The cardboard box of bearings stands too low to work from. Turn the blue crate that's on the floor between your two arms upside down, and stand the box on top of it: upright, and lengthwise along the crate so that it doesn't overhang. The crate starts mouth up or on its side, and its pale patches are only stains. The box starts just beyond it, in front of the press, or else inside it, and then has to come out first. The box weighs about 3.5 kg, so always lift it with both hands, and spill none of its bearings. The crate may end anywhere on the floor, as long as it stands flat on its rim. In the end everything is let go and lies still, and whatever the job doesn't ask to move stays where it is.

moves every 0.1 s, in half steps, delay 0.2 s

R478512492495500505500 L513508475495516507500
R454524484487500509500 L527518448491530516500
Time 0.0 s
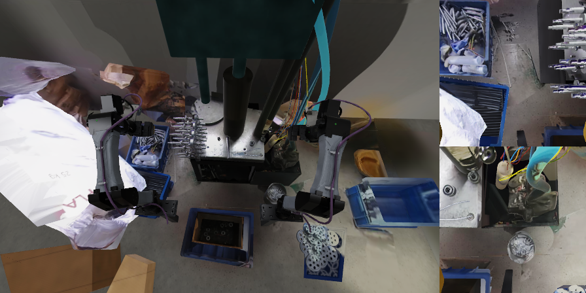C561 R589672358502590544600500495093 L408670366504587549600500493093

R421544471478498512500 L546536412483558528500
R400556456472502516500 L563548382477582537500
R381572434464506513494 L565564373472598542495
R370580417460510512494 L563578376468604543495
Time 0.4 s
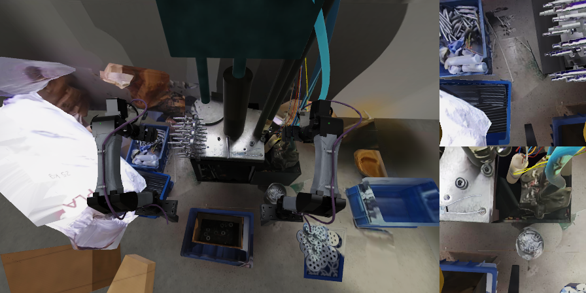C561 R580676358496592539600504499093 L413673361506589545597506476093

R369588405460514506493 L566600381461606540494
R377592404461518499500 L571614384456606537500
R389598403468522492495 L585630402456602533495
R395600412476524490500 L594638420459596530500
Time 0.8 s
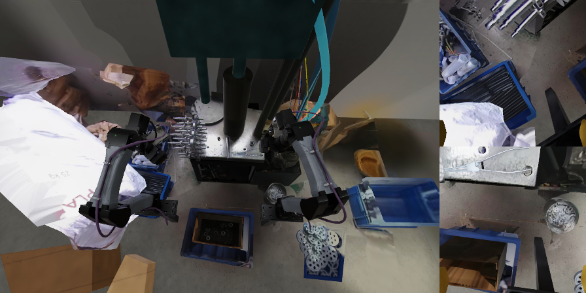C561 R555690347489598518599510504085 L428686345509596528568515428087

R407610412481526487494 L603642431470590526495
R416618413487526486500 L612642439481586520500
R435630409491524485494 L605630422492586512494
R451636404495522485500 L596616408497588507500
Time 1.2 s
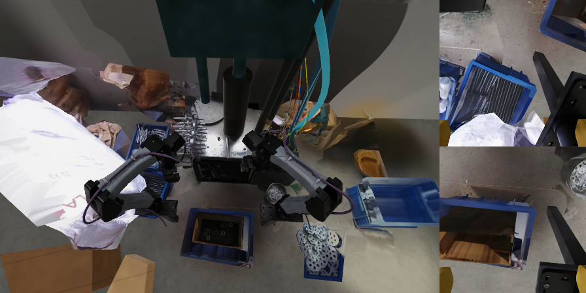C561 R534710328495600501600505503078 L448713328500600499511499401080

R475638401500522488494 L576604389500594502494
R485638401504520491500 L562596380502596500500
R493634402507520495495 L548590368501600496494
R491630404508520498500 L541586364500602492500
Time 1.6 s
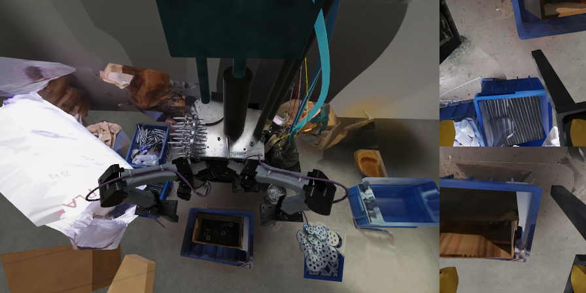C561 R529730311503600496600498502072 L460729312495600498466497406074

R490624406509520502495 L528592364505606493495
R490622406509520506500 L519600366507608495500
R490618406510520508495 L500616384518606499495
R490616406508520511500 L487626401524606499500
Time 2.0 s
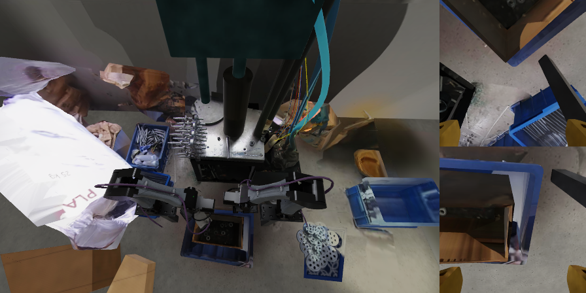C561 R530754290508600498600492502066 L466746284497600502415498447067

R490610408505520515500 L474632428533604500495
R492608408503520518500 L469634445538602497500
R491570443501520516500 L485588474527570495500
R487536474500520512500 L499542494515538493500
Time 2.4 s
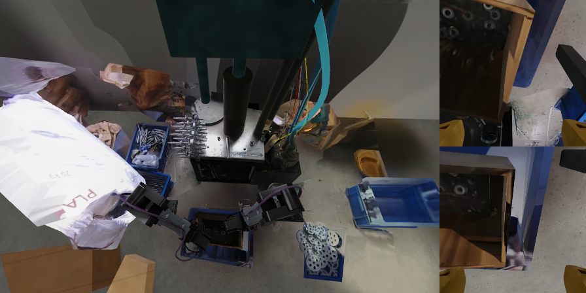C561 R531773273506600500600494502063 L460768268498598518400498502061

R486508501502518508500 L514506509507512493500
R500502510504512501500 L505498515507506497500
R511504516507508497500 L496498519509504502500
R516504517507506495500 L490498522509504504500
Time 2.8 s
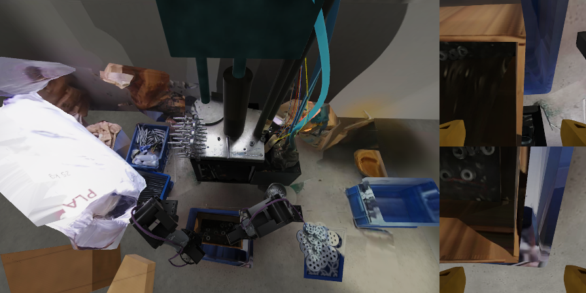C561 R528777267498600497600502497063 L461773265506598520402503518061

R518504519507506495500 L488498521509504504500
R520504519509504492500 L488498523509502504500
R520504520509504492500 L486498523509502506500
R522504520509504492500 L486498523509502506500
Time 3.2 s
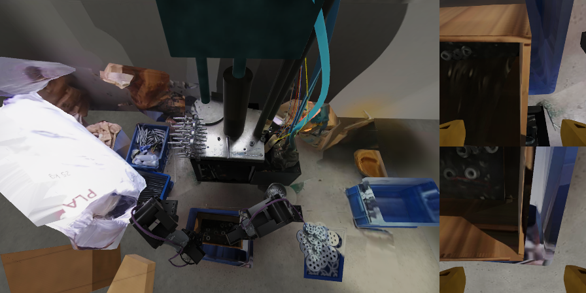C561 R527777267497600496600503496063 L462773264507598520402504518061

R522504520509504492500 L486498523509502506500
R522504520509504492500 L486498523509502506500
R522504520509504492500 L486498523509502506500
R522504520509504492500 L486498523509502506500
R522504518508504490500 L486498521509502506500
R520502517507502493500 L483498520507502507500
R519502513507502493500 L483498518507502507500
R518502511504500491500 L485498515505500507500
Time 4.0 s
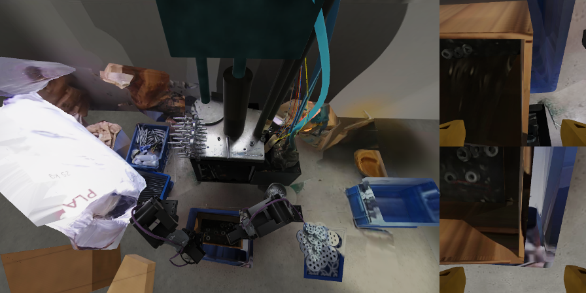C561 R527777268497600498600503495063 L462773265508597521402504519061

R518502509504500491500 L488498512505500505500
R518502509504500491500 L488498512505500505500
R518502509504500491500 L486498511505500505500
R518502509504500491500 L488498511505500505500
R518502509504500491500 L488498511505500505500
R518502509504500491500 L488498511505500505500
R516502507503500493500 L488498511505500505500
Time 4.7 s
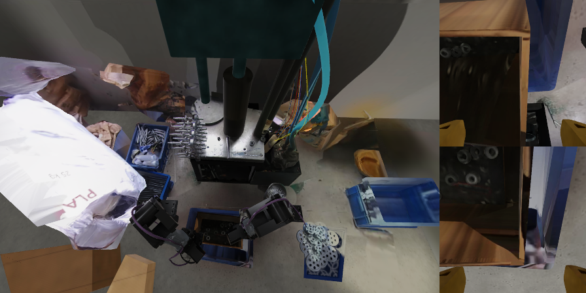C561 R528777268497600498600503494063 L462774266507597522402503519061

R509502506 L488498511505500505500
R505502503 L488498511505500505500
R504500501 L489498508505500505500
R504500501 L493498505
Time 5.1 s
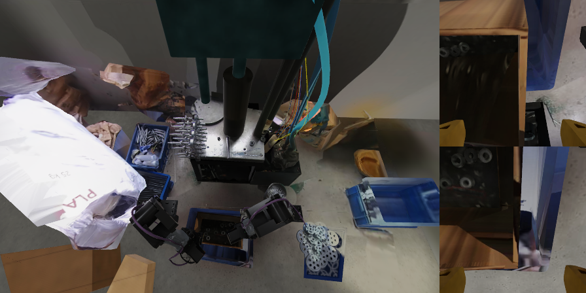C561 R529777269500600499600500494063 L461773266506597523402502519061

L496500503
hold
hold
hold
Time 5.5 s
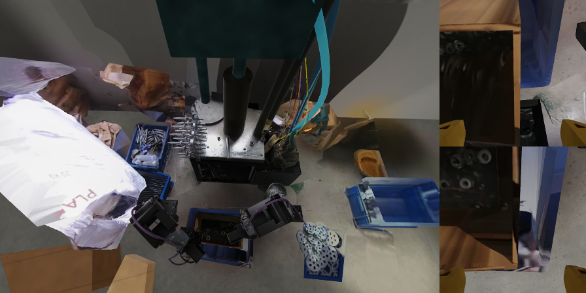C561 R529777269500600500600500494063 L460773267505597524402501519061

R500524502500500500495 L500524508
R499550504500502500495 L499546516
R494574501500502502494 L502572522498502498493
R476576494496502509500 L508580519495502495493
R456556484493500516500 L517564503492502491500
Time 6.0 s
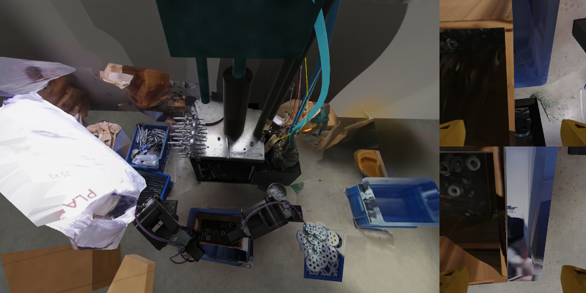C561 R534782271506600502600494493058 L458777270502596527402497519060

R442548477490500522494 L527556493489504488494
R444542476490500522494 L530548488489504488495
R456542482493500518500 L527548493492502489500
R464534485494500513500 L525540493492502489500
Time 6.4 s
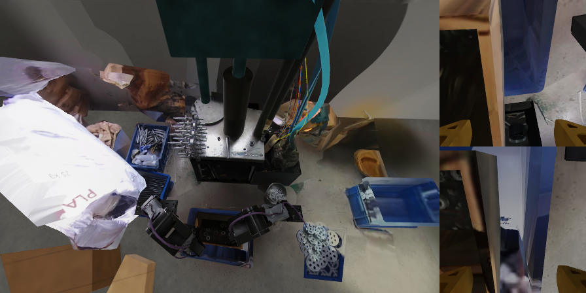C561 R534793272507600503599493492050 L457788274501596527402495519050

R462528485494500513495 L528534488492502489495
R464524485494500513495 L529528484489502488495
R469522488494500513500 L528526484492502489500
R471522487494500513500 L528526484492500489500
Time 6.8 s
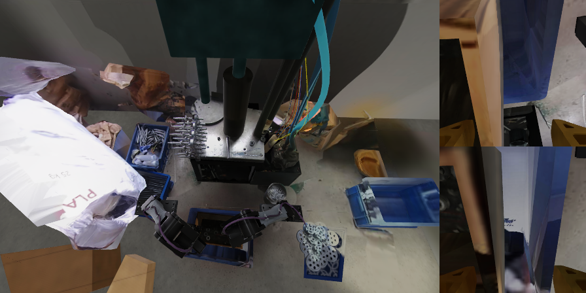C561 R533798271506600502600494493047 L457792276501596527402495519047

R471522487494500513500 L528526486492500491500
R471522487494500511500 L528526486492500491500
R471516487494500511500 L526520487492500491500
R471510487496500511500 L524516485494502491500
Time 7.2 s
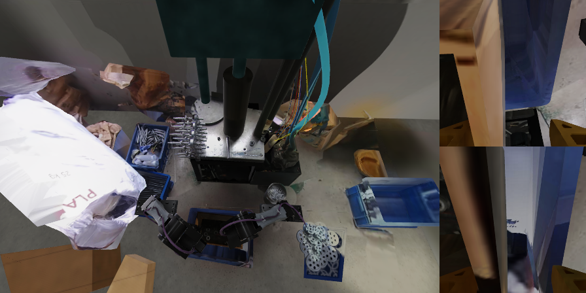C561 R532802271505600502600495493046 L458796276501596527402496519046

R473504489496500511500 L522510486494502491500
R475504489496500511460 L522510486494500491460
R476504490496500509460 L520508486494500491460
R478504490496500509476 L520508486495500493476
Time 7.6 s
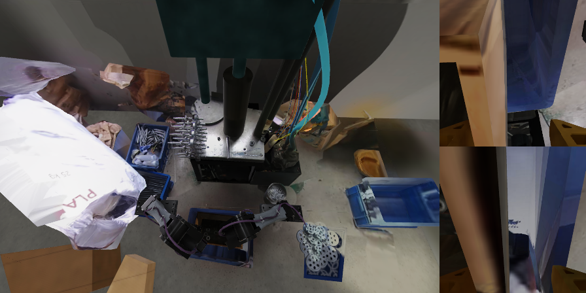C561 R532802271504600502600496493035 L458796276502596527402497519035

R490504490494498503494 L502508491496502499495
R490504490494498503495 L502508491494502501495
R490504490494498503495 L502508491494502501495
R490504490494498503495 L500508492
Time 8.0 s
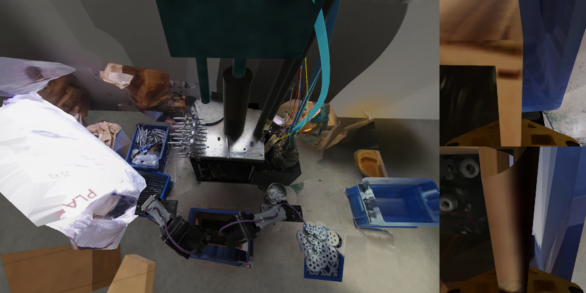C561 R530802271502600502600499492006 L460797275505596526402500518006

R490504490494498503495 L500508492
R490502490494498503495 L500508492
R490502490494498503495 L502508491
R490504490494498503495 L502508491
R490504490494498503495 L503508493
R490502490494498503495 L503508493
R490502490494498503495 L503508493
R490504490494498503495 L503508493
R490504490494498503495 L503508493
R490502490494498503495 L503508493
R483478487493498505495 L508478500502504498495
R477452484494498509495 L516448507507504493495
R472418483492498512495 L518414507507504493495
R470386481491498514495 L525380501504504489495
R466362480490498512495 L526352499504504491495
R461356479492498514495 L521344502507504493495
R460352485494500513495 L522340506509504492495
R461348487496500511495 L524338508509506492495
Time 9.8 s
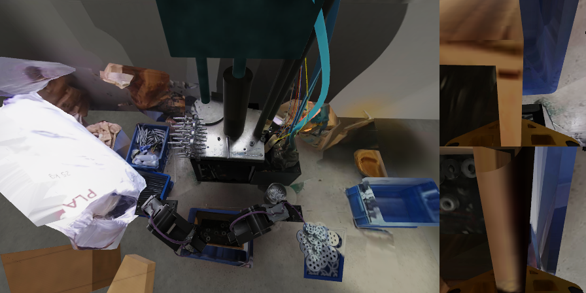C561 R531788270501600500600499492006 L461783275506597524402502518006

R461342497496500513495 L527332515509504492495
R461338508494502513495 L531328522508504490495
R464368534497502515495 L539354543508502488495
R464400554497500517495 L543384563507502484495
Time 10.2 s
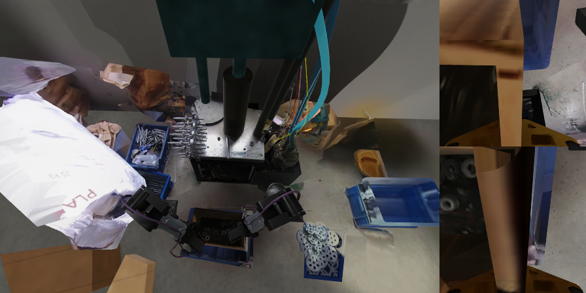C561 R531768271502600500600498492006 L461763275506597524402502518006

R463424570500502518495 L549406574506502480495
R461442550500500518495 L548426556506502480495
R464452554500500520495 L554436557508502478495
R467460561501498518495 L561444559508500476495
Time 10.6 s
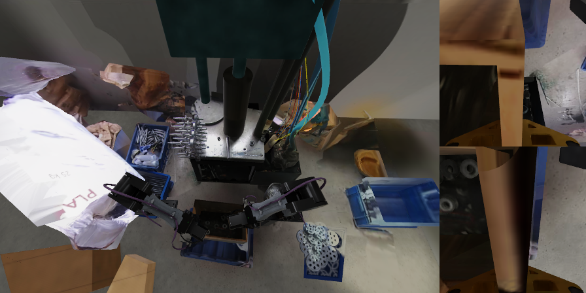C561 R532757280502600500600498493006 L462751284504597524401500517006

R469460573500498518495 L565444571507498474495
R471460583501496518495 L568444578509500474495
R474462587503496518495 L571446580511500473495
R474464585503496518495 L575448579513500473495
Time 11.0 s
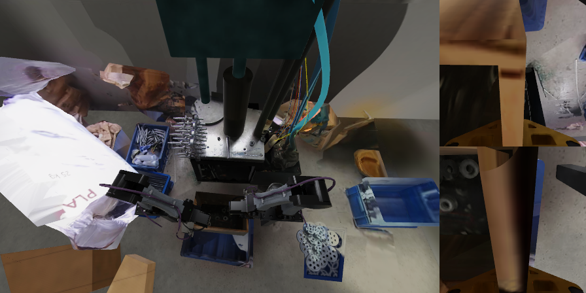C561 R533755291502600500600498494006 L464749294502597524401499515006

R476466586505498517495 L575450583515500473495
R475468592508496519495 L576450587515500473495
R474468599510496518495 L577450593517500474495
R476468605512496518495 L576450599518500476495
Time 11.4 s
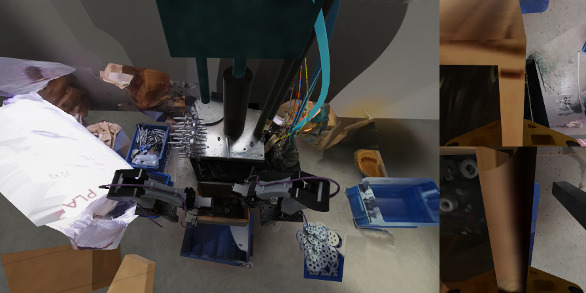C561 R536755303502600500600498496006 L466749305503597524401500513006

R474472609514494518495 L575450602520498478495
R471472612516494517495 L573448602520498478495
R472478616515494515495 L572450606522494477495
R471480614512494512495 L571450604524492475495
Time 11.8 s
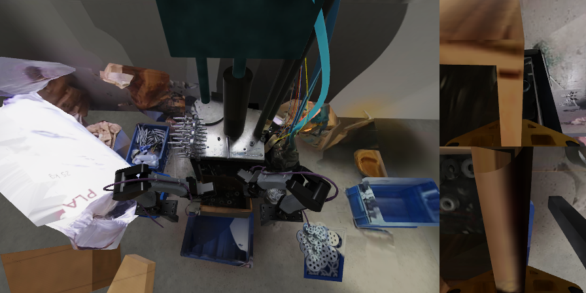C561 R540755316501600500600499497006 L470749317505597524401502513006

R470482608512494512495 L573450600524492475495
R471478589512496510495 L571444584526492475495
R471486571514498511495 L571452572526494475495
R470492557514500511495 L571458563526494475495
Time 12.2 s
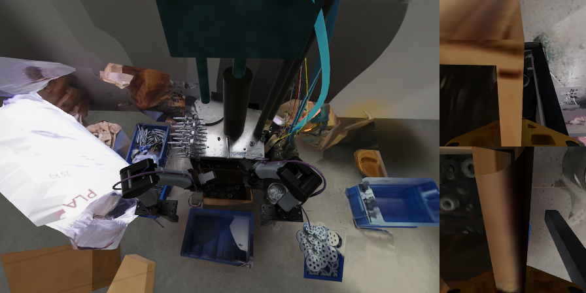C561 R541757327501600499600499500006 L471752326504597524400502510006

R472496552514500511495 L571464562526496475495
R471494550514502511495 L571462560526496475495
R469492551516502511495 L569460560528494474495
R469490551516502511495 L569458560530494474495
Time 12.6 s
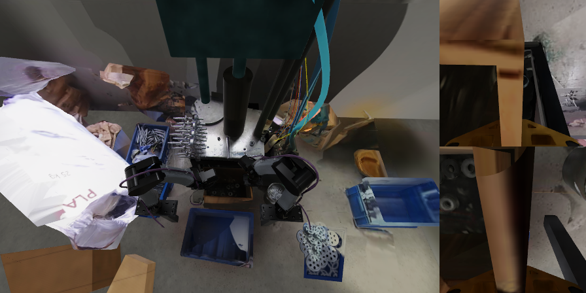C561 R541760330501600498600499501006 L472755328503597523400501508006

R469490551516502511495 L567458560530494474495
R469490551518502511495 L567458560528494474495
R469488551518502511495 L567458560530494474495
R469484549518502511495 L564454559530494474495
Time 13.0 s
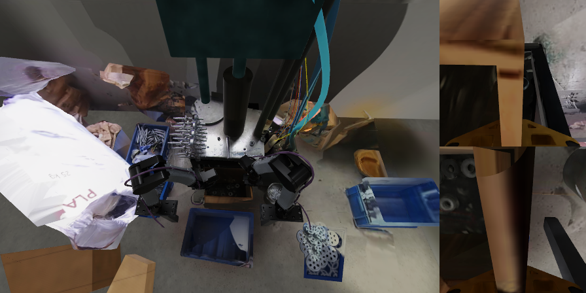C561 R542763332501600497600499502006 L472758329503597522400501508006

R468480547518502511495 L564450557528494474495
R468476545518502511495 L564446555528494474495
R468476545518502511495 L564446555530494474495
R468476545518502511495 L564446555528494474495
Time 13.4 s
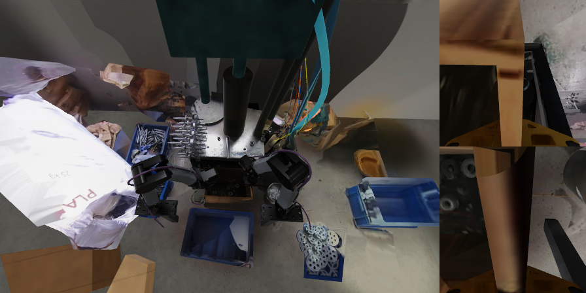C561 R542765332501600498600499502006 L472759330503597523400501508006

R468476545518502511495 L564446555528494474495
R468476545518502511495 L564446555528494474495
R468474545518502511495 L564446555528494474495
R470504545518502511495 L563476553528494474495
R472534542519502513495 L561506553528494474495
R473538540518502511495 L561512551526494475495
R472554534516504511495 L560530545526494475495
R474560532514504511495 L559538541523494473495
R475570527514504509495 L559550539524494475495
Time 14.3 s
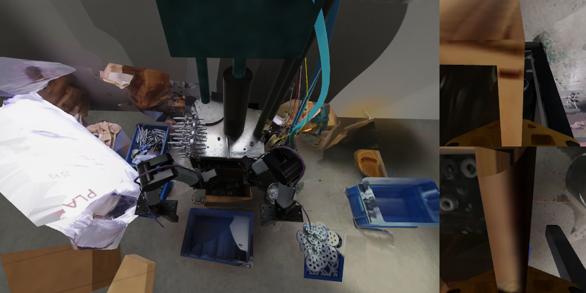C561 R542771334501600499600499502006 L472765332502597524400500508006

R475576527512504510495 L557556540522494475495
R475576527510504508495 L554558538522494475495
R475574527509502506495 L552556539522494477495
R475574527509502506495 L552558537522494475495
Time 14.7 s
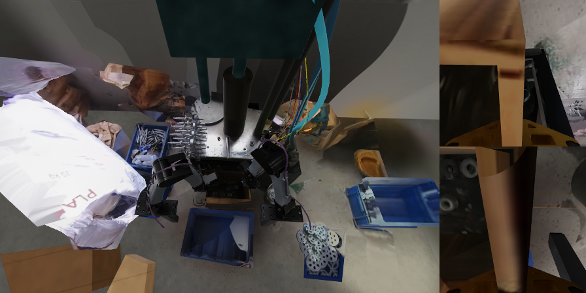C561 R542783334501600499600499501006 L472777332502597524400500508006

R476574523510504508495 L552556539524494475495
R480556520510504508495 L554538538524494475495
R483544518507506507495 L552528537521496482495
R485532515505506507495 L547520534518496486495
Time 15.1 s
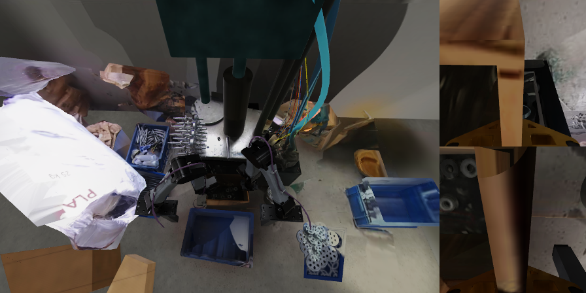C561 R541797335501600499600499503006 L472791332502597524400500507006

R484522513505506507495 L547510532516496487495
R486514511505504505495 L538504525514496489495
R487506509505504505495 L528498519512496489495
R487506509505504505495 L523504516511496492495
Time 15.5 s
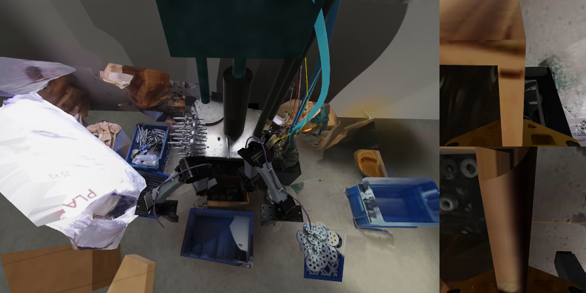C561 R542803335502600499600498502006 L472798332502597524400500507006

R487508507505504505495 L521504514509496492495
R489508506505504505495 L516508511507496493495
R489508506503504506495 L511510506507496495495
R491510504503504504495 L509512502505498495495
R492512502503504504495 L504514499503496495495
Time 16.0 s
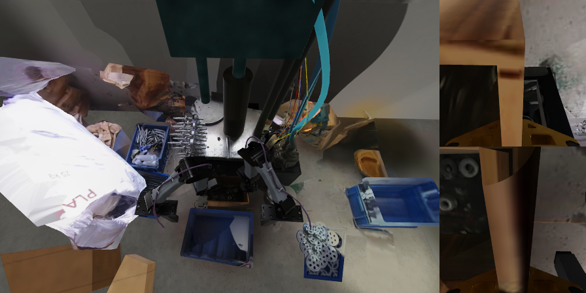C561 R542804334502600499600498502006 L472798332502597524400500507006

R492512500503504504495 L499516496502496498495
R492512500503504504495 L497518496
R492512500 L497516496
R492512500 L497516496
R492512500503504504540 L497518496502496498540
R492512500503504504540 L499516496502496498540
R494512499501502504526 L494516491500496498526
R505512485 L473520479493498505500
R510512478 L460522471489498508500
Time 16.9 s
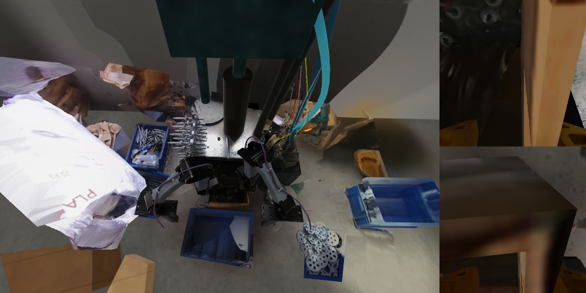C561 R540804337500600502600500500044 L477797335506596528400505507044

R512512477 L459522469490498510500
R512512477 L459522467490498510500
R511512475 L459524467490498510500
R510512476 L459524469490498510500
R511512475 L459524469490498510500
R512512477 L459524469490498510500
R511512475 L459524467488498511500
R511512475 L459524467488498511500
R511512475 L461520469489498508500
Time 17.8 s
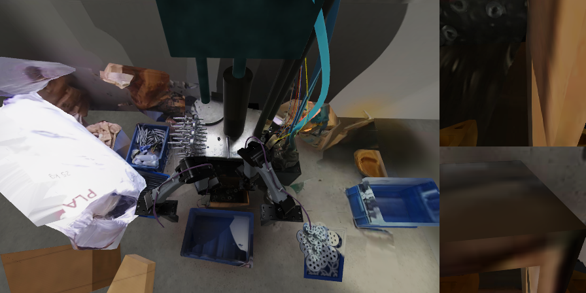C561 R539804338500600502600500500044 L478797335507595530400505507044

R512512477 L466516472489498508500
R511512475 L466516472489498508500
R510510478 L466516472489498508500
R508508480 L466516470489498508500
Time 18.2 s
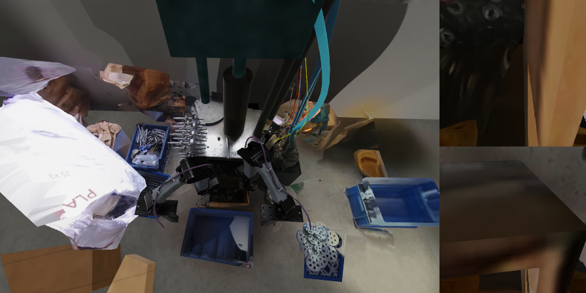C561 R539804337500600502600500500044 L477798335507595529400505507044

R508508480 L466516472489498508500
R508508480 L466516472489498506500
R508508480 L468514474489498506500
R507506482 L470514473491498506500
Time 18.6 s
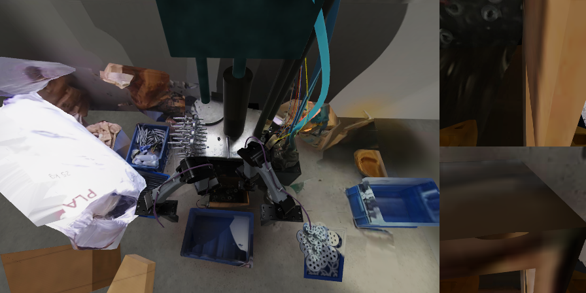C561 R540805337500600502600500500044 L476798335506595529400504507044

R504504487 L473512475491498506500
R502500489 L473512475491498506500
R502500489 L473512475491500506500
R504500489 L473512475491500506500
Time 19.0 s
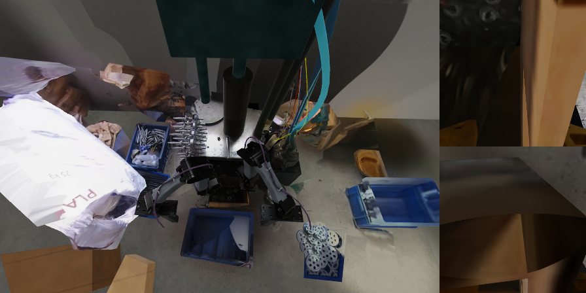C561 R540805337500600502600500500044 L476798335506596529400504506044

R504500487 L473512475491500506500
R504500489 L473512475491500506500
R502500489 L473512475491500506500
R502500489 L475512474491500506500
R502500489 L482510479493500503500
R504500489 L487508484493500503500
R504500489 L493506487494500501500
R502500489 L493504487
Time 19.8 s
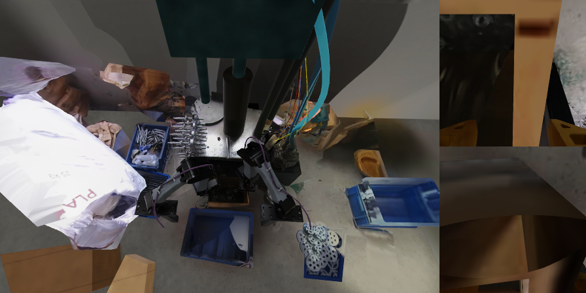C561 R540805337500600502600500500044 L474799334504596528400502506044

R502500489 L493504487
R502500491 L495504487
R502488491 L496474478
R502476491 L496442468
R502460491 L498396460496502499510
R496446499 L498362460496500499510
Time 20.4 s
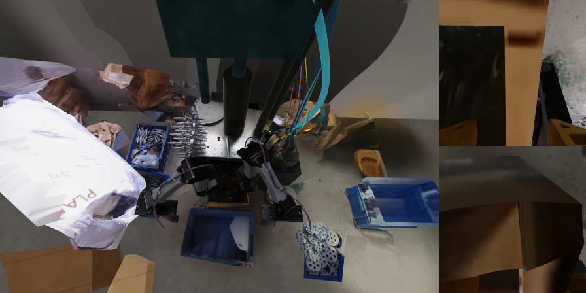C561 R541805335501600501600499500044 L473798332503596528400502506044

R491430508500500502505 L492352469492492502507
R491424506500498502505 L479358478487486509500
R497420496498500498506 L455368478479482516500
R504420489 L442376473470480522500
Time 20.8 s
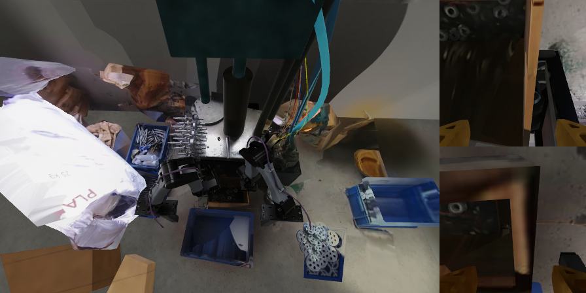C561 R540799336499600502600501500048 L476777329510595529401508507055

R505420485493498497505 L438372473465478521500
R505420483493498495500 L435366472465476517500
R498426470493490495500 L422358466462472516500
R490432459493484495500 L413352462460470516500
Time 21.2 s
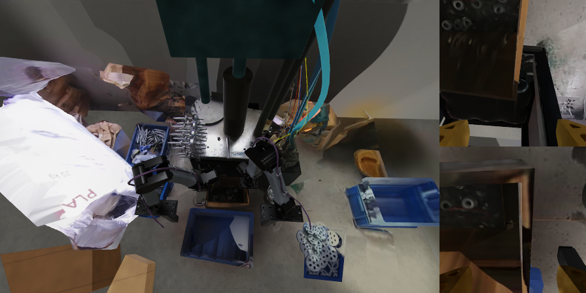C561 R539788337498600503600502500054 L473757329505597522400506497055

R485440442491476494500 L403342462462462512500
R483446436491472494500 L395332463465456509500
R479450435493470493500 L384324480475438499500
R477454433495470495500 L378316499484422493500
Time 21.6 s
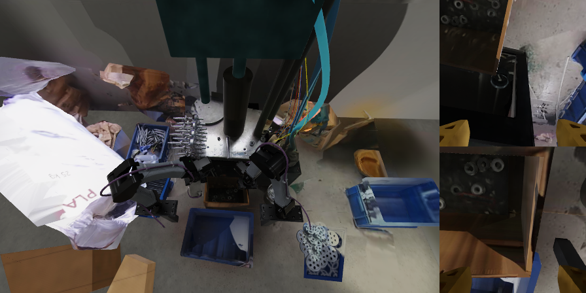C561 R535778331499600503599501512054 L463731329502599510403505477055

R474456432495468495505 L369330509493406487506
R476460431495470495505 L369344509499398484506
R477462433495470495500 L369380499499394484505
R475462434497470496500 L375404496499392484500
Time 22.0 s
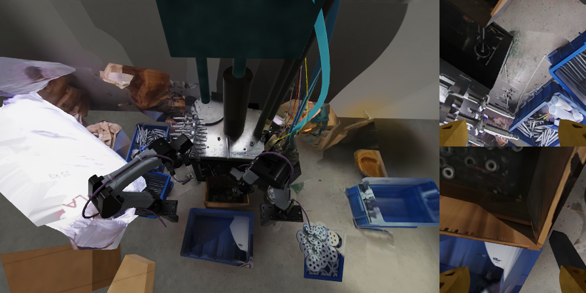C561 R528773321499600502595501532059 L446703338507599516425515436061

R471462434497468496500 L380438493497390484500
R465462436498468498500 L389456493497390484500
R459464437498468500500 L393470486497390484505
R453464438500468502500 L397470483501390484505
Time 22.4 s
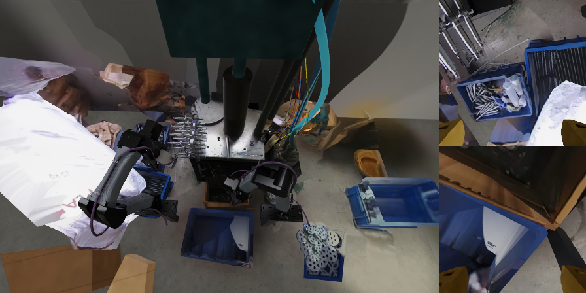C561 R524770311501600501588499548059 L426693342502598521469520407062

R451464436501470504500 L399472473505388485505
R452464434499470504500 L402472466508388486500
R454468434499470504505 L406474455509388486500
R454470432499470504505 L409472451512388488500
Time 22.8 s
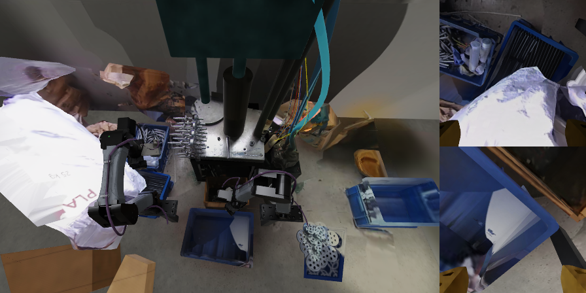C561 R517767298500600501574499567059 L403691341492598519538520410069

R457478427499472504500 L413470442517388491505
R459486425498474502500 L417468439519390494505
R465498425500476500500 L421468430522390496505
R471510426501476496500 L422466426522388500500
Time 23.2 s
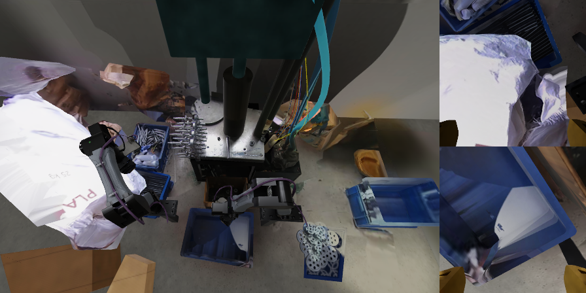C561 R510765288496600501562502578063 L387690333485598515580521444072

R472516430501478496500 L431468418523388504500
R470520432502478498500 L436468413524390508500
R469522437502480500500 L446472402522388508505
R467526437502480502500 L453474397522388510505
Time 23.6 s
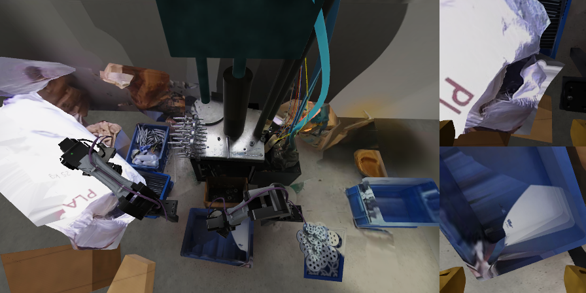C561 R505769273497600500548502588063 L372688316478597507597522510075

R463530438502482502500 L466476390521388514505
R459532439503482504500 L476478388519388515500
R458536441503484506500 L490480386518390517500
R458536443503484506500 L500484386516390519500
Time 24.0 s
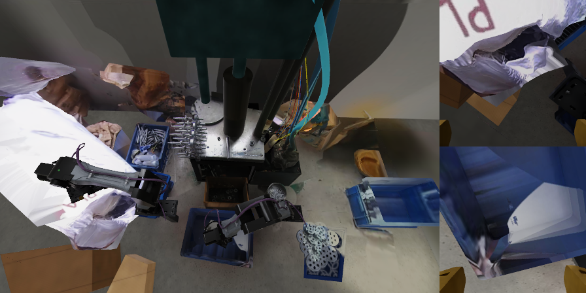C561 R502774264499600501538500592063 L367688298476597498577520561081

R461540446505486505505 L510490384512390520500
R461540448507486505505 L518496382510390520500
R464542450507488505500 L526518371505390515506
R466544452507488503500 L532540359502388510506
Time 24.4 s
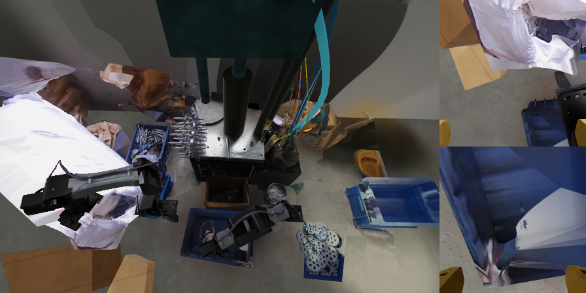C561 R498783253500600501528499596067 L369688274477596486518518597082

R471544455507490503500 L541564353496396503505
R475546458508490500500 L546574350491402498500
R480546461510490500500 L560580358485412495500
R483548463510492498500 L569582364482418491500
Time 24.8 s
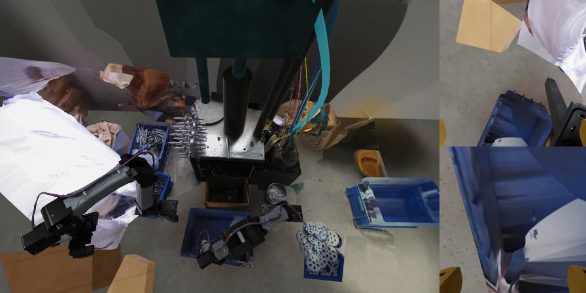C561 R495790246499600502522498598067 L377697255488597481468515593088

R488548468511492496500 L583584380481424487500
R492548471513494493500 L591584391481428485500
R497548474515494493500 L598586409480434483500
R502548477515494493500 L605586422480438481500
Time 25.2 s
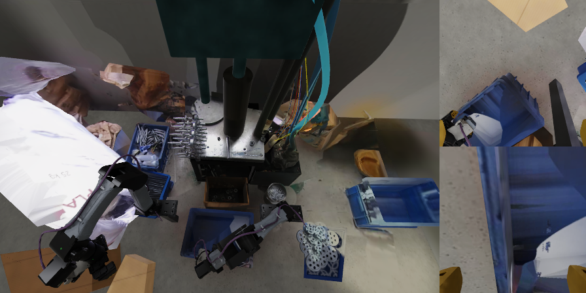C561 R491799237498600503516497599067 L390713238507598480433520571089

R506530491515496493500 L570552443481458485500
R509514504513500493500 L536516456480476492500
R507498515511502494500 L510490467481490498500
R503496516509502496500 L506488478485494499500
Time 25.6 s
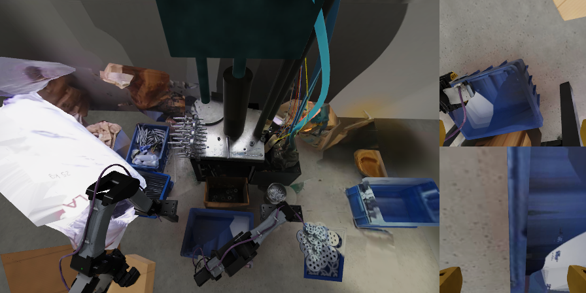C561 R490807231500600506512494599067 L404727230522596482418528549089

R503496514509502496500 L505490485489496498500
R503496514509502496500 L506490489489496498500
R501496514509502496500 L506490489491496498500
R501496514508500498500 L506490491491496498500
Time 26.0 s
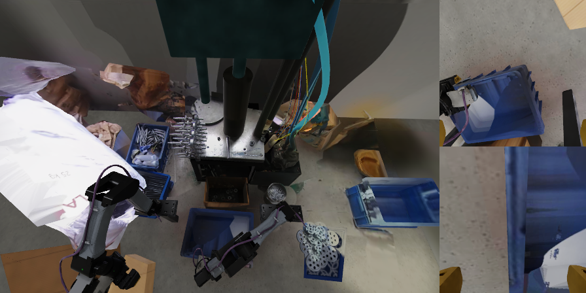C561 R491807232501600507513493599067 L404727228522595479417530547089

R503498514508500498500 L506490491491498498500
R503498514507500497500 L506490491491498498500
R503498514507500497500 L506490491491498498500
R503498514507500497500 L507490493493498497500
R503498514507500497500 L507490493493498497500
R503498514507500497500 L505492493494498499500
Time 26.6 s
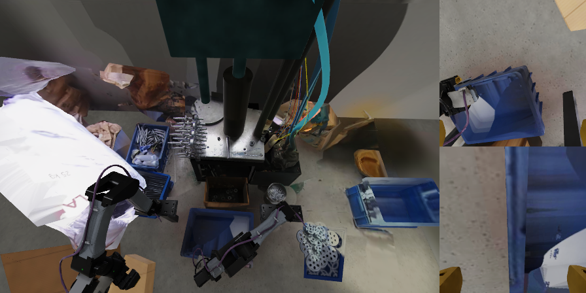C561 R490807232501600507513493599067 L404727227523595478417530546089

R502498512508500498500 L503492493494498499500
R502498508506500499500 L503492493494498499500
R503500507 L503492495494498499500
R503500506 L503492495494498499500
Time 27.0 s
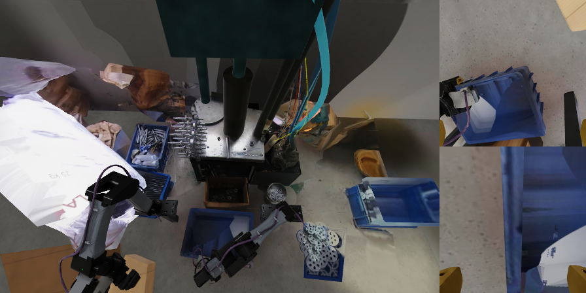C561 R490806232501600509513491599067 L405727227523595478417531546089

R503502504 L503492495494498499500
L503492495494498499500
L505492495494498499500
R501502504 L505492495494498499500
R501502504 L504492497
L502492498
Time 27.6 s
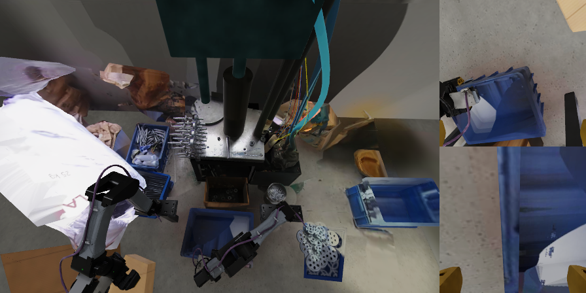C561 R491806233501600509513490599067 L405727227523595478417531546089

L502492498
L503490495
L503490495
R500530502 L503490495
R500560502 L501490496
R503554504 L501490496
R503562504500500500490 L501490496
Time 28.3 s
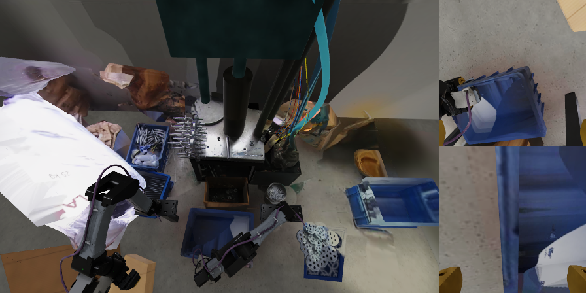C561 R491810233502599511512489599067 L405727227524595478417532546089

R491564496497500505490 L502492498
R480568490494500509494 L502492498
R485576495493500507492 L500492498
R487580498495500507492 L500496498
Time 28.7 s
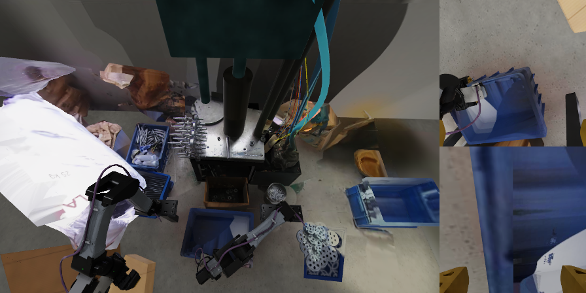C561 R493820235505599513512487598058 L405727227524594477417532546089

R480554494494500509495
R478526492494500509500 L502496500
R476500490494500509460 L502496500
R475498489493500507460
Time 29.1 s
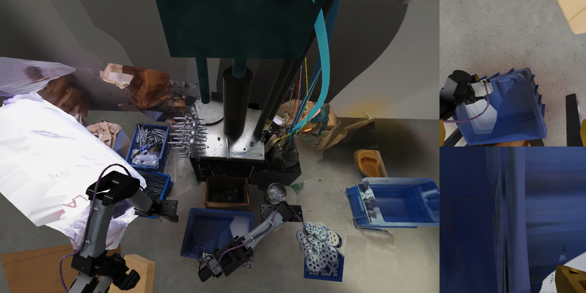C561 R495831236506599513512486598051 L405726227524594476417532545089

R478498490493500507470
R480498494495500507489
R485500497495498507493
R485500497497498507493
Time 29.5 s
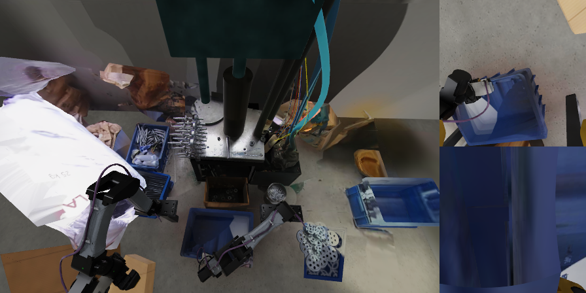C561 R494831235505599512513487598008 L405726227524594476417532545089

R485500497497498507493
R484468501489498508493
R482436503482498510493
R478396504469498510493
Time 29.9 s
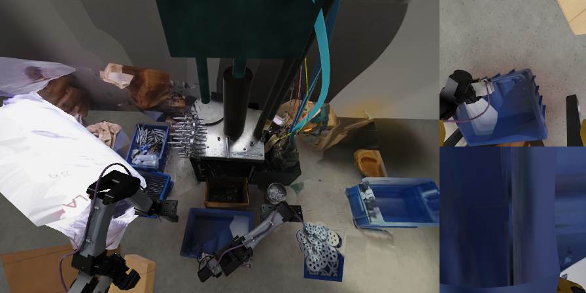C561 R493831235505599512513488598008 L405726227524594476417533545089

R466362494462498512493
R441336471449500518493
R426364457456500525493
R425366460454500527493
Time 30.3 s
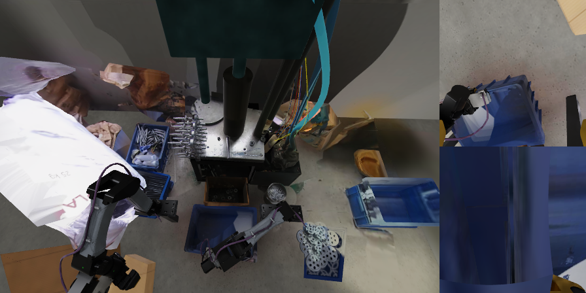C561 R500823241509600501512498599008 L405726227524594475417533545089

R436370464452496526493
R453360466443494521493
R449354467439494520493
R444352462433492523493
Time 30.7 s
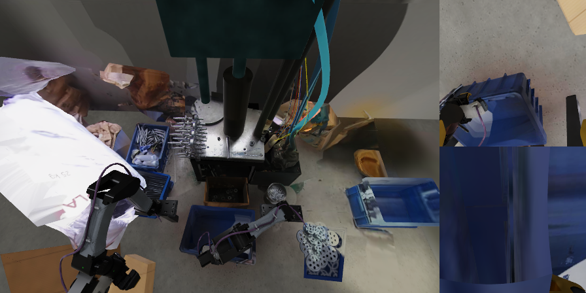C561 R496807239503598478515521597008 L405726227524594475417533545089

R441354457430490526493
R442352454428488528493
R446358452426486529493
R450364453424486529493
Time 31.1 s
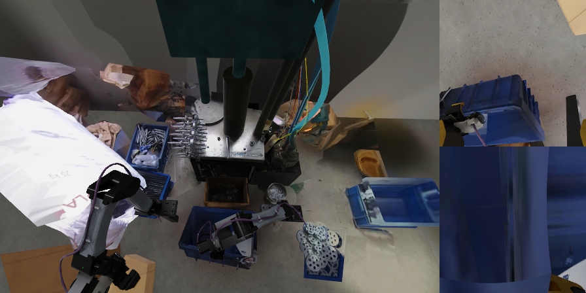C561 R494795240503590456517543589008 L405726227524594475417533545089

R452374454422486529493
R455380456421486532493
R455382460418484530493
R458386461416484531493
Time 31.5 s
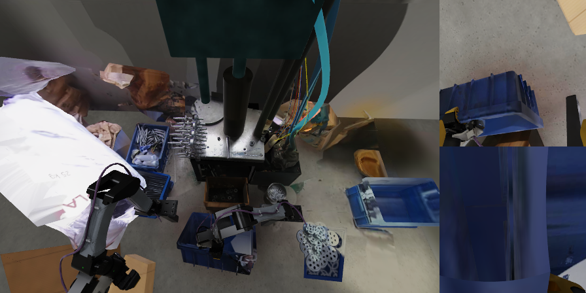C561 R493788239502578437517562577008 L405726227524594475417533545089

R465398466414482529493
R472412471411482525493
R477430476411482524493
R480434480409482524493
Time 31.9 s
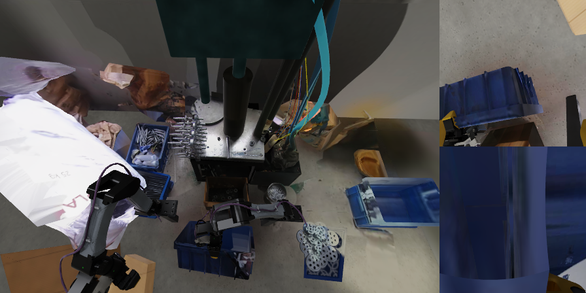C561 R490782239500559419514580558008 L405726227524594475417533545089

R477448484413482525493
R475460489419484524493
R486452491434484519493
R499460494451488512493
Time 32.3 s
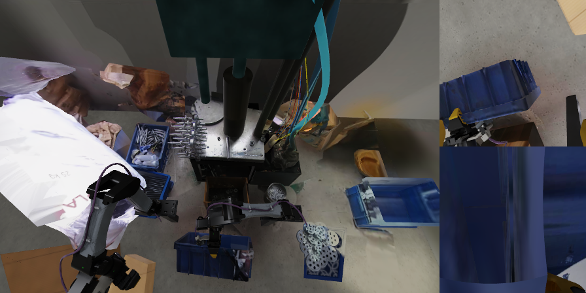C561 R488787239500536407512593535008 L405726227524594475417533545089

R503462495462490505493
R505472495468490504493
R505474495472490503493
R507482497478492502493
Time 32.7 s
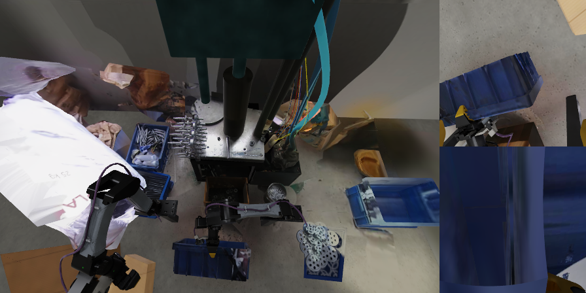C561 R487790239500524403507597524008 L405726227524594475417533545089

R509486496482494503493
R512490498486496503493
R512496498488496502493
R512502498492498502493
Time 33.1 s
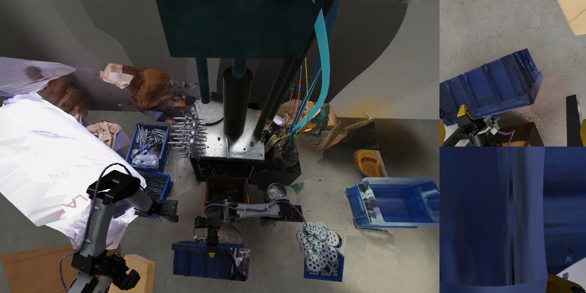C561 R486791239501521402507598521008 L405726227524594475417533545089

R512506498494498501493
R510510500
R512510500496498501540
R512510500496498501540
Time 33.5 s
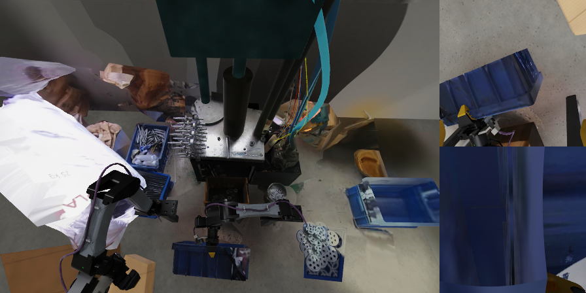C561 R486791239500520402507598520008 L405726227524594475417533545089

R512504498496498503530
R504490497493498505500
R499482496491498508500
R502482498491498508500
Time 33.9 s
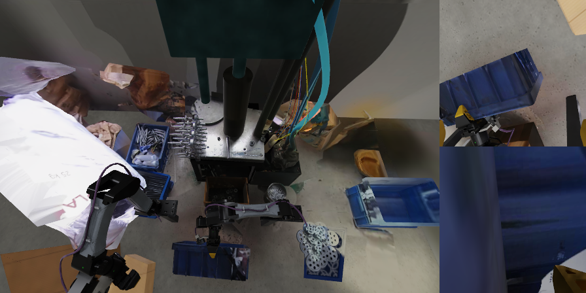C561 R488794240500522402510597522049 L405726227524594475417533545089

R500482498492496510500
R502482498492496510500
R502482498490496510500
R499480496490496512500
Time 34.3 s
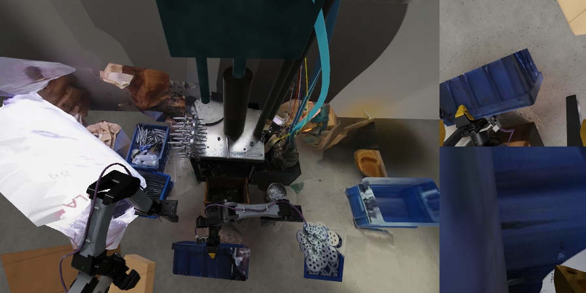C561 R487794240500522402511597522049 L405726227524594475417533545089

R501482496490496510500
R501482496492496510500
R502482498490496510500
R502482498490496510500
R502482498490496510500
R501482496490496510500
R501482496490496510500
R502482498492496510500
R502482498492496510500
R502482498491496508500
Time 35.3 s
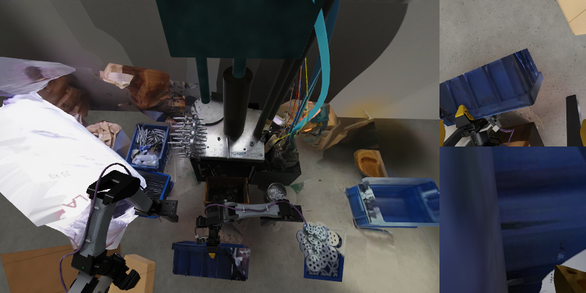C561 R487794240500522402511597522049 L405726227524594475417533545089

R504482497491496508500
R504482497491496508500
R504482497491496508500
R504482497491496508500
R502482498491496508500
R502482498491496508500
R502484498493498507500
R502486498493498505500
R502486498493498505500
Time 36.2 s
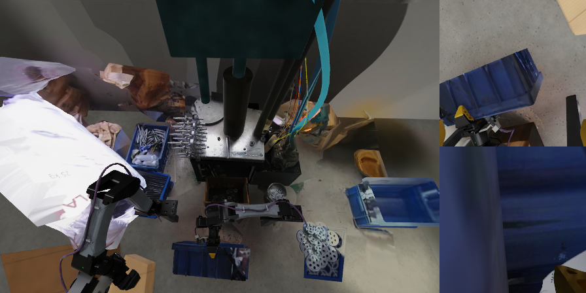C561 R487794239500521402509597521049 L405726227524594475417533545089

R500488498495498505500
R502488498494498503500
R502488498
R502488498
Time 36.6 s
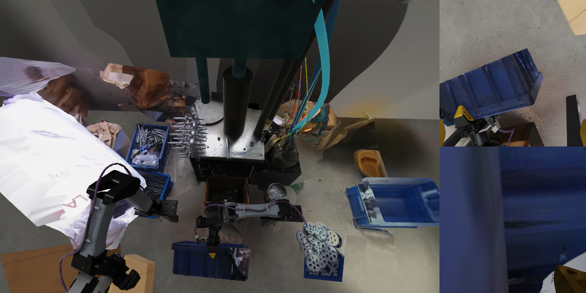C561 R487794239500520402508598520049 L405726227524594475417533545089

R501488506498498502508 L504510497504498497500
R503486514500500502508 L507518495505496493500
R504484522504500501513 L513530491508496490500
R499480527506498501510 L516540489509494486500
R497472539515500503521 L522550486511494484500
R489464549520500506516 L528552484511492482500
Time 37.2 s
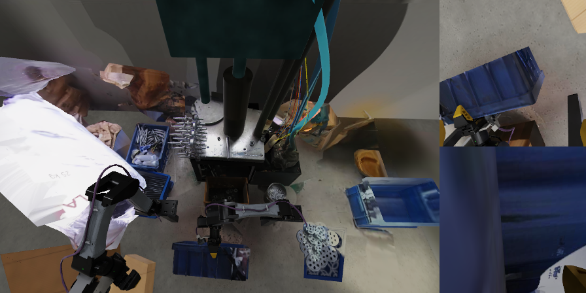C561 R491795241502521402509597521065 L406729226527594478417534545089

R491440559538498509519 L531558484512492479500
R501426569554496506512 L533560483514492477500
R516400550565496501506 L533562481514492477500
R524388528569496501500 L535560479513492475500
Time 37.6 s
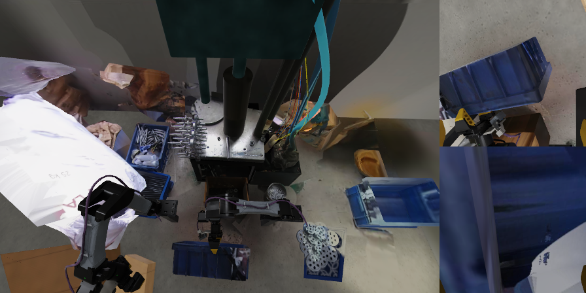C561 R491792248501532405509594532089 L409735225534593484419538545089

R536396509575494500500 L534556475511492475500
R544410497581492498500 L533552469510494476500
R554448485587476507500 L532550465508494476500
R562478484593462515500 L532550467510494476500
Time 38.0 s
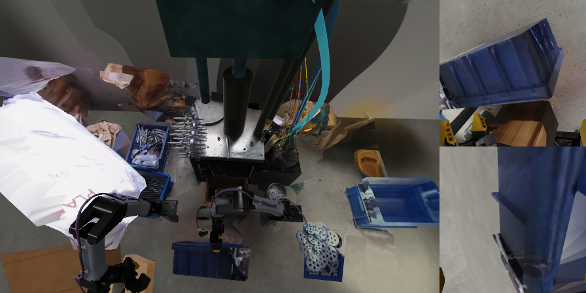C561 R494774251502561420504580561092 L413746224545589493422543546089

R564500481590446525500 L533552469511494475500
R564504483586436532500 L533554473511496475500
R555498481577426540500 L536554477513496475500
R542490477570418545500 L537556481513498475500
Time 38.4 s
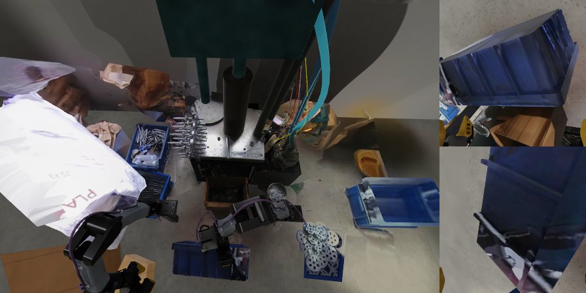C561 R503769242509587452478549584092 L417754220554584499426548547089

R531484472563412551500 L537556479515498475500
R519476464557410554500 L537556481515498475500
R505470452552408559500 L537556483517498474500
R497466445551408561500 L538556488517498474500
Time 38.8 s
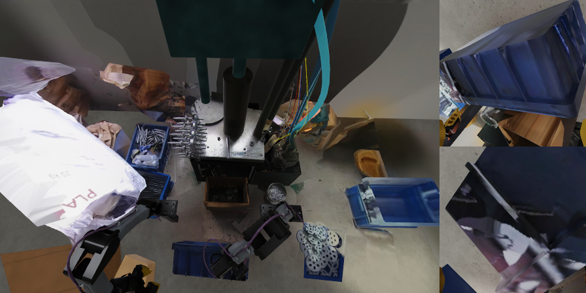C561 R516772233507599486434515573092 L421763217562578505431552550089

R499468443551410565500 L540556494521500473500
R501474445554412569500 L540554498523500473500
R505486450560422576500 L541554502525502473500
R505496454563430581500 L542552506527502472500
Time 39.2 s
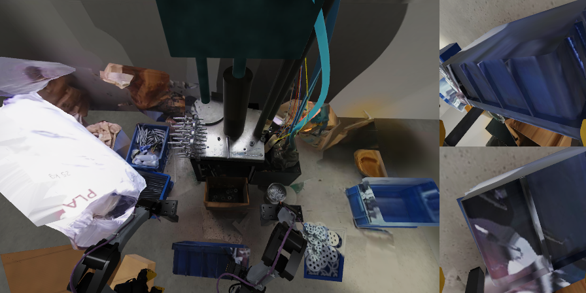C561 R522769220481598504407481531092 L425773213569572508436557551089

R498518460571438582500 L543550512531502473500
R491534463577444581500 L543550514533502473500
R486548470582448578500 L544546516533502473500
R488548482586450577500 L542546518535504473500
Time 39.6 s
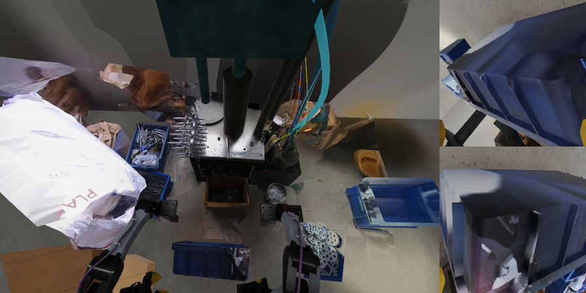C561 R530775209447584516415450482092 L429782209575565511441560554089

R483512497564464559500 L534528526532502477500
R479476508541478541500 L527512531527502482500
R476448511522488528500 L521498535526502487500
R473450499510494522500 L518496531522502490500
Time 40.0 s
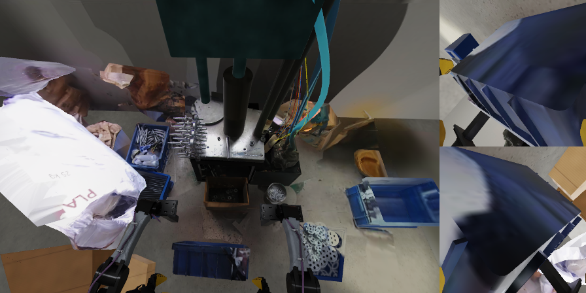C561 R533791205423559525438443446092 L432789207580558514446561558089

R477456498508496519500 L516498531523500491500
R479458498507496517500 L516500531521500492500
R481460498507498515500 L516500529521500492500
R481462498507498515500 L516500529521500492500
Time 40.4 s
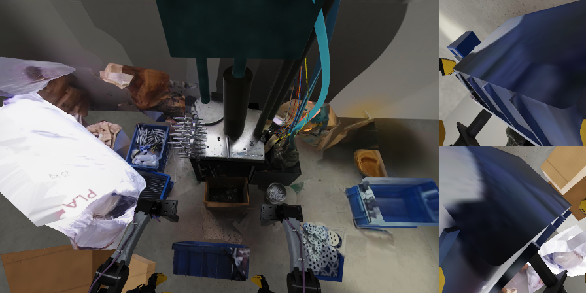C561 R532789206420555525443443442092 L433789207581556514447561559089

R481462498505498513500 L516500529521500492500
R481464498505498513500 L514500530521500492500
R482464500505498513500 L514500530521500492500
R484464499505496513500 L514500530521500492500
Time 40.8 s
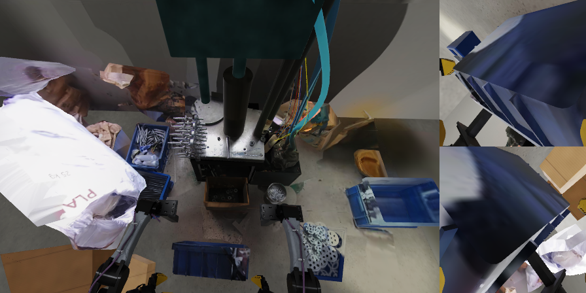C561 R532789206420554525443443441092 L433789207581556514447561559089

R483464497505496513500 L516500529521500492500
R484464499505496513500 L514500530521500492500
R484464499505498513500 L514502528519500492500
R484466499505498513500 L511502526519500494500
R483464497505498513500 L511504526517500495500
R484464499505498513500 L511504526517500495500
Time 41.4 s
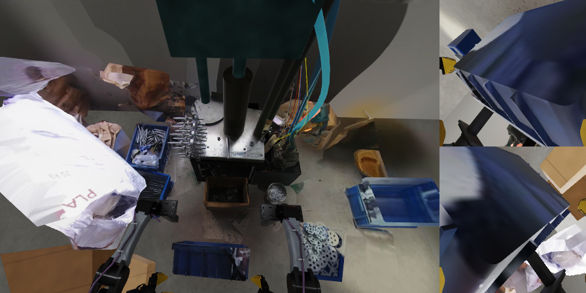C561 R532789206420554525443443441092 L433788208582555515448561560089

R483464497505498513500 L511504526517500495500
R483464497505498513500 L511504526517500495500
R484464499505498513500 L511504526517500495500
R484464499505498513500 L511504526517500495500
R483464497505498513500 L511502524515500495500
R483464497505498513500 L507498517511500496500
R483464497505498513500 L503496507506500497500
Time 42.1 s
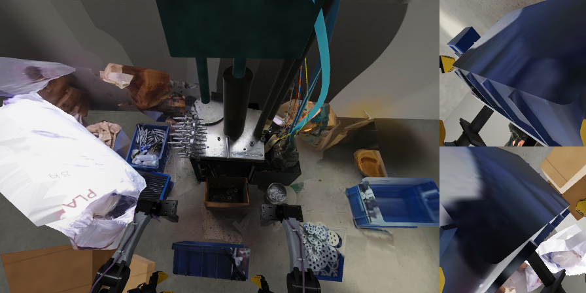C561 R532789206420554525443443441092 L434789209582554517448559562089

R483464497505498513500 L500496502
R483464497505498513500
R485468497503498514500
R489474494500498510500
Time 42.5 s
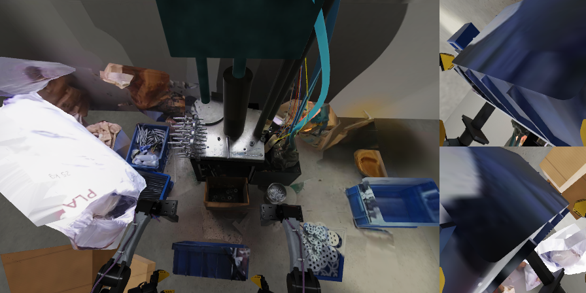C561 R531788206419553526444443440092 L435789211583553519449558563089

R493480493497498507500
R496484491497500505500
R497484493
R497484493
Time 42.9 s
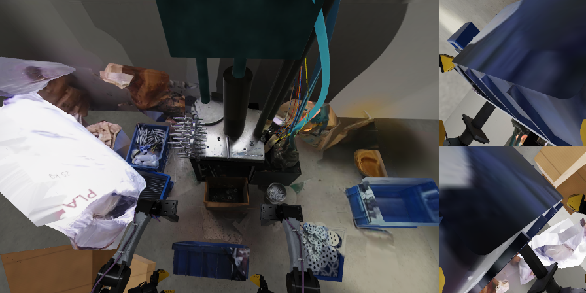C561 R530786207417550526446443438092 L435789211583552519449558564089

R497486493494500503500
R497486493494500503500
R498516492493500503500 L500530500
R498548492491502504500 L500560502502502500500
R498546492491502504500 L501556504
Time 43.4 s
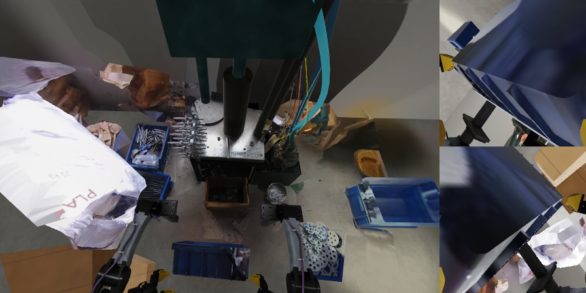C561 R530786207417549527446443438092 L435789211583552519449558564089

R501572504494502503500 L500564508
R503586514 L500568500
R502590508 L498570492492502502500
R503594514494502501500 L500580502491502504500
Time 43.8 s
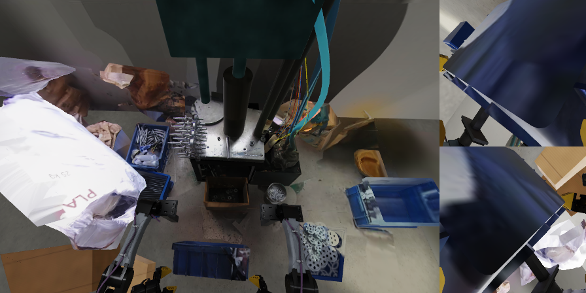C561 R530791206417549527446443438092 L435798214584550522450555567089

R503594516494502499500 L502582508489504504500
R503584514492502500500 L501574504487504507500
R503582534493502497500 L501570514485502509500
R504578552493502495500 L500566522484500513500
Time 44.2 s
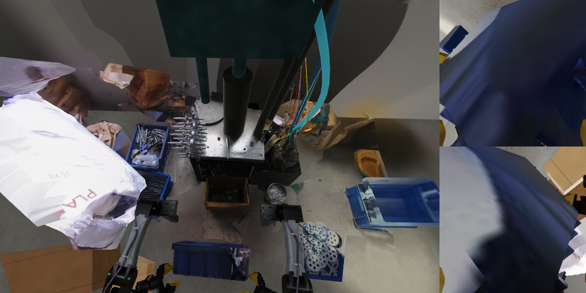C561 R530804208417549528446444437092 L436810217584550522450555567089

R505562544493502495500 L500550518488500512500
R504560552495500493500 L504548532495498515500
R504560554494500491500 L507550535497496517500
R493542546494500499500 L518532529500498508500
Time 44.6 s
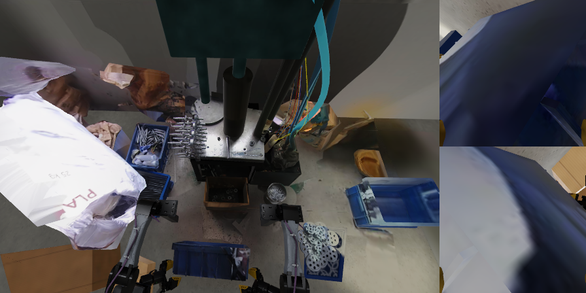C561 R530811213417549527446443439092 L437817221584552519450557565089

R479524529493500507500 L526516519502502498500
R471506516493498516500 L531502510502506489500
R466496515496498521500 L534490506503508483500
R466488515500498522500 L537484503502510481500
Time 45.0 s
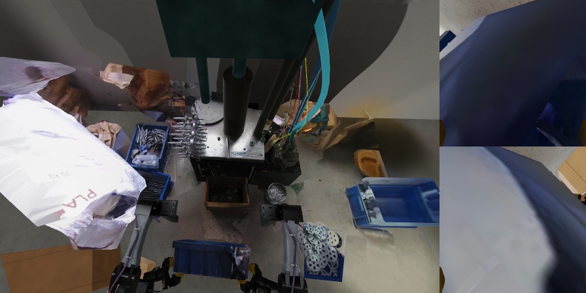C561 R528814217417550527445442440092 L440819224583552520449557564089

R458480514499498527500 L545476503503512475500
R452472514500498533500 L551468502504514471500
R443464511501498536500 L560462503505516464500
R443444513501498538500 L560434503507518464500
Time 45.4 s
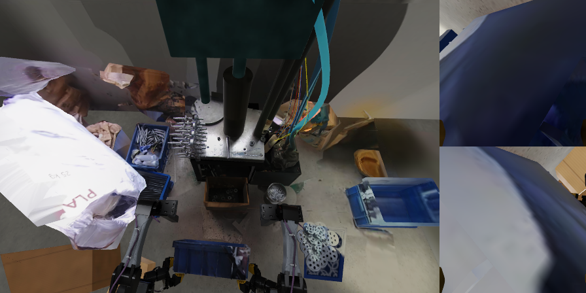C561 R528814217417549526446441440092 L440819224583552519449558564089

R443424513504496540500 L559408501509518462500
R443404513504496542500 L561380498511520461500
R444384503504494542500 L560354482508522460500
R439386481498494543500 L557362456503522461500
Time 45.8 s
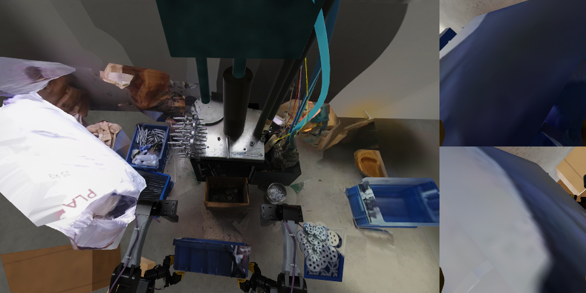C561 R528814220417549527446443438093 L440819228584551521450556566090

R439370469486496545500 L556358442488520460500
R439358471481498549500 L558354454483518456500
R441372481485498548500 L560366464487518456500
R443374489477500549500 L560368472479516453500
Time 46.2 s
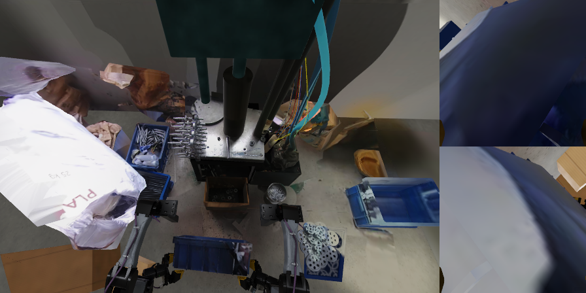C561 R528808222417549527446442439093 L441809229584551521449556565090

R444378493467502551500 L562370472468512453500
R447374498461506552500 L564368481460508451500
R446378496455508554500 L563372479456506450500
R446392496453508552500 L561388480448504451500
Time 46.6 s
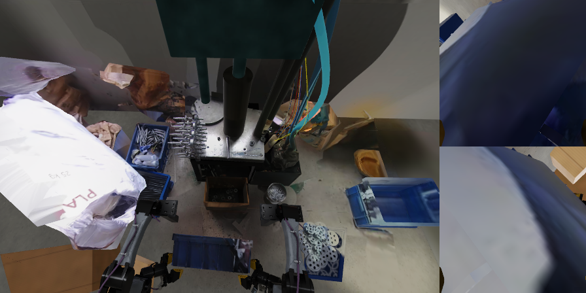C561 R529799224417550525446437445093 L441801231584551519448562559090

R449402502453508552500 L561396490446504452500
R451410510455510552500 L561402500446502452500
R451414510453512552500 L562406504444502452500
R451416510451512550500 L560408503442500452500
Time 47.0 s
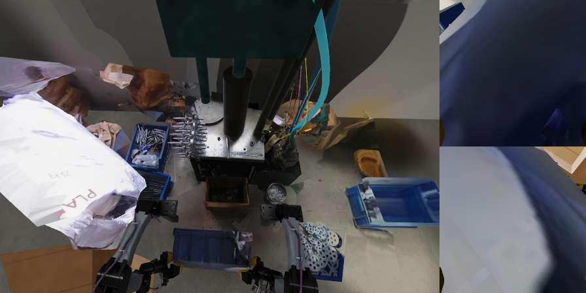C561 R529794228416550521446428457093 L442796234584552515447573542090

R451416508449512551500 L559410499438500453500
R452416505445512552500 L558410495436498453500
R452418503443514552500 L556412495434496454500
R452420503445516552500 L556414493432494452500
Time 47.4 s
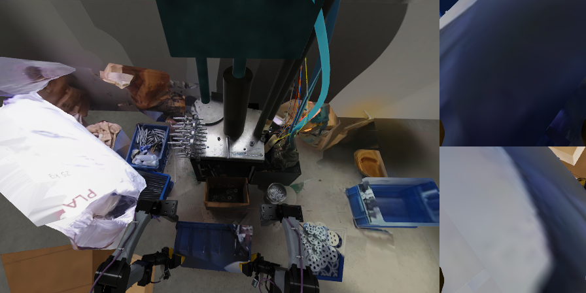C561 R530793234416552516446421472093 L443794242583555510445580522090

R451420499445518552500 L554416494432492452500
R451422499443518552500 L554420496432490452500
R453424501445518552500 L553420500430490455500
R453428507447520551500 L552424506430488455500
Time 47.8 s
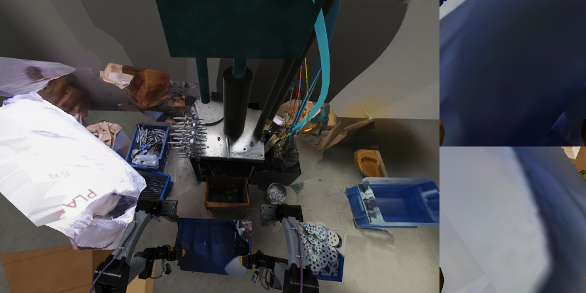C561 R530792238416553511446417486093 L444794246582557503443582500090

R454432513447522551500 L552428514432486454500
R454438517449524551500 L552434516434484456500
R455440521455524550500 L551438521440484455500
R455438521459526549500 L551434523448484455500
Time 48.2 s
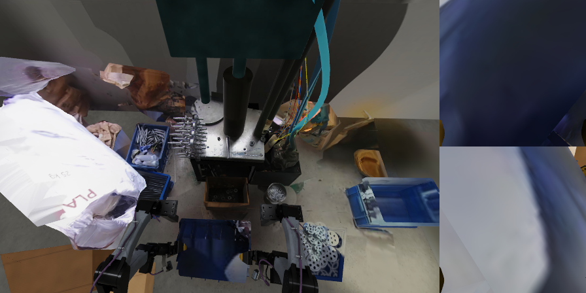C561 R531792239416554505446416500093 L444794247581558496443579480090

R454434515464524548500 L550428515459486455500
R452432514465524550500 L549428511459486455500
R452434517467524549500 L550430515459484455500
R454436523467526549500 L549432523459484455500
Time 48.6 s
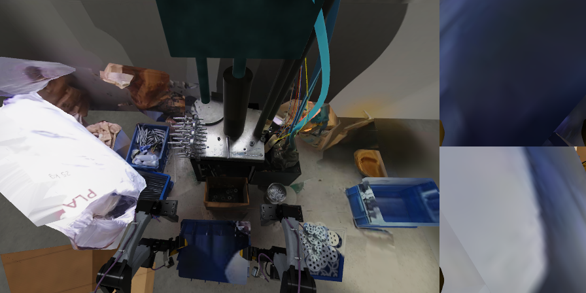C561 R531793241416554502446416509093 L444796250581558491443575466090

R454434525467526549500 L550430527461482455500
R453430521469526549500 L549426523465484456500
R452428515471526549500 L548422515469484455500
R451424512473526548500 L547420513473486454500
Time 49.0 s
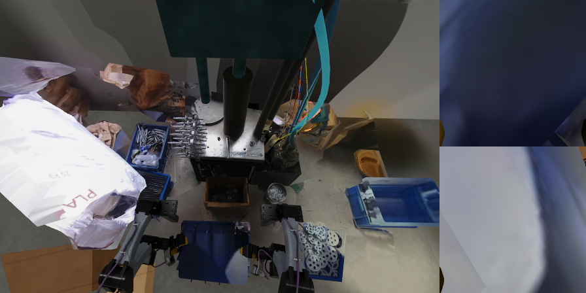C561 R531795243416555500446417514093 L445798251580558488443570457090

R451424510475524550500 L547420513477486454500
R451424512475524550500 L548420515479488453500
R453424511477524549500 L548420517481488453500
R454424513479524549500 L548420517481488453500
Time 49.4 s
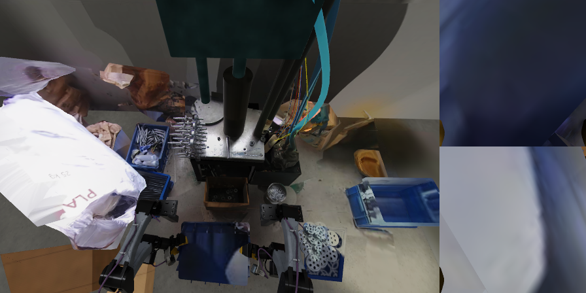C561 R531795243416555499446418517093 L445799251580558487443568453090

R452424514479524549500 L548418517483488452500
R452424514479524549500 L548418517483488452500
R455438531485522550500 L550430535487488454500
R458452547489520549500 L551440551489488453500
R459466561497518549500 L550452566495490452500
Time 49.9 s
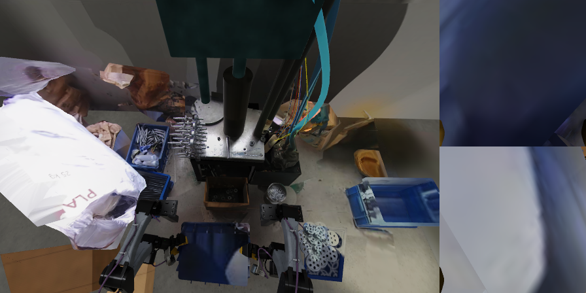C561 R531795243416555499446418518093 L445799251580558486443567453090

R459468561503516548500 L550454568497492452500
R458466545506512550500 L547456554499494453500
R456466527508508549500 L545458540497496454500
R455460509510506551500 L541456523503500453500
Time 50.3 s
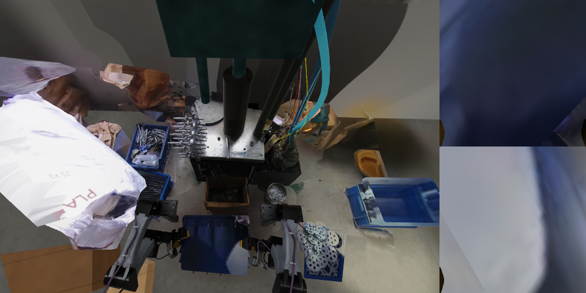C561 R532803256417556504444417505093 L446804263581558493444572459090

R455456501512506553500 L542452518511504453500
R456454494512506551500 L543446520519506453500
R457456500514506550500 L544446528532508453500
R461454508515506548500 L543446534537510452500
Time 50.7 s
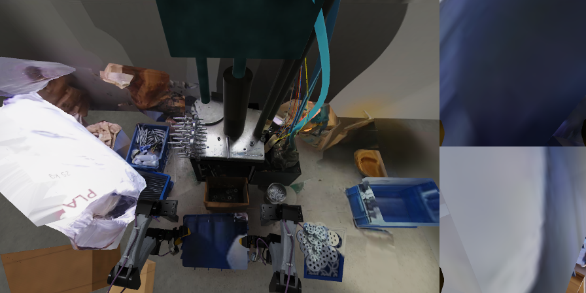C561 R532808258417555507445417494093 L446808264581559493444572460090

R461456510515506548500 L544448536542512453500
R463456507513506546500 L544448536544512455500
R462458505513504546500 L543450534545514457500
R464460505515502544500 L541452533545514459500
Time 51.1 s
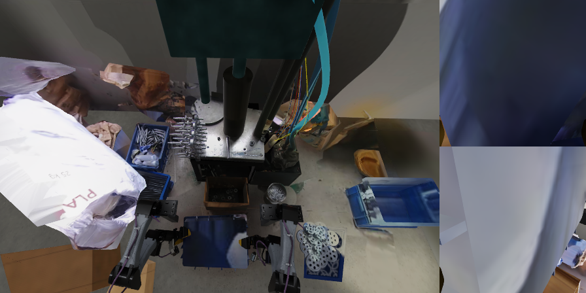C561 R532812259417554510445419482093 L446812264581558497443577471090

R466464505514502542500 L541456533545514461500
R469468506516502542500 L539460533546512465500
R471472506518500539500 L537466532544512467500
R477474509517498533500 L528468529535510473500
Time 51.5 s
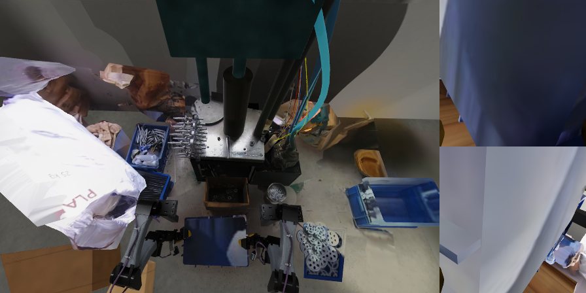C561 R532816260417554513445421474093 L446815265582558500443580483090

R483472507514498528500 L521468526528508478500
R485466505509498527500 L521464522522508479500
R489470506505498524500 L514468518517506482500
R493472503500498520500 L509474515512506488500
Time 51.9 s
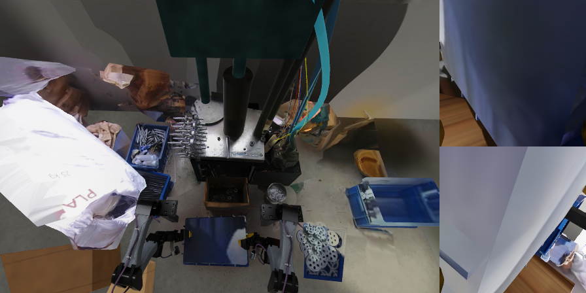C561 R532819261416552516446423467093 L446817266582557504443582492090

R496476503497500517500 L504478511508504490500
R499480504498500513500 L500482508505502495500
R501484506498500509500 L497488505502502500500
R505490505497500505500 L492494500500502502500
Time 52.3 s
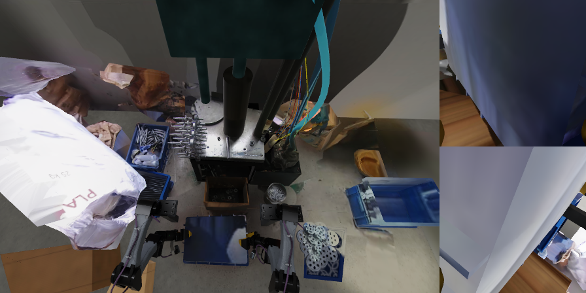C561 R532818262416551517447423466093 L446816267583556506444583496090

R507492503 L491496496
R504494501 L491496496
R502494500 L493498493495500505500
R502494498 L492498491495498505500
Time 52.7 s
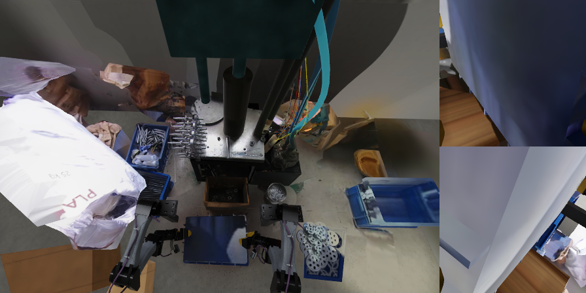C561 R533818263415550517448422465093 L446816269583555507445584498090

R502494498 L492500491495500505500
R502494498 L492500491495500505500
R501494496494498501500 L492500491495500505500
R501494494494498501500 L492500491495500505500
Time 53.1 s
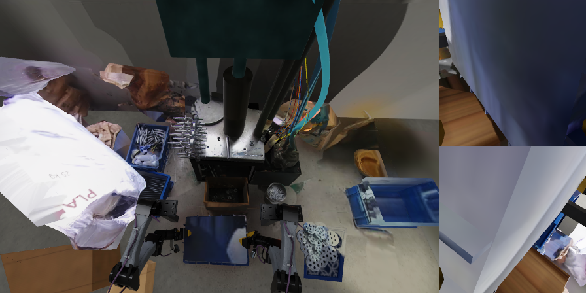C561 R533818264415550518447422465093 L446816269583555507445584498090

R499494496494498501500 L492500491495500505500
R499494496 L492500491495500505500
R499494496494498501500 L492500491495500505500
R499494496 L494500491497500505500
R499494496 L495500493497500505500
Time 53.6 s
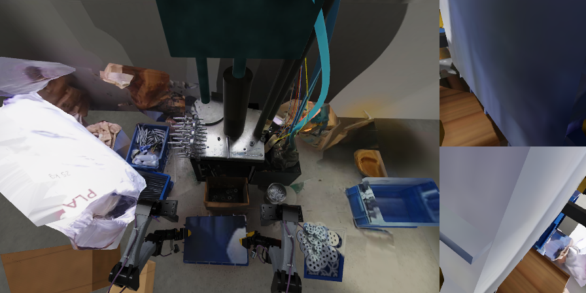C561 R533818263415550518448422465093 L446816269583555507445584498090

R500494498 L495500493497500505500
R500494498 L494500491497500505500
R499494496 L494500491497500505500
R500494498 L495500493497500505500
R500494498 L495500493497500505500
R500494498 L494500491497500505500
R500494498 L494500491497500505500
R500494498 L494500491497500505500
R500494500 L495500493497500505500
R500494502 L494500491497500505500
R500494502 L495500493497500505500
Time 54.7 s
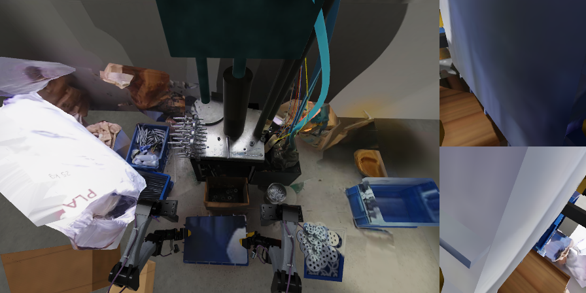C561 R533818263415550517448422466093 L446816269583555506445584498090

R500494502 L495500493497500505500
R500496500 L495500493497500505500
R500496500 L495500493497500505500
R504484497 L488472478499500506500
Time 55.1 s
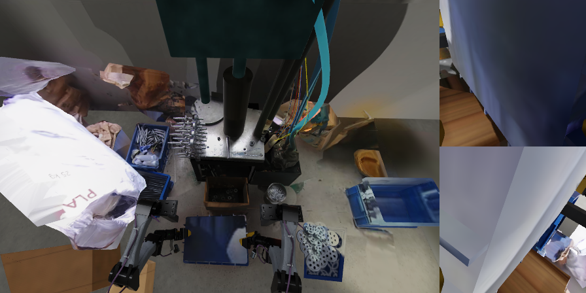C561 R533818263415550516448421467093 L446816269583555506445584498090

R507472495 L481442463503500506500
R508456488 L484406438521504504500
R506448480498502500500 L492386426537508503500
R504444477496506501500 L496370425544508508500
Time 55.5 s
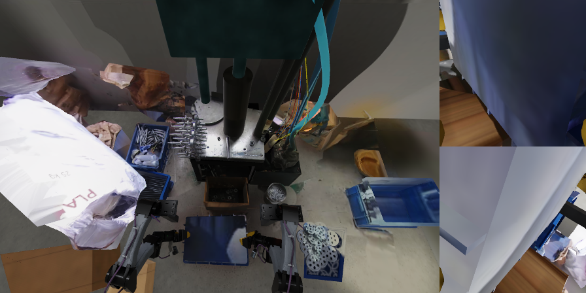C561 R534816263415550516448422466093 L444811264582557506444582497090

R502442481498508500500 L498360439547508513500
R501440484498506500500 L491356455543508522500
R501438485498506500500 L483360465536510530500
R499438482491508498500 L469362476528510537500
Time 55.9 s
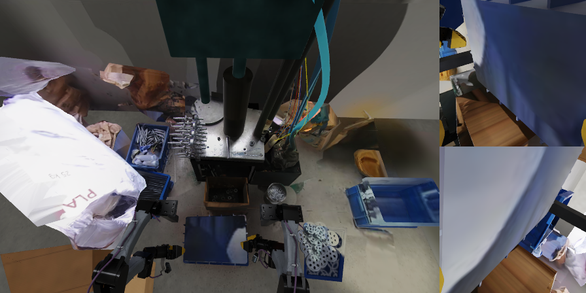C561 R534808258414549515448420470093 L442791245580560507440580504090

R495436476483510497500 L462362481520510541500
R489444474474516493500 L438360475507514547500
R485454474471522485500 L417356463496518554500
R479466478468528480500 L392352458487528558500
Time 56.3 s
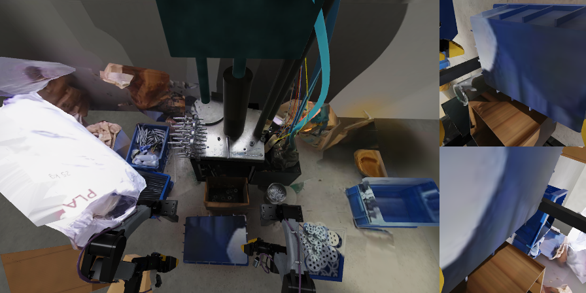C561 R533797253414550514448418476093 L437767235569572505427568509090

R479472476466528474500 L372350450481534559500
R479478474466528470500 L355348469483544558500
R479482476467530466500 L351348490486550556500
R479486478468530463500 L347352530495564550500
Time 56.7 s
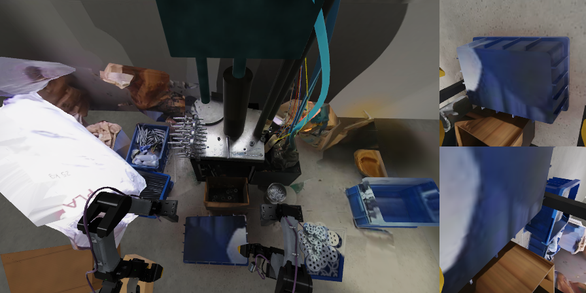C561 R527789248421559517440420500093 L419739225544588484412546512090

R480488481468530463500 L346354555503574544500
R484490481466530464500 L352360586509586537500
R484490479466530464500 L358364605510594533500
R485490476464532464500 L375372632511602526500
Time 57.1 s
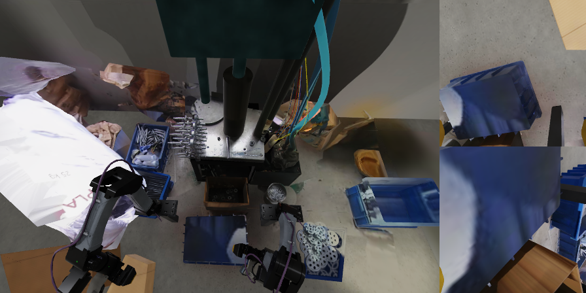C561 R522785246432570519432429520093 L398719229519594470412529537090

R482486471461534467500 L388376648511608524500
R484484469461536469500 L411388660510614518500
R486480470461538469500 L429398667509616517500
R489476476464540470500 L446424661506620509494
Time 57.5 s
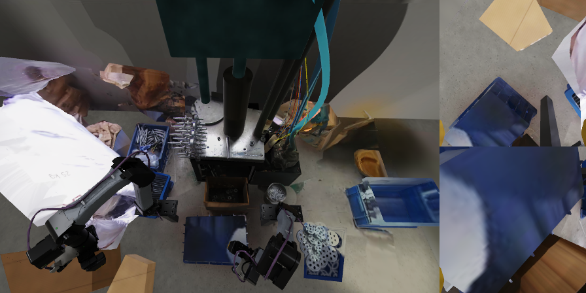C561 R518783246446582519429443541093 L378699249491595471440518578090

R492472481464542472500 L457442653503620506494
R495470497468546474494 L466460641498620502495
R497468507469548476494 L469468634494620503500
R496466519471548475495 L479470631493620507500
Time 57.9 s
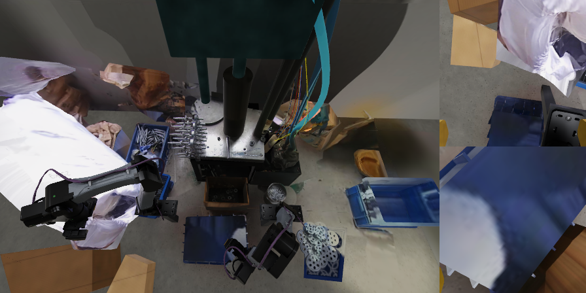C561 R514779246459590516434458563092 L368689274477596484497515599085

R495464525471548475500 L485470629494618511500
R496464533471550477500 L498472627494618513500
R497464539471550477500 L509472629496620513500
R503466544473548479500 L524474624496620513495
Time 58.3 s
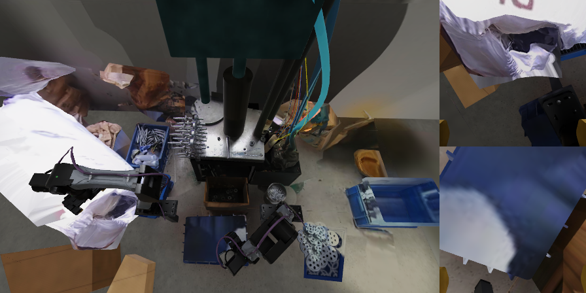C561 R512775253472595516449471581086 L366688296475597496556517581083

R506468550473548479500 L536476619498620511495
R510470553476546480494 L552480610498618509495
R513472557476546480494 L565484603499618506500
R515474556476546482495 L577488593499618504500
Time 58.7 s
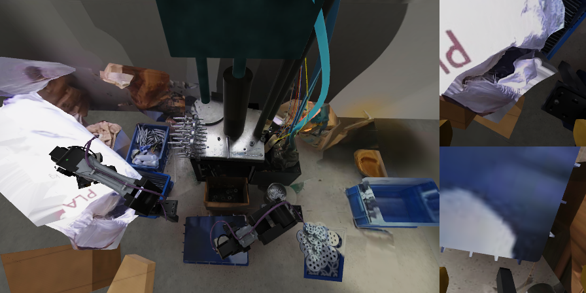C561 R510770263482598513471483594085 L372688315477597506593520530079

R515476556476546482500 L586490583499618504500
R515478554477546486500 L593494571499618504500
R515480554477546488500 L598496564501618504500
R510480551480548492500 L604498553501618504495
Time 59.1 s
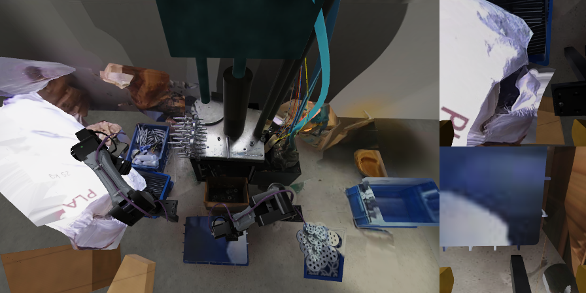C561 R510767276492599509496490599079 L385688329484598513593520469077

R510482551482550493500 L606500544501618504495
R509486547483550495495 L612502531500620502495
R506488544485552499495 L612504521500618502500
R506490544486552503495 L614508508500618502500
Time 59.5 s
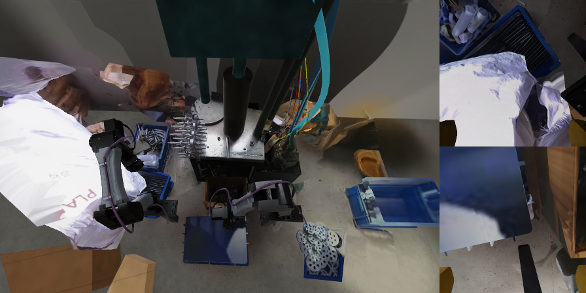C561 R511765289498600506521494598078 L402689338491598518556520419072

R508492541488554502500 L616510498502620502500
R515496544488554502500 L615516486500620502500
R519498543490554502500 L614518478500620500500
R525504544491554504500 L613540474496618501495
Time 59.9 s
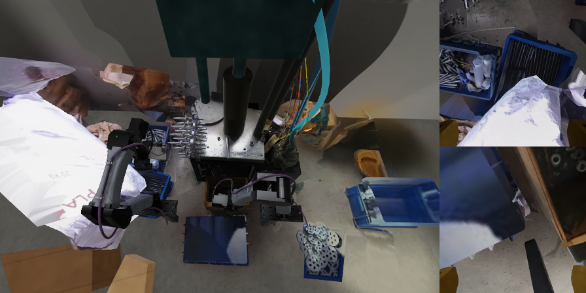C561 R513765300500600505550496586073 L423691338499599517488517402071

R527506544491554504500 L615562471492616502495
R527510546491556506494 L616596469487616505495
R521512547492556510494 L620616468485614505500
R521516547494554511495 L620644468487608505500
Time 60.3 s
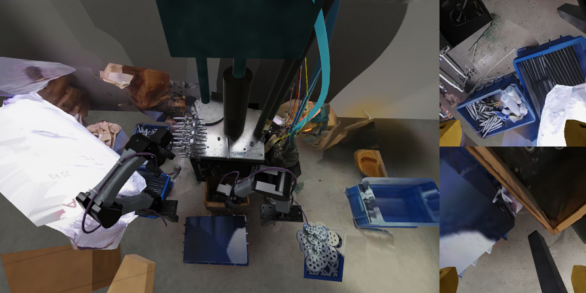C561 R520767309504600504570494572072 L437698331501600509438507422066

R523520544494550511500 L623660470490602500500
R525526542494548509500 L621666484498586492500
R526530542494546509500 L624666500505572485500
R530534539494546509500 L621658515514558477500
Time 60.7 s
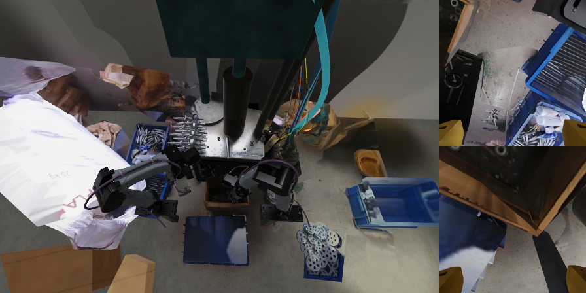C561 R527769318504600503587495549066 L450722322488599497406487467064

R530532537496544509500 L617654524519550474500
R528532537496542511495 L604646531525540473500
R526534538496540511495 L594642535527532470500
R528534537498540511500 L579634540529524470500
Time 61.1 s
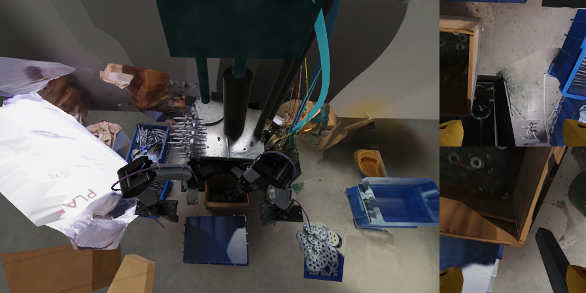C561 R535773326505600502596495527065 L461749319486599500401486495064

R526536538498538511500 L572626543530518468500
R511526524498526511500 L562582537525514471500
R494516511498514511500 L557538530519510474500
R482508503498506513500 L552506525514508477500
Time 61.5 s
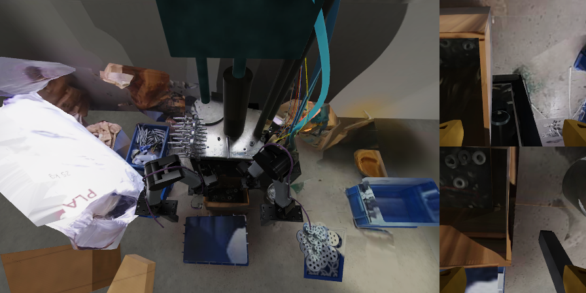C561 R544778333506600500600494504062 L466773322491599511401491504064

R480506502498504511500 L538500517509508484500
R482506500498504511500 L525502511506508491500
R483506497496502511500 L520502508505508493500
R483506497496502509500 L518502507503508493500
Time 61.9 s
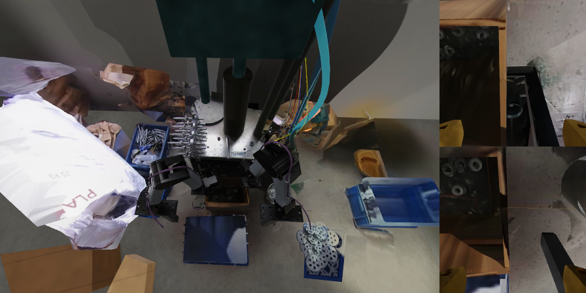C561 R544778334505600501600495503062 L470774324498599516400497505064

R485506495496502509500 L517502505503508493500
R483506495496502509500 L517502505503508493500
R485506495496502509500 L517502505503506493500
R485506495496502509500 L515502505503506493500
R485506495496502509500 L515502505503506493500
R485506495496502509500 L515502505503506493500
R485506495496502509500 L515502505503506493500
R487504496497502507500 L515502505503506493500
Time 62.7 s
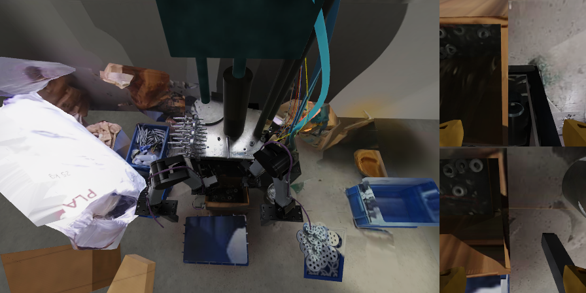C561 R543778334504600502600496503062 L471774325499599516400498505064

R489504498497502507500 L513502504501506496500
R494502501 L509502502502506498500
R496502501 L509502502502506498500
L509502502
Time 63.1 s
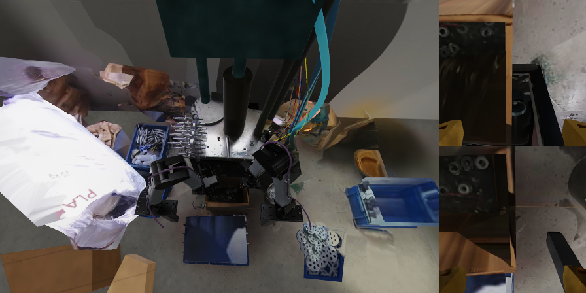C561 R542779333501600500600499502062 L472774325500599517400499506064

L509502502
L509502502
L509502502
L507502503
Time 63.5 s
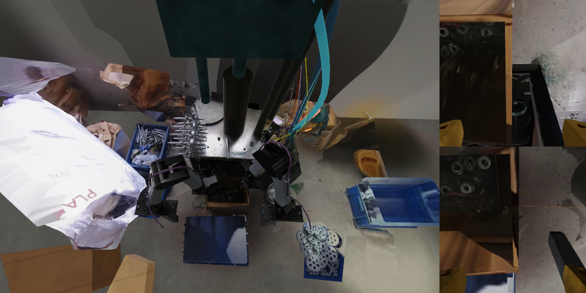C561 R541779333500600500600500502062 L472774325500599517400499506064

L506502501
hold
hold
hold
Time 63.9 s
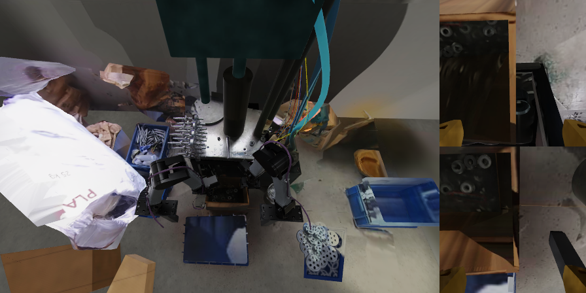C561 R541779333500600500600500502062 L472774325501598517400500508064

hold
R500524502 L501526506500500500494
R500548502 L502548512500500500494
R501572504502500500492 L503572518500498498493
R494574513504500501492 L512572522
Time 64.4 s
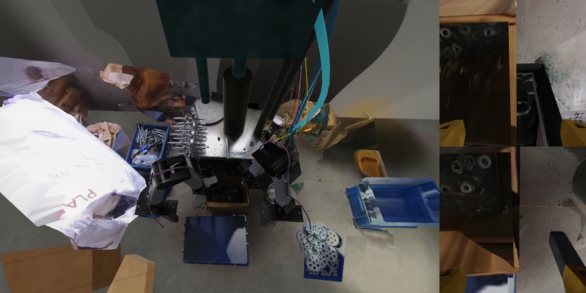C561 R542781333501600499600499502062 L472776325500599517400499509060

R485552527509500504500 L523550526502496489500
R478544535512500508494 L534540528504496487494
R480538532512500508494 L536534528504496487494
R488540523509500504500 L527536525502494489500
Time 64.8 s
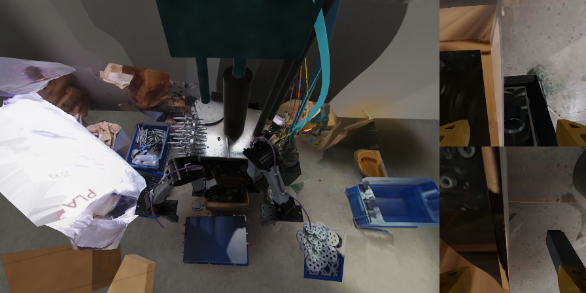C561 R544793330503600495600497502053 L469788325497599516400495509054

R493532516507500503500 L518530519502494491500
R491524518507500503500 L516524517503494493500
R491520518507500503500 L518520517501496494500
R491520518 L518518517501496494500
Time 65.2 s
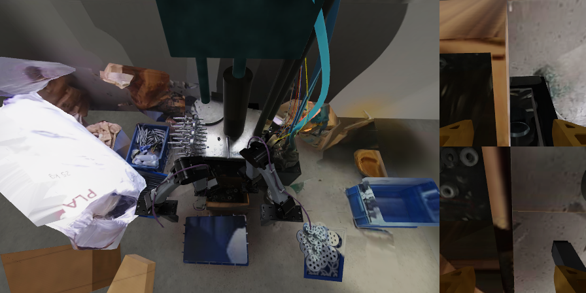C561 R543799331502600497600498502049 L471794327499599517400498508050

R494518513 L516516517501494494500
R496518511 L511516514501494494500
R496518511 L509518513501494496500
R496514511 L509512513499494496500
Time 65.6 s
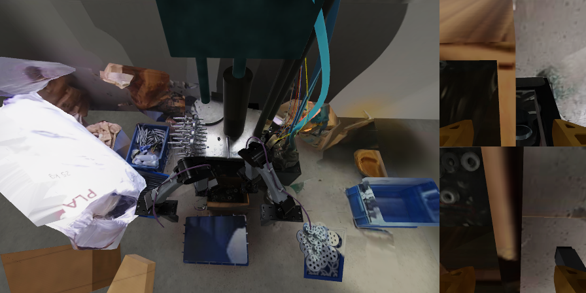C561 R542802332501600499600499502049 L472797328500599517400499507050

R496508511 L511506512499496496500
R496502511 L511502514501496496500
R498500511502500500460 L510500510499496496460
R498500509502500500460 L508500511499496496460
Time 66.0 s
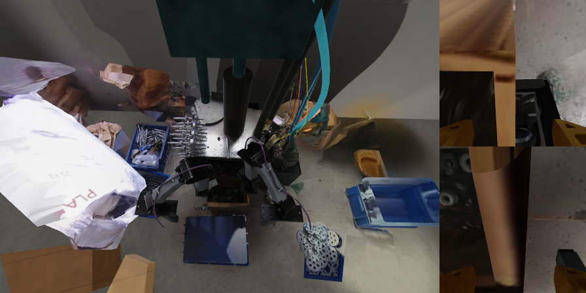C561 R542804332500600499600500502049 L472799328500598517400499507050

R500500508502500500471 L508500509499496496471
R499500506502500500491 L508502509499496496490
R499500506502500500495 L506502509500496498495
R497500507502500500495 L506502509500494498495
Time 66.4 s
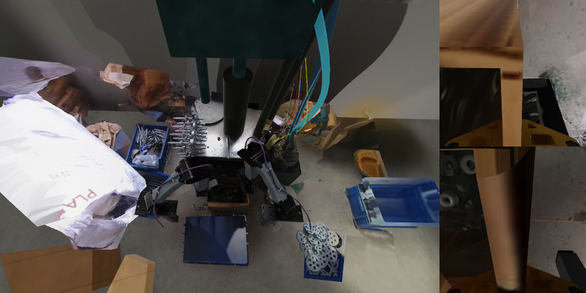C561 R542804333501600499600499502006 L472799328501598517400500507006

R497500507502500500495 L506500509500494498495
R497500507 L506502509
R497500507 L506502509
R497500507 L506500509
R497500507 L506500509
R497500507 L506502509
R497500507 L506502509
R497500507 L506500509
R497500507 L506500509
R497500507 L506502509
R494484513502500502495 L523480524505494493495
R490468520505500503495 L542458537510494488495
R486442523507500505495 L551428543515494483495
R483418526509500506495 L559398550520494476495
R480382524509500506495 L558360548520494476495
R479396527512502508495 L558372548522494475495
R478388525512502508495 L558364548522494475495
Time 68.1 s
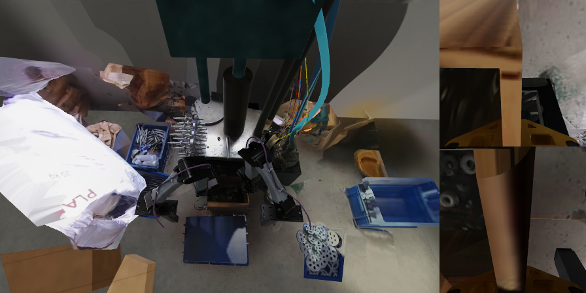C561 R542800333501600499600499503006 L472795328502599517400501507006

R480378520510502508495 L557350542520496480495
R478396521510504508495 L557368542519496480495
R477378519510504508495 L559348539519496480495
R473368507510504508495 L554336526519498480495
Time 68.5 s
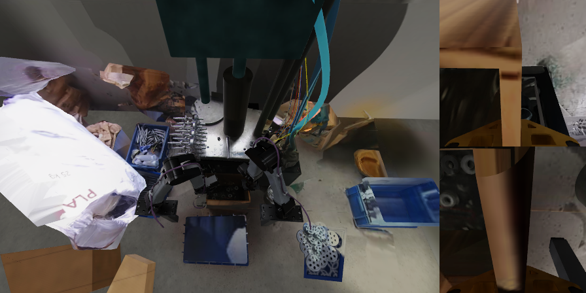C561 R542786333501600499600499503006 L472782328502598517400501507006

R471386510510504508495 L556356528518498478495
R469370498510504510495 L554340516518498478495
R462376471511504512495 L546348485518500478495
R461398479511504512495 L551368490518500478495
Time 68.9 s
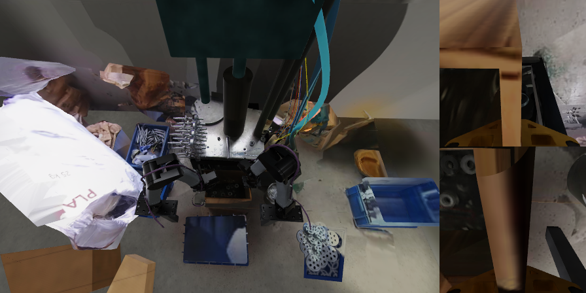C561 R541772332501600499600499503006 L472767328502598517400501507006

R454394460511504514495 L545366469516500477495
R450420451509502515495 L539394460514500477495
R445432439509504517495 L537406448514500477495
R442444434509504517495 L533420441511500475495
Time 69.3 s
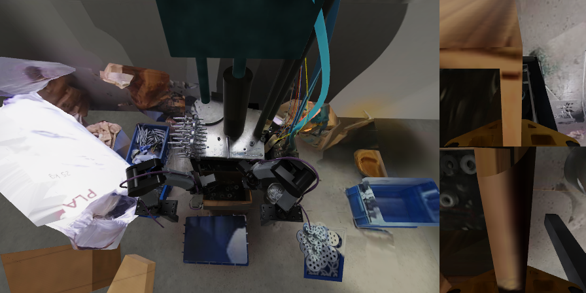C561 R540760325502600499600498503006 L470755320501598518400499507006

R448456455507504517495 L539432460511500475495
R446460455507504517495 L539438458511500475495
R444462452508502519495 L540440454511500473495
R439462441510504518495 L534442442511500473495
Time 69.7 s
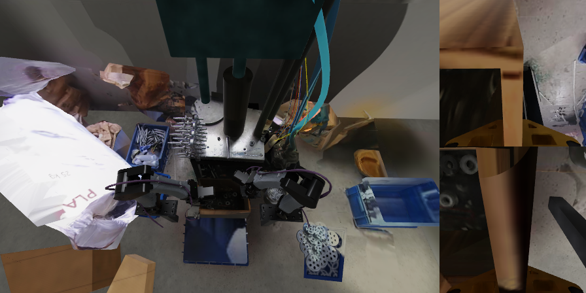C561 R536756312502600498600498503006 L466751308499599516400498507007

R444464454508504519495 L538442456511500473494
R444466452506504519495 L536444454510500476494
R443468446506504519495 L535448448508500476494
R440468430504504520495 L528450435508500476494
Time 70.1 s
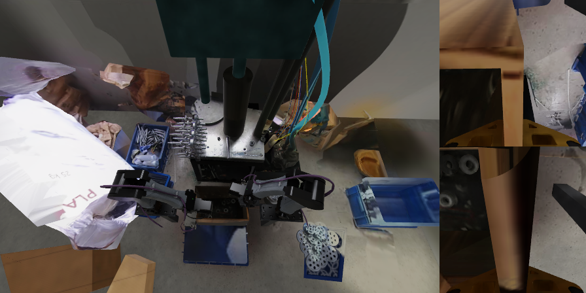C561 R533755301503600498600497503006 L463750296498599516400497507007

R443468450504504522495 L534450453506500476494
R443470446502502520495 L529452450504500479494
R438470441502502520495 L523456442504498481494
R433472429502502520495 L517456431505498483495
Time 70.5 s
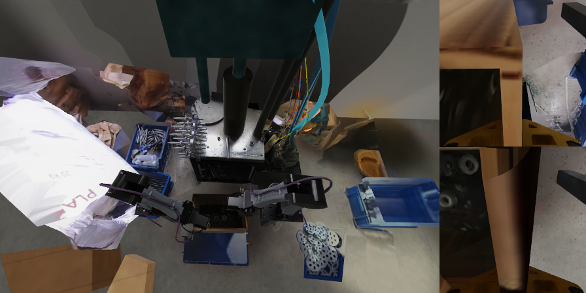C561 R531755291503600499600497502006 L461750287500599517400498508007

R432476422498502519495 L511462422501496485495
R432478422496500519495 L512464424502496489495
R435478429496500519495 L513464430500496490495
R440474442495500517495 L518462448500496490495
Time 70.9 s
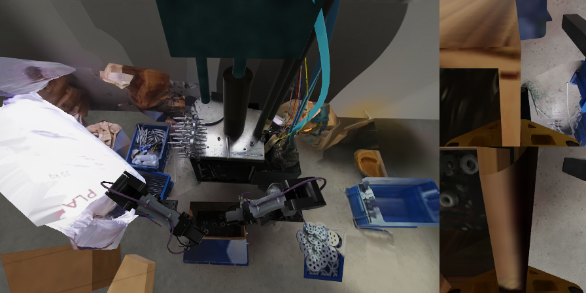C561 R528755280502600500600498502006 L458751276503598518400501508006

R441476450495502517495 L518464458500498490495
R445478458495500517495 L519466464500498490495
R445480460495500517495 L522468465500498490495
R448478463495500517495 L524466467500496490495
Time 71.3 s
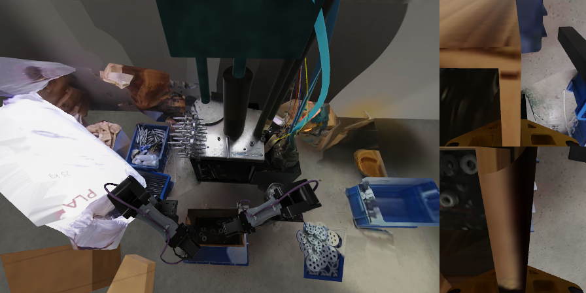C561 R526757273502600500600498502006 L456752268502598518400501508006

R450476465495500517495 L524466469500496490495
R450476465493500518495 L527464470500496490495
R450476465493500518495 L525466473500498490495
R450476465493500516495 L525466473498498492495
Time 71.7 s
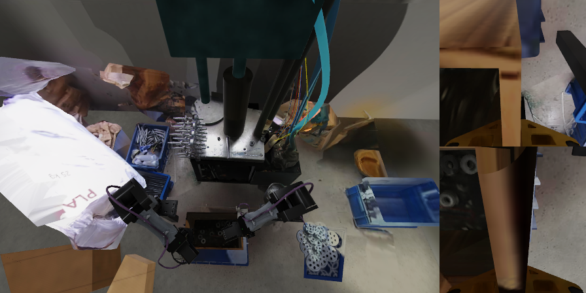C561 R525758269502600500600498502006 L455754265502598518400501508006

R451474467493500516495 L524464475498498492495
R452472473493500516495 L526462479498498492495
R453470477493500516495 L527460482498498492495
R455468478493500516495 L528458486498498492495
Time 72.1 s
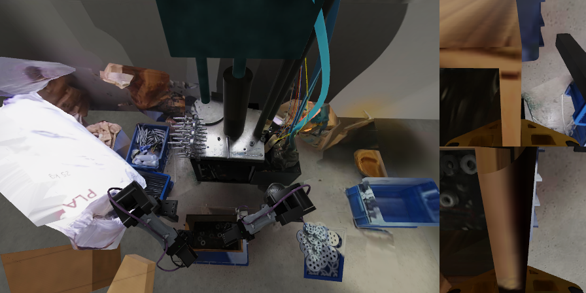C561 R524759267502600500600498502006 L454755263502598518400501508006

R455468478493500516495 L528458486498498492495
R455468478493500516495 L528458486498498492495
R455468478493500516495 L528458486498498492495
R455468478493500516495 L528458486498498492495
R455470480493500516495 L528460486498498492495
R456470482493498516495 L528462488498498490495
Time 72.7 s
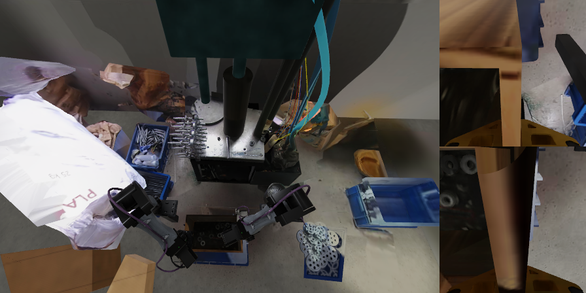C561 R524759266501600500600499502006 L454754262502598518400501508006

R458470482493498516495 L528462488498498490495
R458470482493498516495 L526462489498498490495
R455486478493498516495 L528476486498500490495
R452500475493498518495 L529490482498500490495
R452514475493500516495 L529504482500500492495
R453522479494500513495 L529514482500500490495
R455510478492500514495 L532506486498500490495
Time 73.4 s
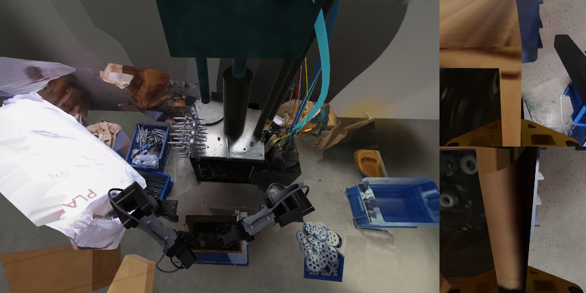C561 R524761266501600500600499502006 L454755262501598519400500508006

R462504481492500514495 L528500488498500490495
R466500484492500512494 L525498491496502491495
R469502488494500511494 L523500491497502493495
R471500489494500511494 L523498493497502493495
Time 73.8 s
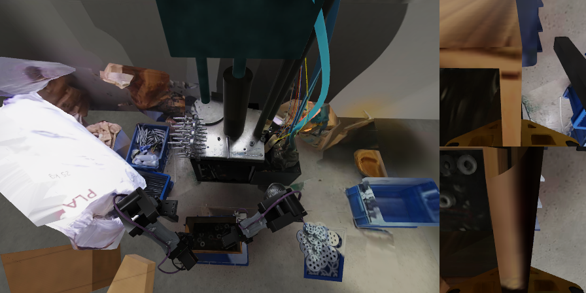C561 R524765265503600501600497502006 L454760261501598520400499508006

R476500490496500509494 L519498494497502494495
R480502494495500507494 L517500495497502494495
R485506497497500507494 L515504495
R489508498 L513508495495500497495
R489510498 L511508496
R489508498 L511508496
R489508498 L513508495
R489508498497500505539 L511508496497502496540
R489508498497500505539 L511508496497502496540
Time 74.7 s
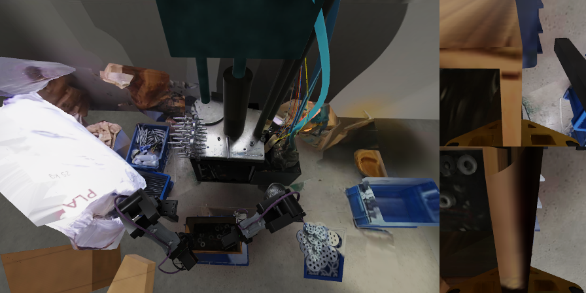C561 R524766265503600501600497502006 L454761261501598519400499507006

R494508499499500504526 L511506496495500497526
R512512510 L506506499
R523514514503500493500 L504506499
R523514514503500493500 L502506502
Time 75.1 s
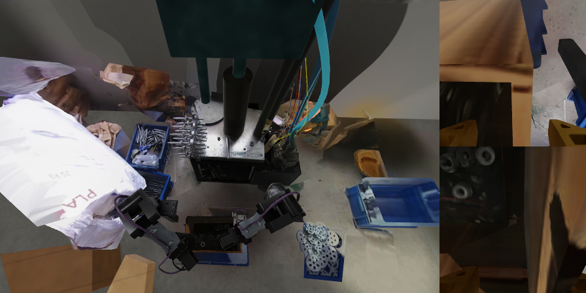C561 R519766263497600498600503502044 L455761260503598518400501509044

R525514513503500493500 L502506502
R523514514503500493500 L502506502
R523514514503500493500 L500506502
R523514514505500493500 L500506502
R523514514505500493500 L500506502
R523514516503500493500 L500506502
R523512514503500493500 L500506502
R525512513503500493500 L500506502
R523512514503500493500 L496506503
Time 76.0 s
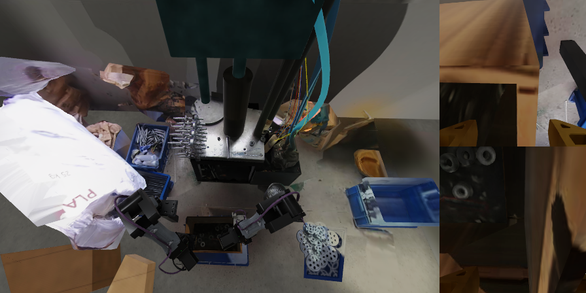C561 R519766263497600498600503502044 L456761260503598518400502509044

R523512514503500493500 L494504503
R525512513505500493500 L494504503
R525512513503500493500 L494504503
R523512514503500493500 L494504503
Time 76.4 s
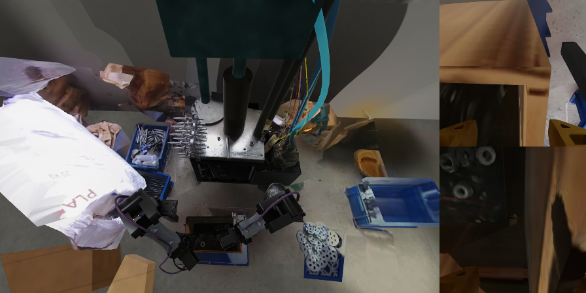C561 R519766263497600498600503502044 L456761260504598517400502508044

R523512514503500493500 L493504503
R523512514503500493500 L494504503
R523512514503500493500 L494504503
R523512514503500493500 L493504503
R523512514503500493500 L493504503
R523512514503500493500 L493504503
R523512514503500493500 L493504505
R523512514503500493500 L493504503
R523512514503500493500 L493504505
R523512514503500493500 L493504505
R523512514503500493500 L493504503
R523512514503500493500 L493504503
R523512514503500493500 L493504503
R523478514503500493505 L491470498501500504505
R523442514503500493505 L492436491501500504505
R525394513503500493509 L491386483503500504509
R522356510503500493507 L495348474500498502507
R520388508504498491500 L485380487
R531438512506498487500 L471432510508496509500
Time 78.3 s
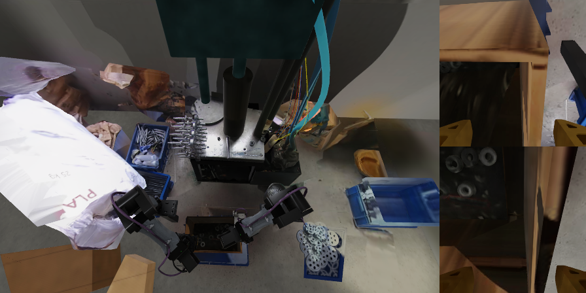C561 R519757264495600498600505502053 L458753257505599516400504509053

R545484520508498480500 L463476528512496512500
R542496518509498482500 L468486523510496510500
R531494512506498487500 L476488513505496507500
R524494510504498491500 L480488510503496506500
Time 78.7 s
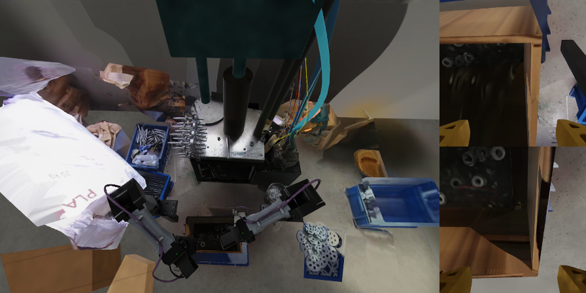C561 R519747263495600498600505502054 L458742255505599516401504509055

R520494508502498491500 L483488507503496504500
R520494508503498493500 L483488507503496504500
R520494506503498493500 L483488507503496504500
R520494506503498493500 L483488507503496504500
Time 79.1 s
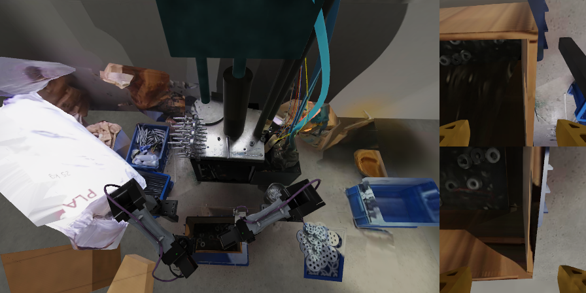C561 R520747264497600498600503501054 L458742256504598517400503509055

R520494506503498493500 L483488507503496504500
R520494506503498493500 L483488507503496504500
R520494506503498493500 L485488505
R518494507503498493500 L490490502
R513494504 L494494499
R506494501 L498496498
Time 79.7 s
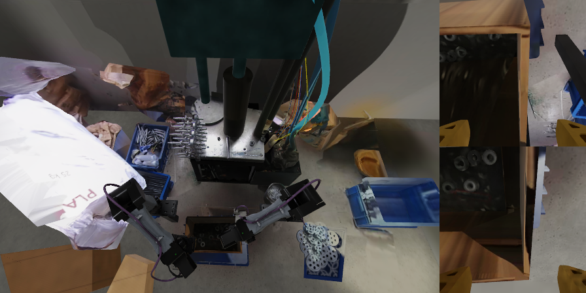C561 R521747265499600499600501501054 L456742257503598518400502508055

R502494500 L498496498
R500494498 L497496496
R500494498 L499496496
R500494498 L499496496
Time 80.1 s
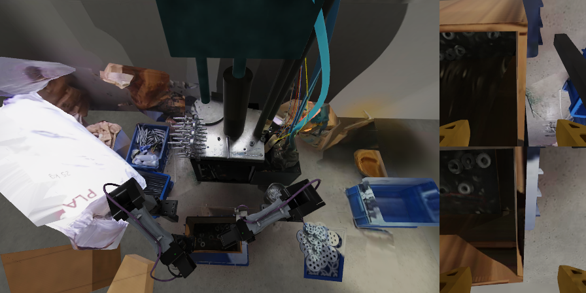C561 R522747265501600500600499502054 L456741257503598518400501508055

R498494498 L499498496
R500494498 L499498496
R500494498 L499498496
R498494498 L499498496
R498494498 L499498496
R500494498 L499498496
R500494498 L499498496
R500494498 L499498496
R498494498
R498494498
R498494498
R498494498
R498494498
R498494498
R498496498
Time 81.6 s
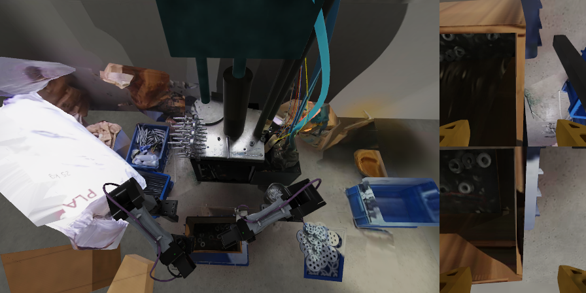C561 R522746265500600500600500502054 L455741257502598518400501508055

done
